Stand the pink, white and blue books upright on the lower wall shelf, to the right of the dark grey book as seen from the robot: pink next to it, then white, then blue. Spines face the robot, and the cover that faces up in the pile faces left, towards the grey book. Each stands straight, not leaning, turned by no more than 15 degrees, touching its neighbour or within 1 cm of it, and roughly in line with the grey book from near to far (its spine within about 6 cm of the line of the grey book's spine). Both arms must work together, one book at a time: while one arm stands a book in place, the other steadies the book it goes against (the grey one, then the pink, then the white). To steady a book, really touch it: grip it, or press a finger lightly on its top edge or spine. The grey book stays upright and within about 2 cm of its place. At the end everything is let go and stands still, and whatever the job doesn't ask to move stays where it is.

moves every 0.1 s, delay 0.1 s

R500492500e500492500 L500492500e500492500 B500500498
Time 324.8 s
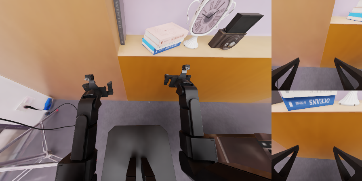C559 R562597338499538593600502500099e573607221 L450594321500534594600498500099e438605204

R499486499e499486500 L500485500e500486500
R499479499e499479500 L500478500e500479500
R499473500e499474500 L499473500e500473500
R499469500e499469500 L499469500e500469500
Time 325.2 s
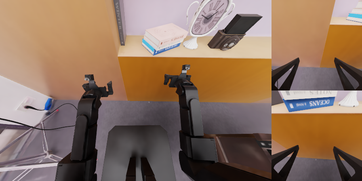C560 R565595335499538592600502500099e576605219 L453592319501534594600498500099e441603201

R499465500e499466500 L500465500e500465500
R499462500e499462500 L500461500e500462500
R499457501e499458499 L500457501e500457499
R499456501e499454498 L500455502e500453499
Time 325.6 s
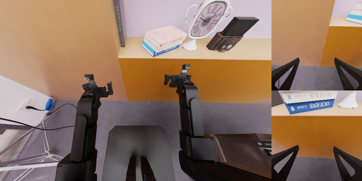C560 R561597340499540592600502500099e572609225 L449594323500535593600497501099e437607207

R499456501e499450496 L500455502e500449498
R499457501e499446494 L500455502e500445495
R499456501e498442493 L500456502e500440493
R498456500e497438491 L500455502e500436492
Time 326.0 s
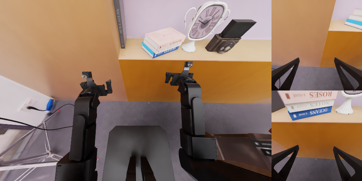C560 R565595334499540592600502500099e576611220 L452592317500535594600497501099e441609202

R497456500e496434489 L500455502e501432489
R497464501e496437487 L501462502e502434487
R497471501e496440485 L501469502e502437485
R496470500e495436484 L501469501e502433483
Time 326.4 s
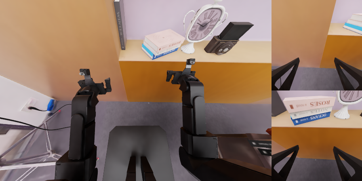C560 R563589343499538592600502500099e574607230 L449586325499534594600497502099e438606212

R496473499e495439484 L501473500e502436483
R496476500e495442484 L501475500e502438483
R496479500e495445484 L500478500e502441483
R496481499e495448485 L500481500e502444484
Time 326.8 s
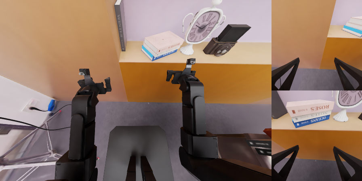C559 R564587339499536593600502500099e575606226 L450584322500532595600497501099e439604208

R496484499e495451485 L500485499e502447484
R496487498e495454486 L500487498e502450485
R497485499e496457488 L500486499e502454486
R497483500e496460490 L500484500e502457489
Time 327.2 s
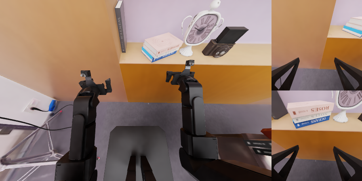C561 R561593335499537593600502500099e572609221 L447591318500533594600498501099e435607203

R498484500e496463491 L500483500e502460491
R498484500e496466492 L500484499e502464491
R499484499e496469493 L500483500e502467493
R499483500e497471495 L500483500e502470495
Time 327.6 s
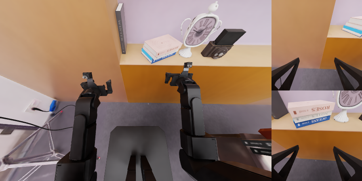C559 R562595337498538593600502501099e574607222 L450592320500534594600498501099e438605203

R501483500e498474496 L500483500e502474496
R501483500e499477498 L500484500e502477497
R502483500e499480498 L500484500e502480498
R502485500e500483498 L501485500e502483499
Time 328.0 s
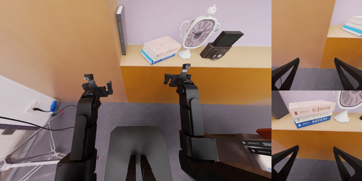C560 R563597338497538592600502502099e575609222 L451595320499534594600498501099e440606202

R502488500e500486498 L501487500e502486499
R502491500e500489498 L500490500e502489499
R502494500 L500493500
R502495500 L500495501
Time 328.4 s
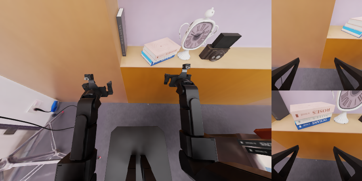C560 R562598338498539592600502501099e573609222 L449595321501535594600498500099e437607204

R502497501 L500496501
R502497501 L501496501
R502497501 L501496501
R502496501 L500496501
R502497501 L500497501
R502498500 L500497501
L500497501
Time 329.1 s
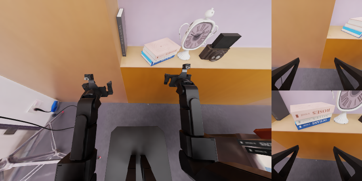C560 R559598341498538592600502501099e570609226 L446595323500534594600498501099e435607207

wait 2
B504503500
B507507500
B511510500
B514513500
B515514500
B515514500
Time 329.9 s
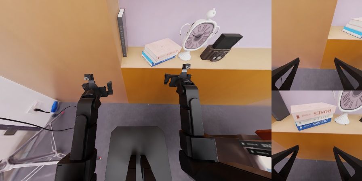C560 R562595338498538592600502502099e574607222 L450593321500534594600498501099e439604203

B515514500
B515514500
B515514500
B515515500
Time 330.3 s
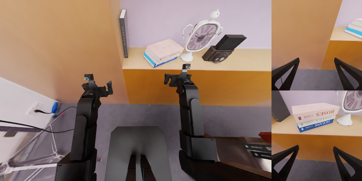C560 R564596336498538592600502501099e576607220 L452593319500534594600498501099e441605202

B515515500
B515515500
B515514500
B515514500
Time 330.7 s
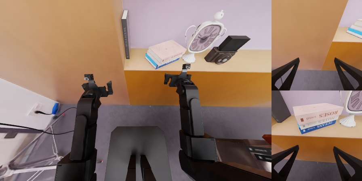C559 R556596336498538592600502501099e568607220 L444593318500534594600498501099e433605201

B515514500
B515514500
B515514500
B515514500
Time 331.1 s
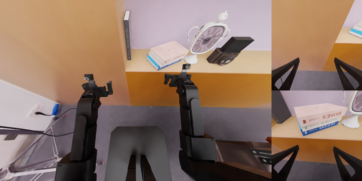C560 R562596341498538592600502501099e573607225 L450593324500534594600498500099e438605207

B515514500
B515515500
B515515500
B515515500
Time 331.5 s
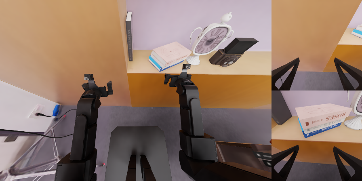C560 R564596342498538592600502502099e576608226 L452594325500534594600498501099e441605207

B515514500
B515514500
B515514500
B515514500
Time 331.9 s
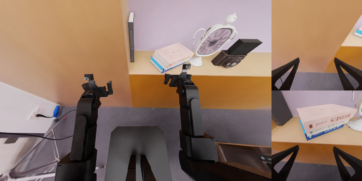C560 R563596336500538592600502499099e572608220 L450594321502534594600498498099e436605205

B515514500
B515514500
B515514500
B511511500
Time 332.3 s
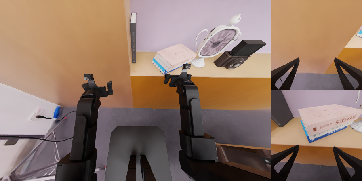C560 R567598338498538592600502501099e579609221 L455595321500534594600498500099e443606203

B507508500
B504505500
hold
hold
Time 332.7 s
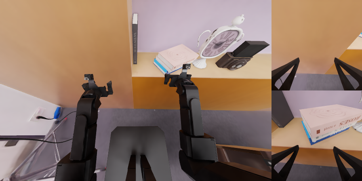C560 R559599336498538592600502501099e571610220 L447596319500534594600498501099e436608203

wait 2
L502498501e500500502
L509493507501501499500e499501510
L518484514503502498500e499503522
L529474522505503498500e498505536
L537467525506504498500e497504545
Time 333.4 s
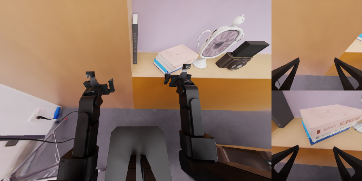C560 R559599336498538592600502501099e571610220 L454590325502530595600495500099e436609213

L545461526508506498500e496502553
L548456524508507498500e495498559
L552454520508507498500e495494564
L553449516509508500500e495488569
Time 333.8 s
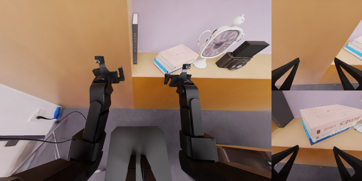C560 R560599336498538592600502501099e571610220 L474571334510519598599489492099e436608236

L555451510509509501500e494482570
L551452505510508502500e494476569
L550457499509509503500e495471567
L545461494508508504500e496467564
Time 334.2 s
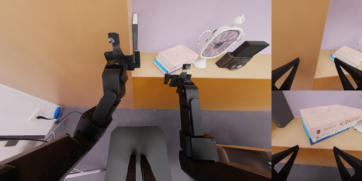C560 R560599336498538592600502501099e571610220 L492553335519507598598488482099e436601259

L540467491508507505500e497463559
L537473489508507505500e497462553
L530481488507506506500e497462545
L524487490506505506500e496463538
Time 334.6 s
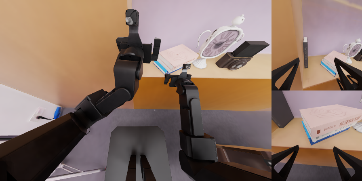C560 R560599336498538592600502501099e571610220 L508539330529497596595492471099e437588281

L517492492505503506500e496467531
L511496495504502506500e496471524
L507500498503501505500e495478516
L501503501502500504500e494486509
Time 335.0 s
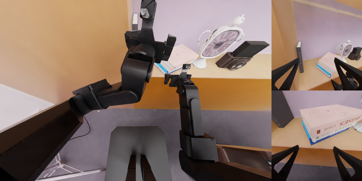C560 R560599336498538592600502501099e571610220 L514535325534492594594497465099e438578291

L498505503501499503500e494494503
L495506505499498503500
L495506505499498503500
L495504505500498502500
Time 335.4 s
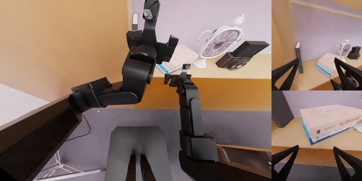C560 R560599336498538592600502501099e571610220 L515535325535492593594498465099e438576293

L495504505500498502500
L497504505
L499502503
hold
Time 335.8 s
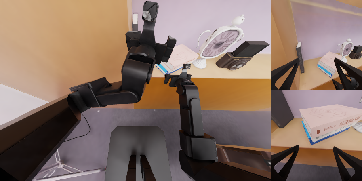C560 R560599336498538592600502501099e571610220 L514536326534493594594500466099e437575293

hold
hold
R502498498501501505500 L499500507498498501495
R504496496502501509500 L498500513496495501495
R510493492503504517491 L496498528493491501481
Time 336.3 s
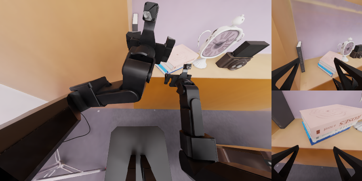C560 R561599335495537593599513500097e570610218 L513538330529499596596502471090e438573295

R513488489505505524491 L496497539491488501484
R516484487506506528488 L499494545490486500476
R519485487505505529493 L499496546488485500485
R521487492504503529490 L497497548488485500486e529492508
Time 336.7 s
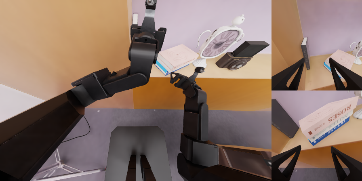C560 R566594331486526596585553498081e566611214 L510539347510515598599501489060e443569298

R522490497502501528494 L496497550489485500495e529492507
R525494504500498528490e510499509 L495501549488485498500
R525494510500495529493e514499516 L495500550488486499500
R529498512498494526490 L496499547489489498500
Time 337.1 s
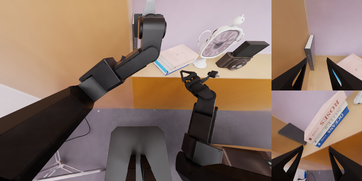C560 R572591331472517594558582502069e566611215 L507539364493528596600502507056e450564302

R531498512498496528494 L496500544490491498500
R525499513498495528492 L498501536492495498500
R522500515498495526495 L499499532494497498500
R514500517497496521500 L501499520496499498500
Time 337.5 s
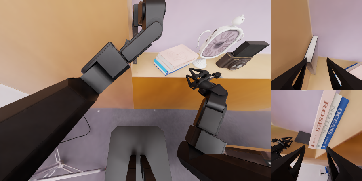C560 R582590335458504591516599503058e569610224 L503540381485539591599502516056e455557306

R506500518496496518500 L504499511497500499500
R499498514498496512500 L507499503e503490504
R500498511500498506500 L508498500e502489504
R500499505500499503500 L506494499
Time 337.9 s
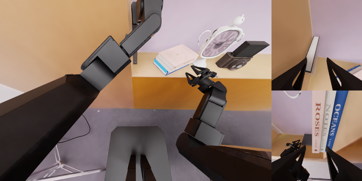C560 R582590339454501589502600500058e570610229 L504539383485541590599501516056e455554307

R501499503 L504498498
R501498502 L503500498
R501497502 L503500499
R501497502 L503500499
R500498502 L503500498
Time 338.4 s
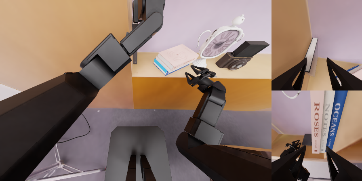C560 R582590340453500589501600500058e570610230 L504539383485540590599501516056e456553307

R500499501 L503500498
R501499501 L503500499
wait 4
R500497502e507498499
R499494507502500499500e523495496
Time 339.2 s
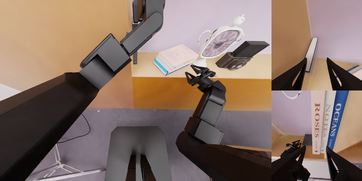C560 R583588341455498589499600502058e575609230 L504539383485540590599501516056e456553307

R495493511503498497500e544489492
R489501510500496497500e556483488
R489514506495497498500e557479486
R488520503493498499500e547479489
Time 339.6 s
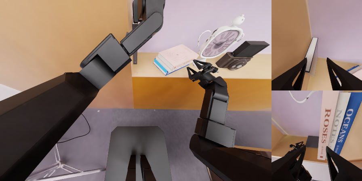C560 R583585346455496589499600505058e589604228 L504539383485540590599501516056e456553307

R489518500494498499500e530485492
R490514498496497499500e512493496
R492508497
R493506498
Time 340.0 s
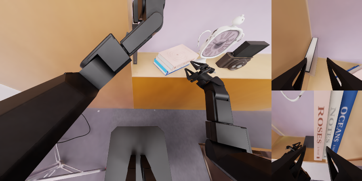C560 R582588346455499589500600502058e598600227 L504539383485540590599501516056e456553307

R494506498
R494506498
R494506498
R496504498
R497502499
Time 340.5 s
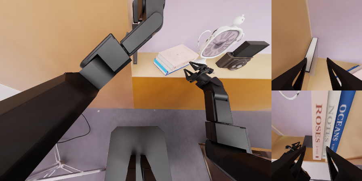C560 R581589346454500589500600500058e598600227 L504539383485540590599501516056e456553307

hold
hold
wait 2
R496500505
R492500512
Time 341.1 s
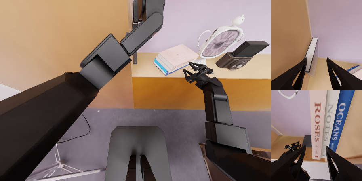C560 R580590346453500588500600500058e598600227 L504539383485540590599501516056e456553307

R490500517
R489497521
R491498516 Le496491503
R494499511 Le496490504
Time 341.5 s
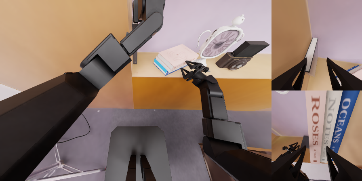C560 R576591351453500588500600500058e597601231 L506541383487543589599499515056e456553307

R497498506 L496493502
R498497504 L493495503
R498497503501500500460 L493500502
R498497503501500500460 L495500501
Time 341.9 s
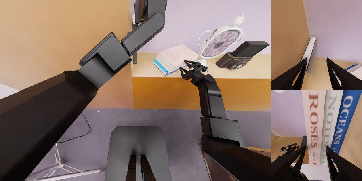C560 R576591352453501588500600500043e596601233 L506540383486541590599501515056e456551308

R498497503501500500474 L498499501
R498500503500500500483
R498499503500500500483
R499499502500500500483
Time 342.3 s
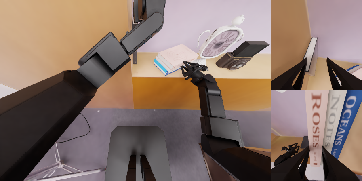C560 R576590353453500588501600501034e596601233 L505539383486541590599501515056e455551308

R502499496
R505499491
R510497482
R515498474
R516500476 Le497490503
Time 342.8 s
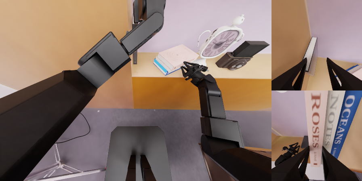C560 R576590349452499588499600501034e596601231 L505540383486541590599501515056e455550308

R514498483 Le496489504
R511497491 L497496501
R510497493 L498500500
R509496495500501499520 L499503499
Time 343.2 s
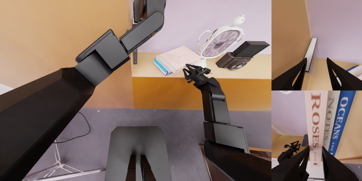C560 R578590346452499588500600501034e597601227 L505539383486540590599501515056e454548309

R509497495500501499520 L499502500
R509497495501501499517
R508494497
R506495498
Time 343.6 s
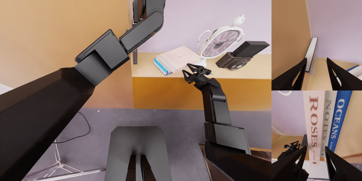C560 R580591345453500588500600500052e597601226 L505539383486541590599501516056e454548309

R503496499
R501498499
R497499505
R494499511
R489500518
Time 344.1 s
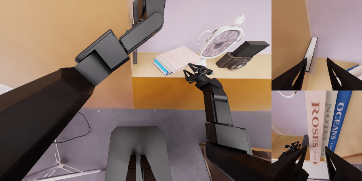C560 R580590346454500589501600501052e597600228 L505540383486541590599501515056e454548309

R484500524
R485503517 Le498490503
R488504509 Le497489503
R493504504 L499493501
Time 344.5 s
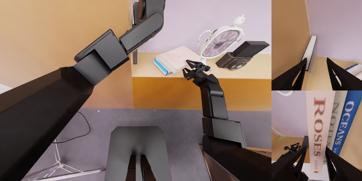C560 R578589351454499589501600501052e597601232 L505540383486541590599501515056e453547309

R493503503 L501496500
R492502503499499500462
R492502503499499500462 L502500499
R494501502500499501476 L502499499
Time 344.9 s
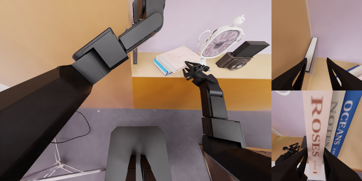C560 R578590351453500589501600500034e597601232 L505540383485541590599501516056e453546310

R496500502500499500481 L502499499
R497500501500500500481
R497500500500500500481
R496495500
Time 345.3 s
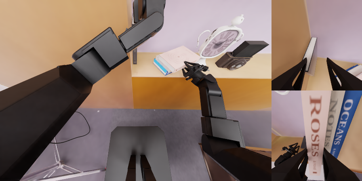C560 R577590352453500588500600501034e596601233 L505540383486541590599501515056e453546310

R495490500
R488482502501501498490
R481474504502502496490
R464470509506503492490 L501503500e499493502
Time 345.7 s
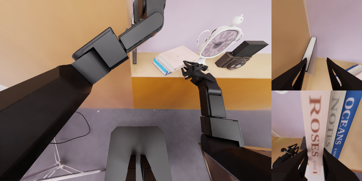C560 R573588354458504591505600498034e594602236 L506540383486541590599500515056e453545310

R451467512509504488490 L501506500e499494501
R442471514510504484490 L498507501
R443473514512505481490 L496513501
R448477514512506478490 L496518501
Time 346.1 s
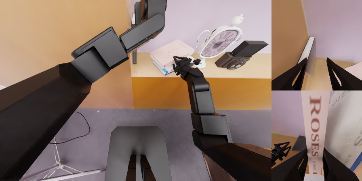C560 R554584361470506595534594505034e587603244 L507541383487539591599500515056e453545310

R449480514511506477490 L496522500
R445485513510504477490 L496519500
R446484514510505477490 L496512500
R457481516510506477490 L496509501e497497501
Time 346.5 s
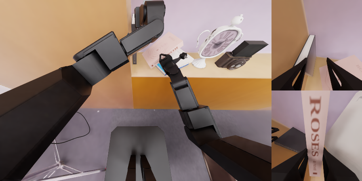C560 R534585366482506598567574508034e580601255 L507544383487540591599500514056e453547309

R461480516510505477490 L496509501e497496501
R467485513509505477490 L494504502
R470491512506505478490 L494498503
R473494511505505477490 L495500502
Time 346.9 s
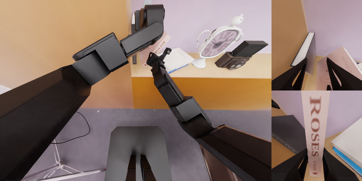C560 R523585370491504600588548506034e574598266 L507546382487541590599501514056e453547309

R475494512505505477490 L497500501
R478498510504504479490 L497500501
R480500509502503480490
R485500506501502482490
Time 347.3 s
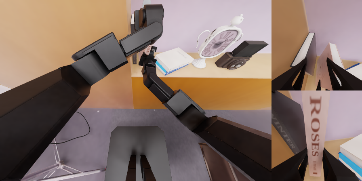C560 R512584373497501600599514502034e568593276 L506546383486540590599501515056e452547309

R488499505501501485490
R494499503501500490490
R497499503501500493490
R501498502501501496490
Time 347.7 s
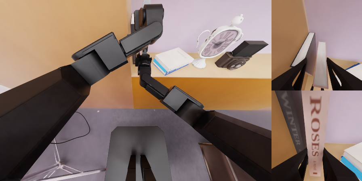C560 R508585373497500600600501503034e567590280 L506546383486541590599501515056e452546309

R503497502
R504496503
R504496503
R505496503
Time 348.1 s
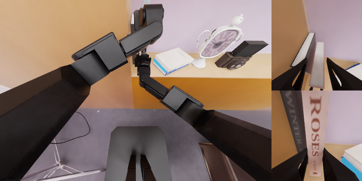C560 R508585373497500600600499503034e567590281 L506546383486541590599501515056e452546309

R504497502
R504498502
R503497501
R503498501
R503498501
R503498501
R502498501
R502497501
R502498501
R501498500
R500498500
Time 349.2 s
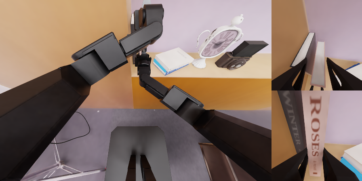C560 R508585374498500600600499502034e567590281 L506546383486541590599501515056e452546310

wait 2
L500496500
L500492500
L500487501
L500484501
L500488500
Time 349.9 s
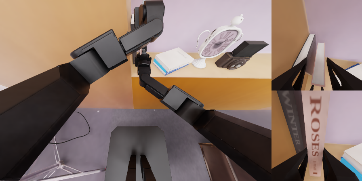C560 R509585374498500600600499502034e567590281 L506543383486541590599500515056e452544310

L499493500
L495498500500499500500
L492499500
L494497500
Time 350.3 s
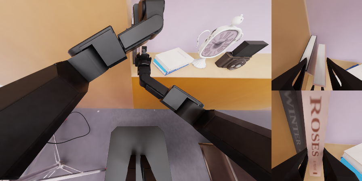C560 R509585374498500600600499502034e567590281 L504542383485541590599501517056e451542311

L498497499e497494501
L503500497e500496501
L504501497
L504505497
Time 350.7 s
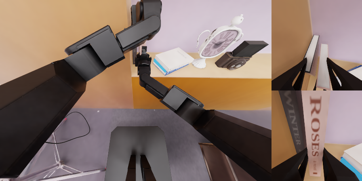C560 R509585374498500600600499502034e567590281 L502543384484541590598501517056e450542311

L503510497
L504511497
L504512496
L504507497
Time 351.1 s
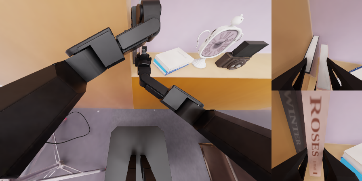C560 R509585374498500600600499502034e567590281 L502544384484539591598501517056e450543310

L504507496
L504508496
L504507497
L504507496
L503507497
L503507497
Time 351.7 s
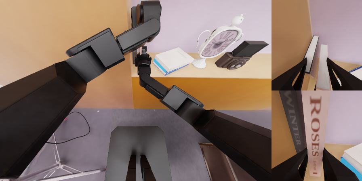C560 R509585374498500600600499502034e566590281 L503543384484538591599501517056e450543310

L502508498
L502508498
R497499500 L502507498
R494499500 L502507498
R490499500 L502507498
R485499499 L502507498
R485502497502499500490 L502507498
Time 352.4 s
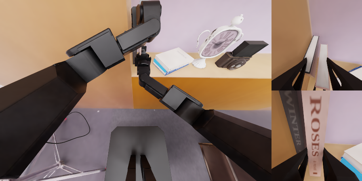C560 R508585374500499600600499500034e565590281 L503543384484538591599501517056e450543310

R488506495503498500490 L502507498
R490507494 L502507498
R492506494501498501490 L502507498
R492505495 L502507498
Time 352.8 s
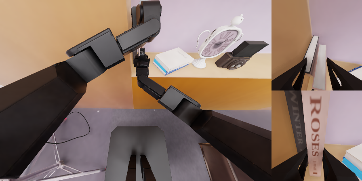C560 R507586374499495600600498501034e564591280 L503543384484538591599501517056e450543310

R493504496 L502507498
R493503496498499501518 L502507498
R493503496498499501518 L502507498
R492503496499499501516 L502507498
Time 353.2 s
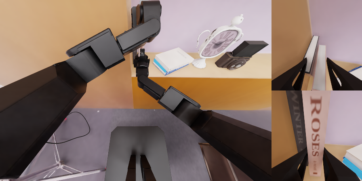C560 R506586374499495600600498501050e563591280 L503543384484538591599501517056e450543310

R494503496 L502507498
R496504497 L502507498
R498503498 L502507498
R498502498 L501507498
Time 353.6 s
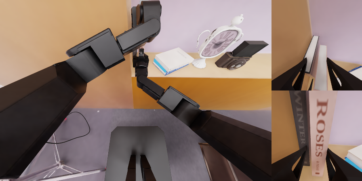C560 R505586373499495600600499501051e563592279 L503543384485538591599501516056e450543310

R498502491 L502507498
R498502483 L502507498
R497501474 L502507498
R498501469 L501507498
R499502477 L501501498
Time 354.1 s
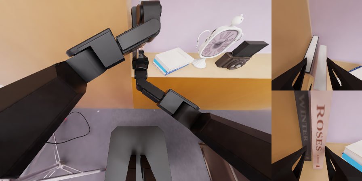C560 R504586365499495600600500501051e563594277 L503543383485539591599501516056e450543310

R500502488 L501495498
R507500488500499502500 L501488499
R513501482499498505500 L501482500
R528503466497498512500 L501482496502502500485
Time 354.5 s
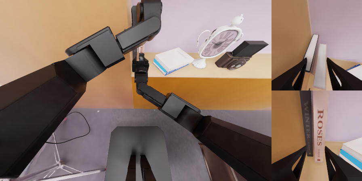C560 R505586360497496600600504503051e568597270 L503543382485543589599500516056e449542310

R539501455497499517500 L502484492502506501485
R547498452497498521500 L503486486502510500470
R548497456497496523500 L503488482501511500479
R555495468498496526500 L505490481501511500477
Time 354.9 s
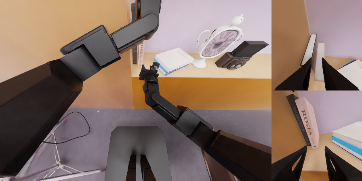C560 R520589342492502600594533507051e580602252 L504541378494543590600501506016e445542310

R559499478496496528500 L505493483501510499489
R565501485496497527500 L503501490500506499491e488497499
R565502488496497526500 L500506495501503499500e492498499
R567505492495497525500 L498507500503501502500
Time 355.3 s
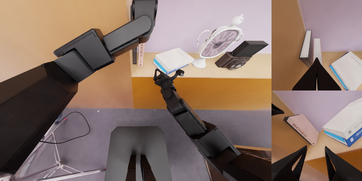C560 R540591335480504598569572511051e595601230 L505543373503545589600500497000e440544309

R566507494494496525500 L500511499
R569512502492496523500 L501510499
R572520509489495522500 L500503499
R571520517488494521500 L500493501
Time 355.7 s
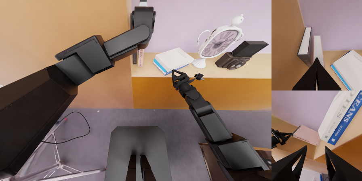C560 R561591334465502594531594510051e606595218 L505548373503545589600500496000e439546309

R568521521488493520500 L500492501
R551517524490496515500 L500492501
R536510526492499511500 L500492501
R515504518496498507500 L500494501
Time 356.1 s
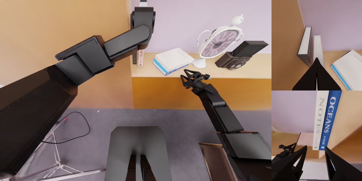C560 R578597342453504588504600497051e610592221 L505548373503545589600500496000e439546309

R510503513498500502500e487509509 L500494501
R506503506e487509503 L500495501e499491502
R505498505500503502500 L500495501e499492502
R504500502 L499496500
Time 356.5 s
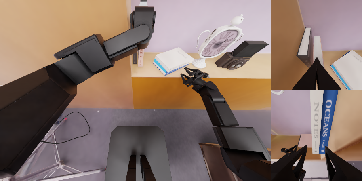C560 R578598343452505588502600496051e608594224 L505546373503543590600501496000e439545309

R505498502
R505498501
R505498501
R505498501
R504498501
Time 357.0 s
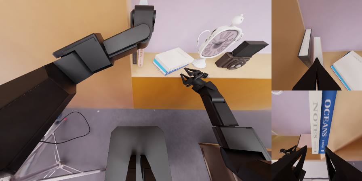C560 R579598343453505588503600495051e608594224 L505546373503543590600501496000e439544309

R502499501
hold
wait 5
R503499495 L499493500501497500500
R505499491 L499486500502495500500
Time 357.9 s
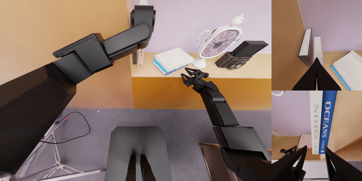C560 R581598344454505588503600496051e608594222 L504546373501544590600500499000e440542310

R499497484502502496500e492505482 L501477502504494501514
R491499478503503492500e489507476 L502473504504493501506
R466491480508505488500 L505483509503494501518
R448487484510506480500 L506490514502494500512
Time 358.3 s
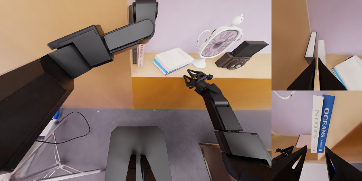C560 R580598339466508594524597500051e605596218 L502540375493541591600500508014e442537311

R429483486511504479500 L504499517500493500531
R425484487511505477500 L503497519500493500524
R425486491510503478500 L503496517500494500526
R426486495509502477500 L503494514500495499515
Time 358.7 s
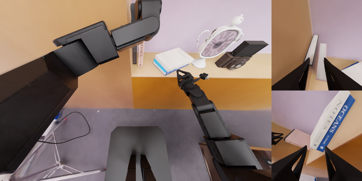C560 R560595336479507598556582507051e598600220 L502541380485541590599501516047e446536312

R430487503507503476500 L504497508500498499508
R429486508507502476500 L506499503
R430488509506501475500 L506506501
R431493509504501475500 L507511500
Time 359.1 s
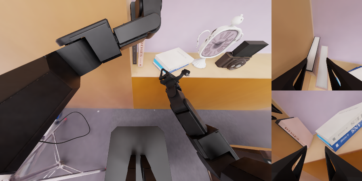C560 R536589340493501600589546506051e586604236 L501540383483539591598501518054e448537312

R434499513503502475500 L507517499
R436503516502502476500 L507517498
R443506524500502479500 L507510499e508514497
R451508531499502480500 L507508499e508513497
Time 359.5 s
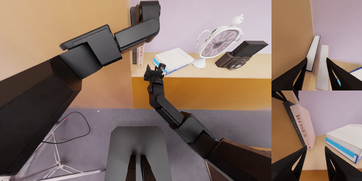C560 R519588347499499600599517501051e574604253 L501543383483538591598502518054e448539311

R463507535499501485500 L508509498
R472507534499500489500 L507508498
R483507524499500494500 L507508498
R487505515499499497500 L507508498
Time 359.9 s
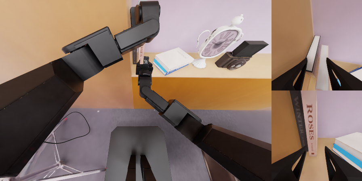C560 R510589361502498600600500498051e565600266 L501543383483538591598501518054e448541311

R490504505 L507508498
R492501501 L506508498
R492499498 L504508499
R492499498 L502508499
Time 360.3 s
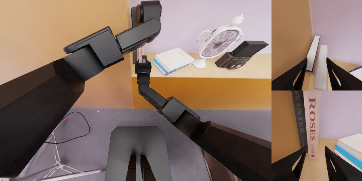C560 R510590362502499600600499498051e564599268 L502543383484538591598500518054e449541311

R492499498 L503508499
R492499498 L502508499
R493499498 L502508499
R495499498 L501507499
R497500499 L501507499
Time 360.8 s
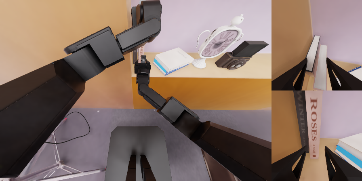C560 R508590362502499600600500498051e563599268 L502543383484539591598500518054e449541311

R498500499 L501507499
R498500499 L501507499
R498500499 L501507499
L501507499
L501507499
L501507499
L501507499
R500499506 L500507499
R500500512 L498507499
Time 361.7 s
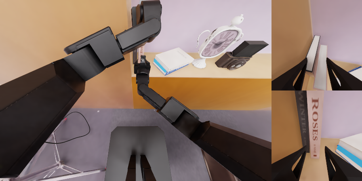C560 R507591363500499600600500500051e562598270 L502543383484539591598500518054e449541311

R501498524 L497507499
R503497532 L495507499
R507497531 L495507499
R509499525500503500500 L497507499
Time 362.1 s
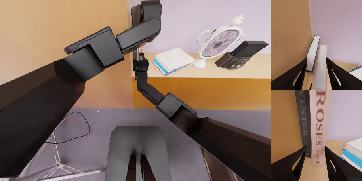C560 R505590372499499600600500501051e560596274 L502543383484539591598500518054e449541311

R508501515 L497507499
R507500509 L497507499
R506498505 L497507499
R506497504e503495505 L497507499
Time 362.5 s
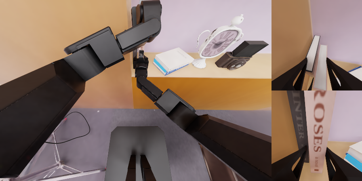C560 R506591374500499600600499500051e559595276 L502543383484539591598500518054e449541311

R506497504e504496505 L497507499
R504495503 L497507499
R504499501500501499464 L497507499
R504501501499501499464 L497507499
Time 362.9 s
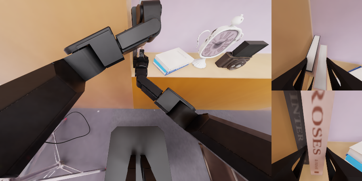C560 R506590375501499600600501499038e559594277 L502543383484539591598500518054e449541311

R503501501500500499477 L497507499
R502501500500500500481 L497507499
R502501500499500500481 L497507499
R502501500499500500481 L497507499
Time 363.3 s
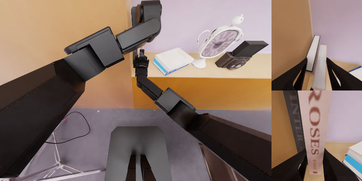C560 R506590375501499600600500499034e559594277 L502543383484539591598500518054e449541311

R502496500 L497507499
R502491499 L497507499
R499485498 L497507499e499509498
R497481497 L497507499e499509498
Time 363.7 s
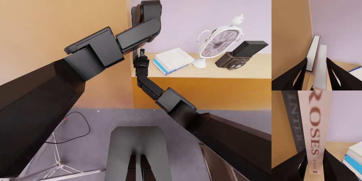C560 R507589375501502600600499499034e560593278 L502543383484538591598501517054e449542311

R493483498502498501490 L497508498
R489484499503497501490 L497507499
R489485499503497501490 L498507499
R489485499503498501490 L499507499
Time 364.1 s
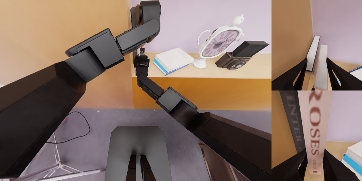C560 R507589375501503600600498499034e561593278 L502543383484538591598500518054e449543310

R490485499503498502490 L499507499
R490485499503498502490 L498507499
R492486499503498501490e499495505 L497507499
R492486500503498501490 L498507499
R493485500503498501490 L499507499
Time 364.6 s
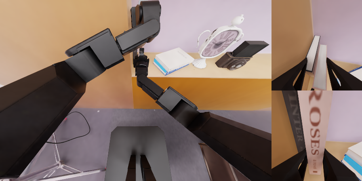C560 R505589375500503600600498500034e561592279 L502543383484538591598500518054e449543310

R497487500503499502490 L498507499
R497487500503500502490 L498507499
R497489500 L498507499
R498492501 L498507499
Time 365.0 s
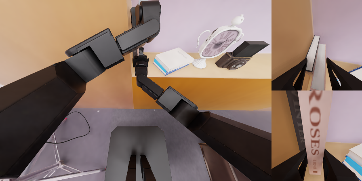C560 R505587375499501600600499501034e561592279 L502543383484538591598500518054e449543310

R498495500 L498507499
R498498500 L498507499
L498507499
L498507499
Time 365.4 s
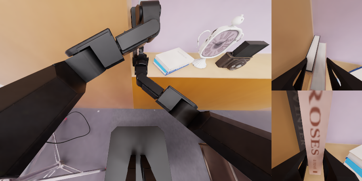C560 R505586375499500600600499501034e560592279 L502543383484538591598500518054e449543310

L498507499
L498507499
R499502500 L498507499
R498504500 L497507499
R498510500 L497507499
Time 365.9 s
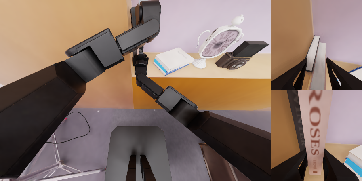C560 R504585375500499600600500500034e560592279 L502543383484539591598500518054e449543310

R498516500 L497507499
R498518499 L498507498
R499520498497499499490 L498507499
R499519498496499499490 L498507499
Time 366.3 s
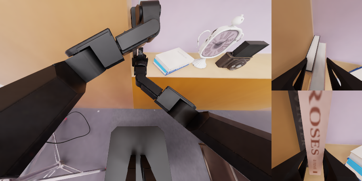C560 R504586375500496600600500500034e559592279 L501543383484539591598500518054e449543310

R500518498496500499490 L498507499
R500518498496500499518 L498507499
R499518498496500499518 L498507498
R500518498495500499516e502500499 L498507499
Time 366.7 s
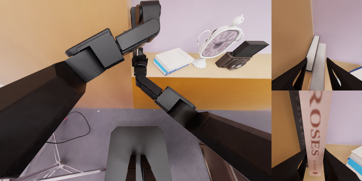C560 R503586375499496600600501501050e559592279 L502543383484539591598500518055e449543310

R503519499495500498500e504499499 L498507499
R502515498497500498500 L498507499
R502512498497500498500 L498507499
R501510499498500498500 L498507499
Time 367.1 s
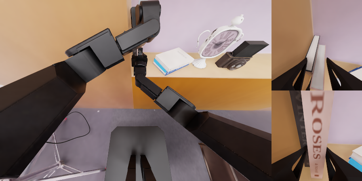C560 R503587375499498600600501501051e559593278 L502543383484539591598500518055e449543310

R502508491 L498507498
R502506484 L498507498
R502504472 L498507499
R502496467 L498507499
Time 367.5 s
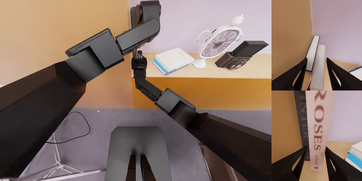C560 R503591368499500600600498501051e560594276 L502543383484539591598500518055e449543310

R501494474 L498501499
R502494485 L498495499
R509492486501500504500 L498488499
R516492481500500507500 L497482500
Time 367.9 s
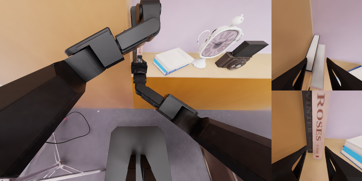C560 R503590361497500600600501503051e565598269 L502543382484543589598500518055e448542310

R531492467500499513500 L499482496502503501486
R541490456500499519500 L500483492503507501486
R552487454500499523500 L501485486502510501471
R553484457500498525500 L500487482501512500479
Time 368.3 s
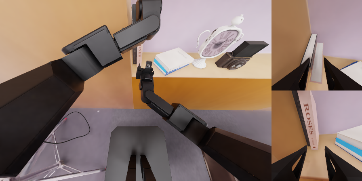C560 R514592346493503600597522507051e575602256 L503542379491544590600500510029e446542310

R559485469499499527500 L502489482501512500477
R562490478497498529500 L501491483502510499489
R568493487497498528500 L499497490502506499491
R570495489497498528500 L496503496502503499500e489498499
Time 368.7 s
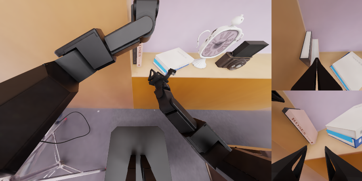C560 R532592336481505598578562512051e590603234 L506542373504545589600501496000e441543309

R572499492496499526500 L494510500e491500498
R570501494496499526500 L492509501503499502500
R571505503493498525500 L494504500
R574513510490497523500 L496500500
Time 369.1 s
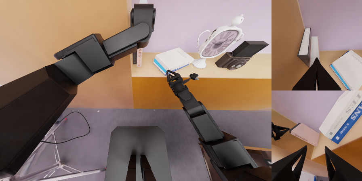C560 R556592333467503594537592510051e603597219 L506548372505546589600499495000e439546309

R573514517490497521500 L496492502503500501500
R570515521489497521500 L496491502503500501500
R551511524491498517500 L496492501
R537503526495500512500 L495492501
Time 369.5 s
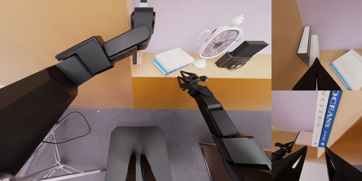C560 R575598339458506591511599499051e608594218 L506548372505546589600499495000e439546308

R518498518497500508500 L496492501
R512499512498502503500 L497494501
R507495506e491506503 L500494501
R506494504e491506502 L500495501e499492502
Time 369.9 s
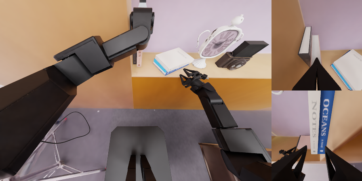C560 R577599343456506590504600495051e608594223 L505548372504544589600500495000e438545308

R506493504502502501500 L499496501e499492502
R506494503 L499498500
R507494503
R506495502
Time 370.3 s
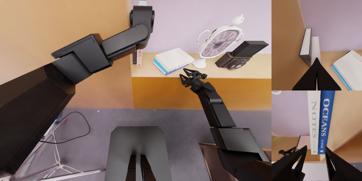C560 R578599344456505590503600495051e606595223 L505547373504544590600501495000e438544309

R503496501
R501497501
R501498500
hold
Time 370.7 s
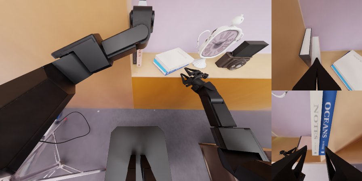C560 R579598344457505590503600496051e606595223 L505547373504544590600500495000e438544309

hold
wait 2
R496500507
R492500515
R486500524
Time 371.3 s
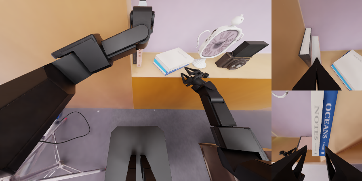C560 R579597347458504591504600497051e605596226 L505547373504544590600500495000e438544309

R479505527e482509528
R481507522e482508523
R485505516499500503500
R492506508
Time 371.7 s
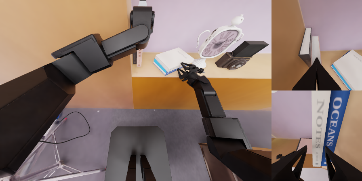C560 R574597355458503591503600498051e601598234 L505547373504544590600500495000e438544309

R494505504
R492505501
R492504500
R492504500499499500461
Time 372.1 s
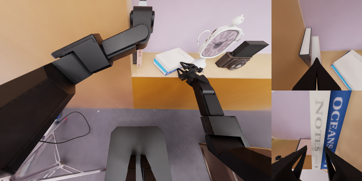C560 R575597356458504591503600497051e600598235 L505547373504544590600500495000e438544309

R492504500499499500461
R492502500499498501475
R493501500499498501483
R494501500500499500483
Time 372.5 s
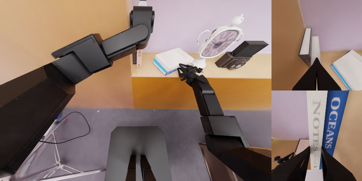C560 R574598356459505591503600496029e600598235 L505547373504544590600500495000e438544309

R495500500500499500483
R498501495
R501500490
R506500481
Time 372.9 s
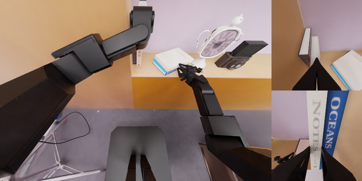C560 R574598356458505591503600496029e600598234 L505547373504544590600500495000e438544309

R512500473
R515500474
R518500481
R516499490e501499488
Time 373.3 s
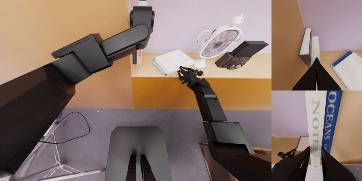C560 R574598349456504590502600496029e601598229 L505547373504544590600500495000e438544309

R515499494e500500492
R513499497499503499520
R512499497499503499520
R511499497500502499516
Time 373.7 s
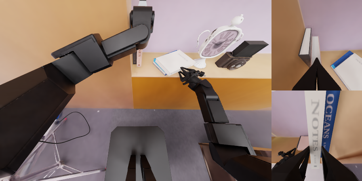C560 R575599348456506590502600495046e601598227 L505547373504544590600500495000e438544309

R510497498
R508497499
R505498499
R503499499
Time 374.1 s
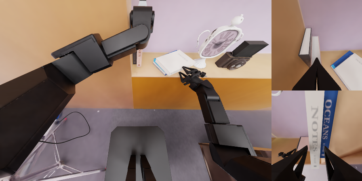C560 R577598347457505590502600495047e601598227 L505547373504544590600500495000e438544309

R499499505 L500503501500499500500
R496499512 L500506501500498500500
R491500520 L501512501500497500500
R485501526 L502517501500497500500
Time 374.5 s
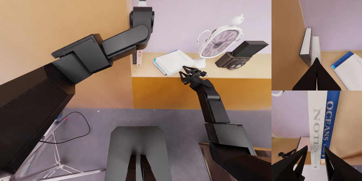C560 R577596351458505591504600497047e601598229 L504547373502542591600500498000e438545308

R486505519 L502522501
R489507510 L503525499497499501500
R494506504 L503519499497499501500
R494504503 L503512499
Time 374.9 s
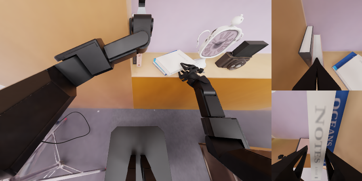C560 R575597354458505590503600496047e600599234 L503552373501543591600501499000e439547308

R493503503499499501463 L504508499
R493503503499500501463 L504508499
R495502503500500501477 L504508499
R496500502500499500481 L504508499
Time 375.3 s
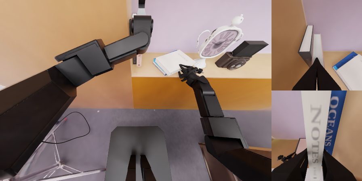C560 R574598355458505591502600496030e599599234 L503552373500542591600501499000e439547308

R498500501500499500481 L504508499
R498500500500500500481 L503507499
R498496500 L502507499
R497490499502499500490 L501507499
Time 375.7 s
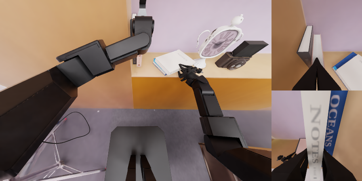C560 R574598355458505591502600496030e599599235 L504551374500541591600501499000e440548308

R491480501504501499490 L501507499
R486471502506503497490 L500507499
R470464505509504490490 L500507499
R457460509511505485490 L500507499e501509497
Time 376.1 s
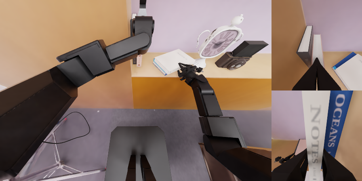C560 R568593357466506594515599499029e596600237 L504551373500541591600501499000e440548308

R451465509512505481490 L500507499e501509497
R453471507512505479490 L501507499497500498500
R460474507510506478490 L500507499
R463476507510506476490 L500507499
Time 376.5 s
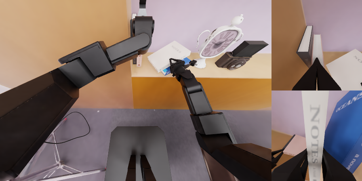C560 R552588361478506597549587506029e592600245 L504551374501541591600500499000e440549308

R464478507510506476490 L500507499
R465480507509506477490 L499507499
R466481507508506477490 L499507499
R465486507507505477490 L499507499
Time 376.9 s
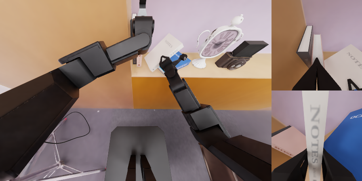C560 R539584364490502599579561506029e587599256 L504551374501541591600500499000e440549308

R465494506504504477490 L499507499
R465497506503504478490 L499507499
R467501506502504478490 L499507499
R468506506500504478490 L499507499
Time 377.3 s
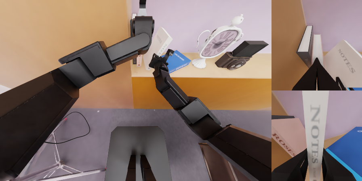C560 R526582365498498600595531502029e580595268 L504551374501541591600500499000e440549308

R473507506499503479490 L499507499
R477509505498502481490 L499507499
R483510503498501484490 L499507499
R487510502498501487490 L499507499
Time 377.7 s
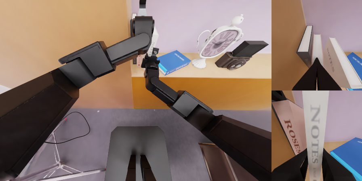C560 R517582366500497600600506500029e576591276 L504551374501541591600500499000e440549308

R493510502497500492490 L499507499
R497510502497500496490 L499507499
R501509502497501498490 L499507499
R502509501 L499506499
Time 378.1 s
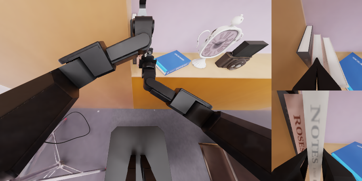C560 R515582366500497600600500500029e575589279 L504551374501541591600500499000e440549308

R502509501 L499507499
R502508501 L499507499
R502508501 L499507499
R502507501 L499507499
R502507501 L499507499
R502507501 L499507499
R502504500499500500490 L499507499
R502501499501500500490 L499507499
R502496496503500500490 L499507499
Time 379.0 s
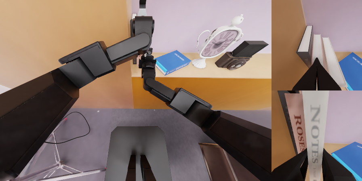C560 R515582366500496600600500500029e575589279 L504551374501541591600500499000e440549308

R501491494504500500490 L499507499
R497489496504500500490 L499507499
R495490499504500501490 L498507499
R493492502503500501490 L497507499
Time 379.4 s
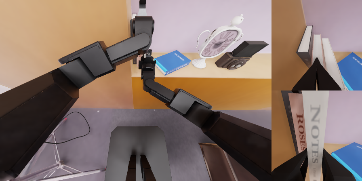C560 R514582365500494600600498499029e574590279 L504551374501541591600500499000e440549307

R489491504 L496507499
R491490503 L496507499
R492489502 L496507499
R495489501 L497506499
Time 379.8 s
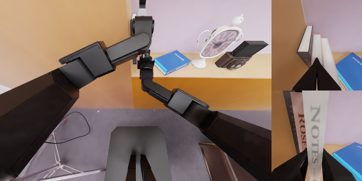C560 R513583366501494600600499499029e572590279 L504552374501541591600499500000e440549307

R494488501502499502490 L497506499
R494488501502499502490 L498506499
R494488501502499502490 L497506499
R496490501 L497506499
R496491501 L497506499
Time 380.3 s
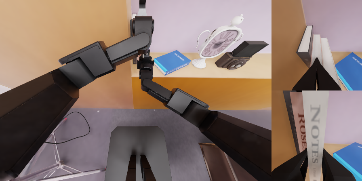C560 R512582366501494600600499499029e572590279 L504552374501542591600499499000e440549307

R497491501 L498506498
R497491500 L497506499
R498492500 L497506499
R498492500 L497506499
R499494500 L498506499
R499496500 L498506498
R500500500 L498506499
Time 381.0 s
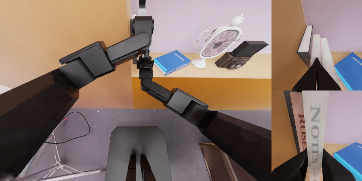C560 R512582367501494600600499499029e571590279 L504552374501542591600499500000e440549307

R501504500 L498506499
R501505499 L497506499
R501505498 L497506499
R502505498 L497506499
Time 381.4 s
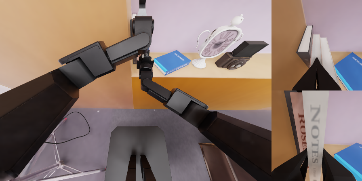C560 R512583367500492600600499500029e571590279 L504552374501542591600499499000e440549307

R501504498 L497506499
R502504498500500500521 L497506499
R502504498500500500521 L497506499
R503505498499501500518 L497506499
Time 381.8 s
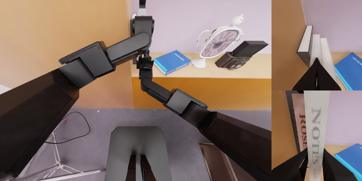C560 R510582367499491600600500501047e571590279 L504552374501542591600499499000e440549307

R507508499 L497506499
R507506500 L498506498
R506505500 L497506499
R504505500 L497506499
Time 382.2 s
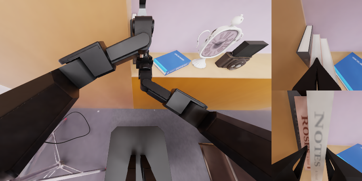C560 R511582366499491600600500501049e571591278 L504552374501542591600499499000e440549307

R503503492 L497506499
R503502483 L497506499
R499501473 L497506499
R495501467 L497506499
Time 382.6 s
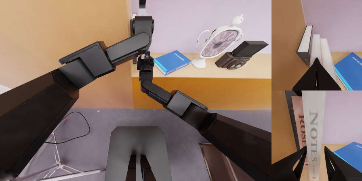C560 R513583362503491600600500497049e572592276 L504552374501542591600499499000e440549307

R493501476499497500500 L497506499
R494502487 L497506499
R498507496498499499481 L497506499
R498515498496499499481 L497506499
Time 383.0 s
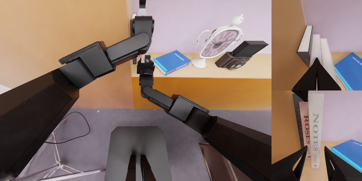C560 R512584356501493600600500499034e573594273 L504552374501542591600499499000e440549307

R498522501495499499473 L497506499
R499523504495500499484 L497506499
R501516514496501499491 L497506499
R501508522 L497506499
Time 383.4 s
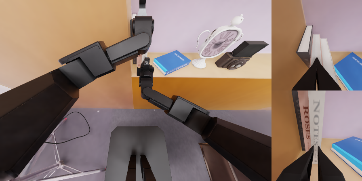C560 R512591357501499600600500499011e573594273 L504552374501542591600499499000e440549307

R499502526 L497506499
R500498529 L497506499
R502499526 L497506499
R502500521 L497506499
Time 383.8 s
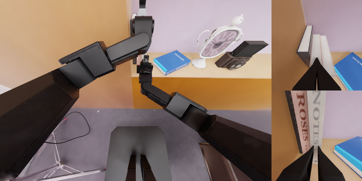C560 R512591366500499600600500500011e571593276 L504552374501542591600499499000e440549307

R502500513 L497506499
R501500507 L497506499
R501500497 L496500499
R500500490 L496494499
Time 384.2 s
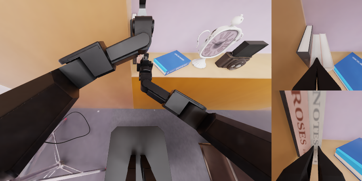C560 R513591368501499600600500499011e570592276 L504552374501542591600499499000e440549308

R500498475499500501500 L497486499
R500499463499498503500 L498479499
R510498468496498509500 L501479500502502501500
R522495480493500516500 L503481502503503501500
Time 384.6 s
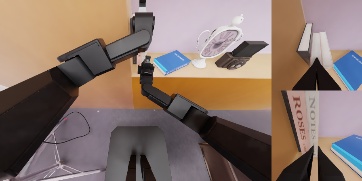C560 R515592358502504600600505498011e574595272 L505551373501547588600500499000e440547308

R539485497492502524500 L513483502502507500500
R549481506490503528500 L521483502501510500500
R556479510490505527500 L518483501501508499500
R554478510491505528500 L514483501502505498500
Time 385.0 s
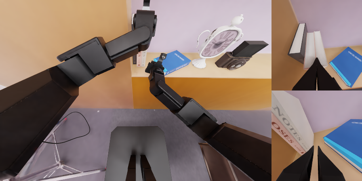C560 R532589359501523597591540490011e581597265 L511551372510549587599502487000e441547308

R552481511490505528495 L505485502503502499500
R552484512489505527495 L500486503
R545489524488508524495 L500485502
R538493536486511521500 L499485502
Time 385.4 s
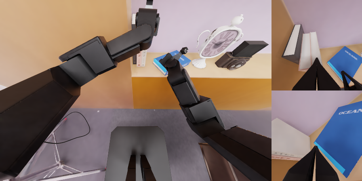C560 R551587364495540591568568474000e584595265 L512551373512549586599501486000e442547308

R525502551482513520500 L500486502
R515514557479513519500 L500486502
R510521560476513518500 L500488501
R514523559475513518500 L500489501
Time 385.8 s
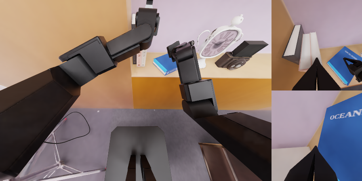C560 R559588384496562578541572445000e579584282 L512550373512548587599501486000e442547309

R513522553477512517500 L500492500
R512525547477512516500 L500495500
R506523532481508512500 L500497500
R501519521485505510500 L500498500
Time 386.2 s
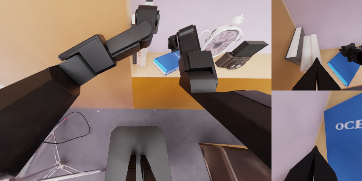C560 R565593403493577563520563425000e573565300 L512548373512547587599501486000e442546309

R497514508490503506500
R496511498494501502500
R493510496
R493506498
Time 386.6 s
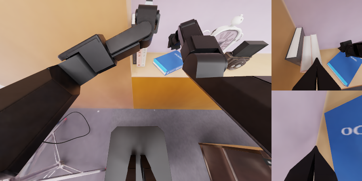C560 R565595405491581558515559420000e571555305 L512548373512547587599501486000e442546309

R494504498
R495502499
R496501500
R498501500
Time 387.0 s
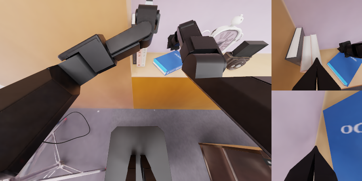C560 R564596405491582557515558420000e571555305 L512548373512547587599501486000e442546309

hold
R499498500
hold
R499498501
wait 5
R500503500
R500508501
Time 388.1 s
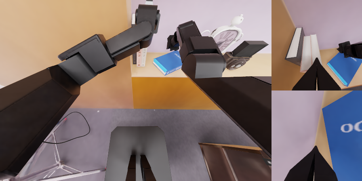C560 R564596405491581558515559420000e571555305 L512548373512547587599501486000e442546309

R500517500
R500525498
R500526497
R500524496497500502500
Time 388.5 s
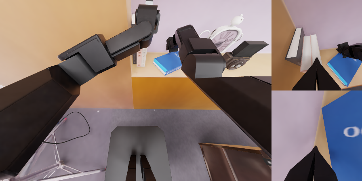C560 R564604406491581558516559421000e571556305 L512548373512547587599501486000e442546309

R501516494498501501500
R504511491498503501500
R505504489501504501500
R507506484500505501500
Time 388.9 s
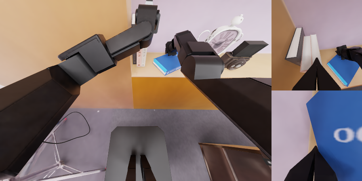C560 R564606403492582557513557419000e571560303 L512548373512547587599501486000e442546309

R510507479501504500500
R511505475501504500500
R514506472503504500500
R517506471503505500500
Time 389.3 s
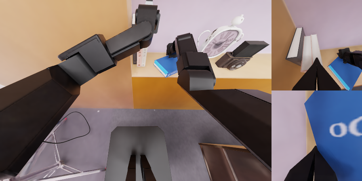C560 R565606396494579560509561421000e571572296 L512548373512547587599501486000e441546309

R521507469501506500500
R522508468500506500500
R523510467501505499500
R523511467501505499500
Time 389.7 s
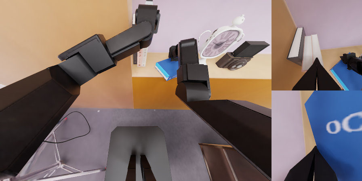C560 R568604386496576565505565424000e572583286 L512548373512547587599501486000e442546309

R523512467499506499500
R523513469499506500500
R520514476498504499500
R517514483497504499500
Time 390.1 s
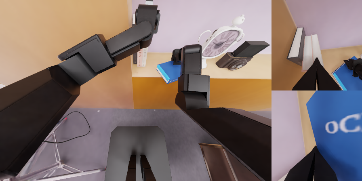C560 R571604379498573568502568427000e573589280 L512548373512547587599501486000e442546309

R515507488496503499500
R514500489496503499500
R514487492497502498500
R511475496498502498500
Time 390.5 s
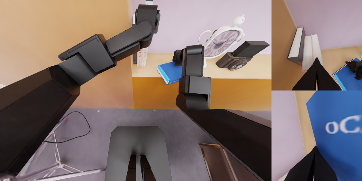C560 R573604376498576564500564423000e574589279 L512548373512547587599501486000e442546309

R512475489504500498514
R511478482510497499506
R514491456516493500505
R516499438521491501500
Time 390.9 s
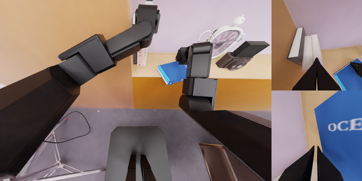C560 R574598365490566574504575434004e579595264 L512548373512547587599501486000e442546309

R521498426523492501506e511542401
R521492427524492501506e503531400
R520490430525492502506
R518496428522491503500
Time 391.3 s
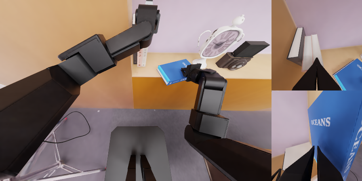C560 R579596337473535590508594466010e580606230 L512548373512547587599501486000e442546309

R519507442518494503518
R515514458515496503517
R512523475513496505531
R513534483510497506523
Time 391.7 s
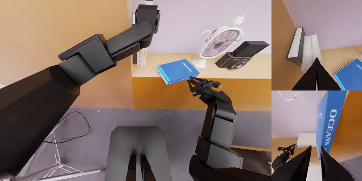C560 R581596323463510592507599492036e577608208 L512548373512547587599501486000e442546309

R513537488506498506527
R511532490504499505516
R509520494501500503508
R506512497498501502500
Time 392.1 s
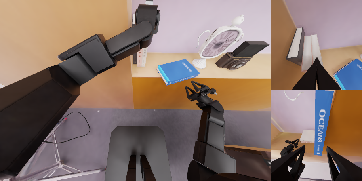C560 R584606320459499591501600501062e574608204 L512548373512547587599501486000e442546309

R504504498
R503502498
R503502498
R503502498
R502502499
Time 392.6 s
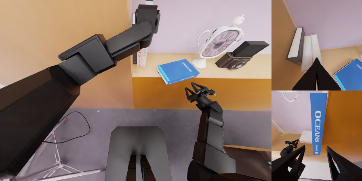C560 R585606319460499591501600501062e574608203 L512548373512547587599501486000e442546309

R501501499
hold
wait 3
R495500507500501500500
R489500513500502500500
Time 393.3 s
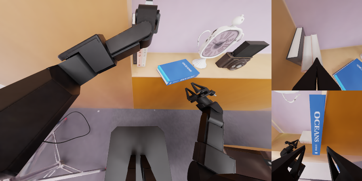C560 R585607319462500592501600500062e571608205 L512548373512547587599501486000e442546309

R477500524500503500500
R467497533501504500500
R463495536502503501500 L501503500500501500500
R465496533501502501500 L502506501
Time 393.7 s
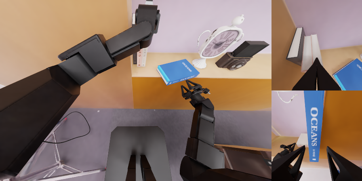C560 R576608330469501595501600500062e566610211 L513547373512546588599502485000e442547309

R476498528 L502513500499501499500
R482497523 L501519500498501499500
R491498515e509499510 L500524499497501500500
R492497509e511499505 L499522500
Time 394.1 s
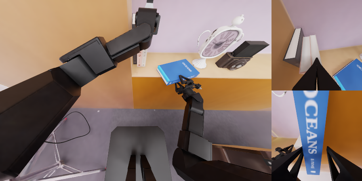C560 R571608337471500596500600500062e563611216 L514550373515545588599501483000e442548308

R494498504 L499515500
R499498503 L499512500
R498498503500499499460 L498509500
R498498502500499499460 L498509500
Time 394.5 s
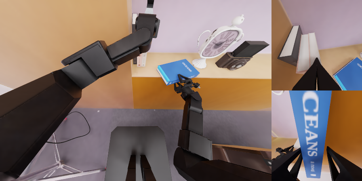C560 R570607338470499595500600501044e564611217 L514552373515545588598501483000e442550307

R498499501500500500474 L499509500
R498502501500500500482 L499509500
R498502501500500500482 L498508500
R498502501499500500482 L499508500
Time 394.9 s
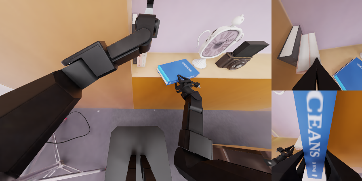C560 R570607338470499595500600501040e565611217 L514552373515545588598501483000e441551307

R498497501 L499508500
R499492500 L499508500
R496480503500500498490e508499502 L499508500
R494468505502501496490e508499505 L499508500
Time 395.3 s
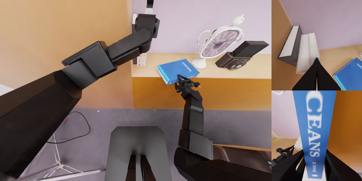C560 R570606338471502596500600498040e565611218 L514552373515545588598500483000e441551307

R485459513505502489490 L499506500
R477449521508504484490 L499506500
R470447527511504480490 L499506500
R468447526513504476490 L499506500
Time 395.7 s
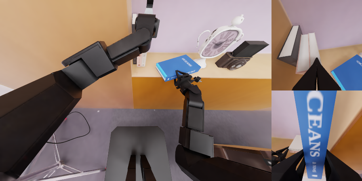C560 R565599345478509597523597496040e567611223 L514552373515545588598500483000e441551307

R468451524513503475490 L499506500
R470454523512503475490e509496532 L499506500
R472458522511504474490e510494532 L499506500
R474458522511503472490 L499506500
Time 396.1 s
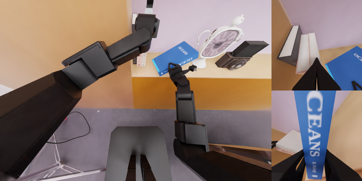C560 R553590355490508599563578500040e568610235 L514552373515545588598500483000e441551307

R473465521510503474490 L499506500
R470470519509502475490 L499506500
R466478516507502476490 L500506500
R466481515507502476490 L500506500
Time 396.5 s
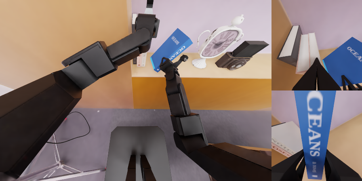C560 R543587362498505600588547499040e569608246 L514552373515545588598500483000e441551307

R465485515505501477490 L499506500
R464488514504501477490 L498506500
R466490511504501480490 L499506500
R468491508503500483490 L500506500
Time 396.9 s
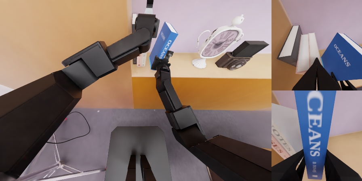C560 R533587366503502600599515497040e568605254 L514552373515545588598500483000e441551307

R474490505502499486490 L499506500
R477489503502498489490 L499506500
R483489501502498493490 L499506500
R487488501502498497490e501495510 L499506500
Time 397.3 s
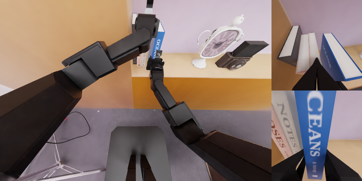C560 R527587367503503600600500497040e566604258 L514552373515545588598500483000e441551307

R491488501e501496508 L499506500
R492488501503498500490 L499506500
R496488501503499500490 L499506500
R496488501503499500490 L500506500
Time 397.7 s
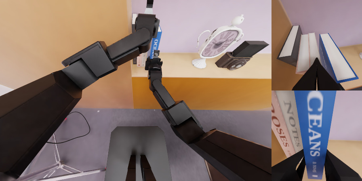C560 R526587367503503600600499497040e567603259 L514552373515545588598500483000e441551307

R496488501 L500506500
R496488501 L499506500
R496488501 L499506500
R498488501 L499506500
R500489501 L499506500
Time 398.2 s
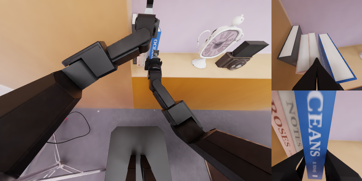C560 R525587367502502600600498498040e567603259 L514552373515545588598500483000e441551307

R501490501 L499506500
R501492500 L499506500
R501493500 L499506500
R501494500 L499506500
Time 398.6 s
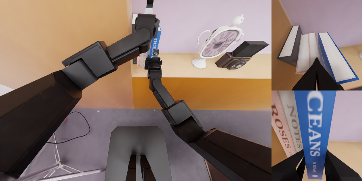C560 R525585367502501600600499498040e567603259 L514552373515545588598500483000e441551307

R501496500 L499506500
R501498500 L499506500
L500506500
L500506500
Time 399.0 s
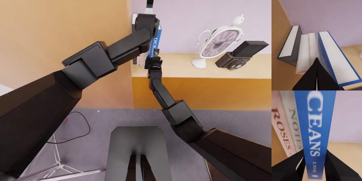C560 R525584367502500600600499498040e566603260 L514552373515545588598500483000e441551307

L499506500
R498500500 L498506500
R495500500501500500490 L499506500
R490501500502499501490 L499506500
R485504499 L499506500
R487509500 L499506500
R489511500499499500490 L500506500
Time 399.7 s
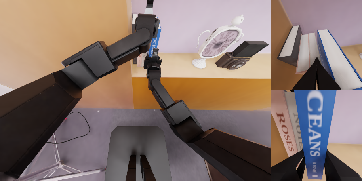C560 R522583367501497600600500499040e565603260 L514552373515545588598500483000e441551307

R493515500 L500506500
R495520499 L499506500
R495522499497500500490e501500499 L499506500
R495522498496500500490e501500499 L499506500
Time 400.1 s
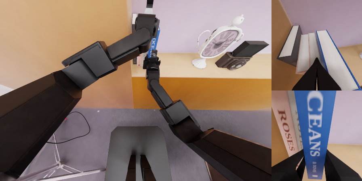C560 R522586367502495600600500498040e564603260 L514552373515545588598500483000e441551307

R494516498497499499490 L499506500
R497510499 L499506500
R498510499498499500522 L499506500
R498510499497499499522 L499506500
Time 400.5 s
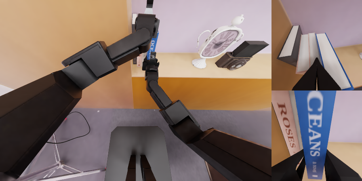C560 R521585367501493600600500499051e564603260 L514552373515545588599500483000e441551307

R498512499496500499517 L499506500
R499518498495500499500 L500506500
R498518498496500499500 L500506500
R499513498497500499500 L499506500
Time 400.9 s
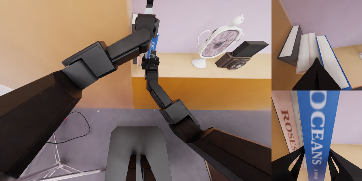C560 R520584367501493600600500499060e564603260 L514552373515545588599500483000e441551307

R500512498497500499500 L498506500
R500508490 L499506500
R500503483 L500506500
R500501472 L500506500
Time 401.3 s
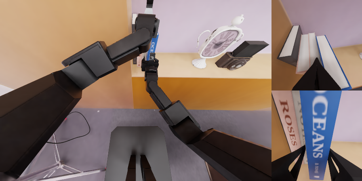C560 R520590364501498600600499499060e565604257 L514552373515545588599500483000e441551307

R499494466 L499506500
R499492476 L499506500
R500493488 L499506500
R502495497501500501483 L499506500
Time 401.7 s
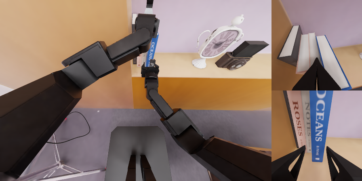C560 R520591355501498600600499499056e566607250 L514552373515545588599500483000e441551307

R504497500500500500483 L499506500
R504500503499501500474 L499506500
R505501505499501500483 L500506500
R504500513499501501489 L500506500
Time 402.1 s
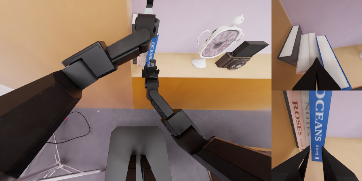C560 R520591355501499600600499499023e566606251 L514552373515545588599500483000e441551307

R504499521 L499506500
R505496528 L499506500
R506495530 L499506500
R505496528 L499506500
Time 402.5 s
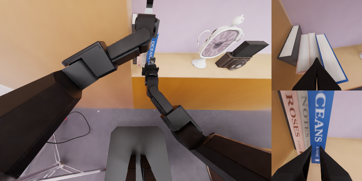C560 R520592362500500600600499500023e566605256 L514552373515545588599500483000e441551307

R505498525e499490521 L499506500
R505498516e500493514 L500506500
R503497508 L500506500
R501498496 L499502500
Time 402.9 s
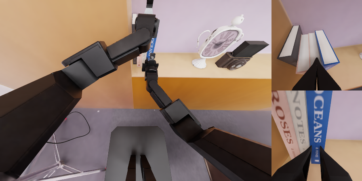C560 R521591368501500600600500499023e565603260 L514552373515545588599500483000e441551307

R501498489 L499497500
R501497475 L499489500
R502497462 L500481501
R510495458501499500516 L500478493503501500514
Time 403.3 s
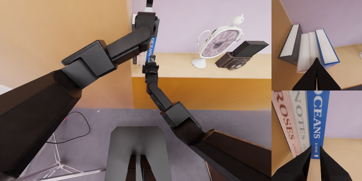C560 R522593360502501600600499498023e568605255 L513552373515548586599500483000e441550307

R517492459502499501516 L501476485507502499508
R528489462503500501530 L503476466513505498522
R531491463502500501523 L502480452515506498516
R529490470502500500524 L503487440514508498530
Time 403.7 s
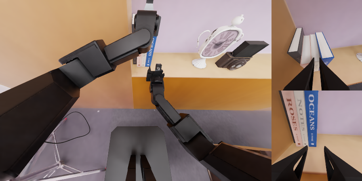C560 R531594343500501600600498500061e577607241 L512546360517536592598499482027e439551307

R525490478502501501513 L506490436515510497521
R515490490502501502507 L506487443514510497525
R508492497 L503491449511508498515
R505493501 L502491468508505499511e499516493
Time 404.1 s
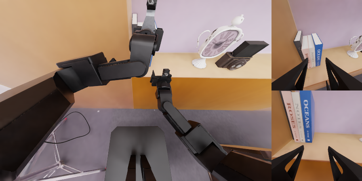C560 R535593339500501600600499500070e582606235 L514544340526520595596501473057e436556304

R506493501 L502494481504504500500e498520491
R506493501 L497495492502501497500
R504495501 L500488496503502498500
R502497501 L500485498503501498500
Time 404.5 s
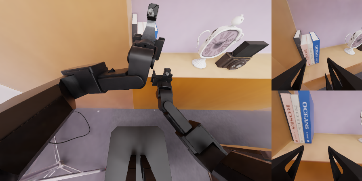C560 R536592339501500600600499499070e582606235 L514547337527521594596501472059e436560302

R501498500 L500486499503501498500
R501498500 L500485499503501498500
L500486498503501499500
L500487499504501499500
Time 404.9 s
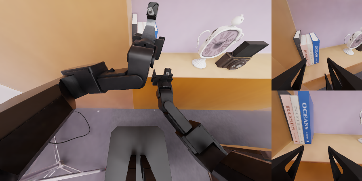C560 R536591339501500600600499499070e583606235 L514546337528520594596500472059e436560303

L500491499
L500497499
L500497500
L500498500
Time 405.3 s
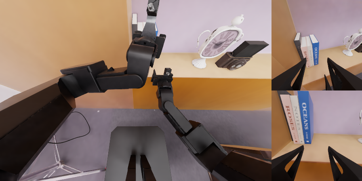C560 R536591339501500600600499499070e583606235 L514544337528517594596500471059e436559303

hold
hold
hold
hold
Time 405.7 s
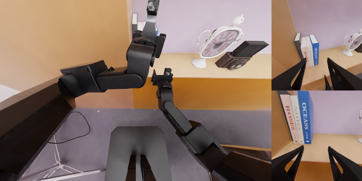C560 R536591339501500600600499499070e583606235 L514543337528517594596500471059e436559303

hold
hold
hold
hold
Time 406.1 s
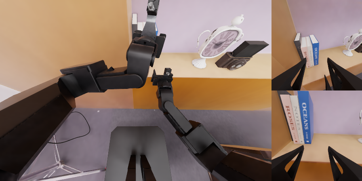C560 R536591339501500600600499499070e583606235 L514543337528517594596500471059e436559303

hold
hold
hold
hold
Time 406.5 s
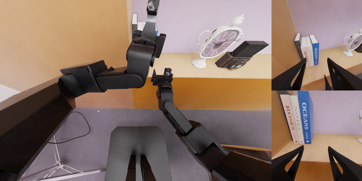C560 R536591339501500600600499499070e583606235 L514543337528517594596500471059e436559303

done
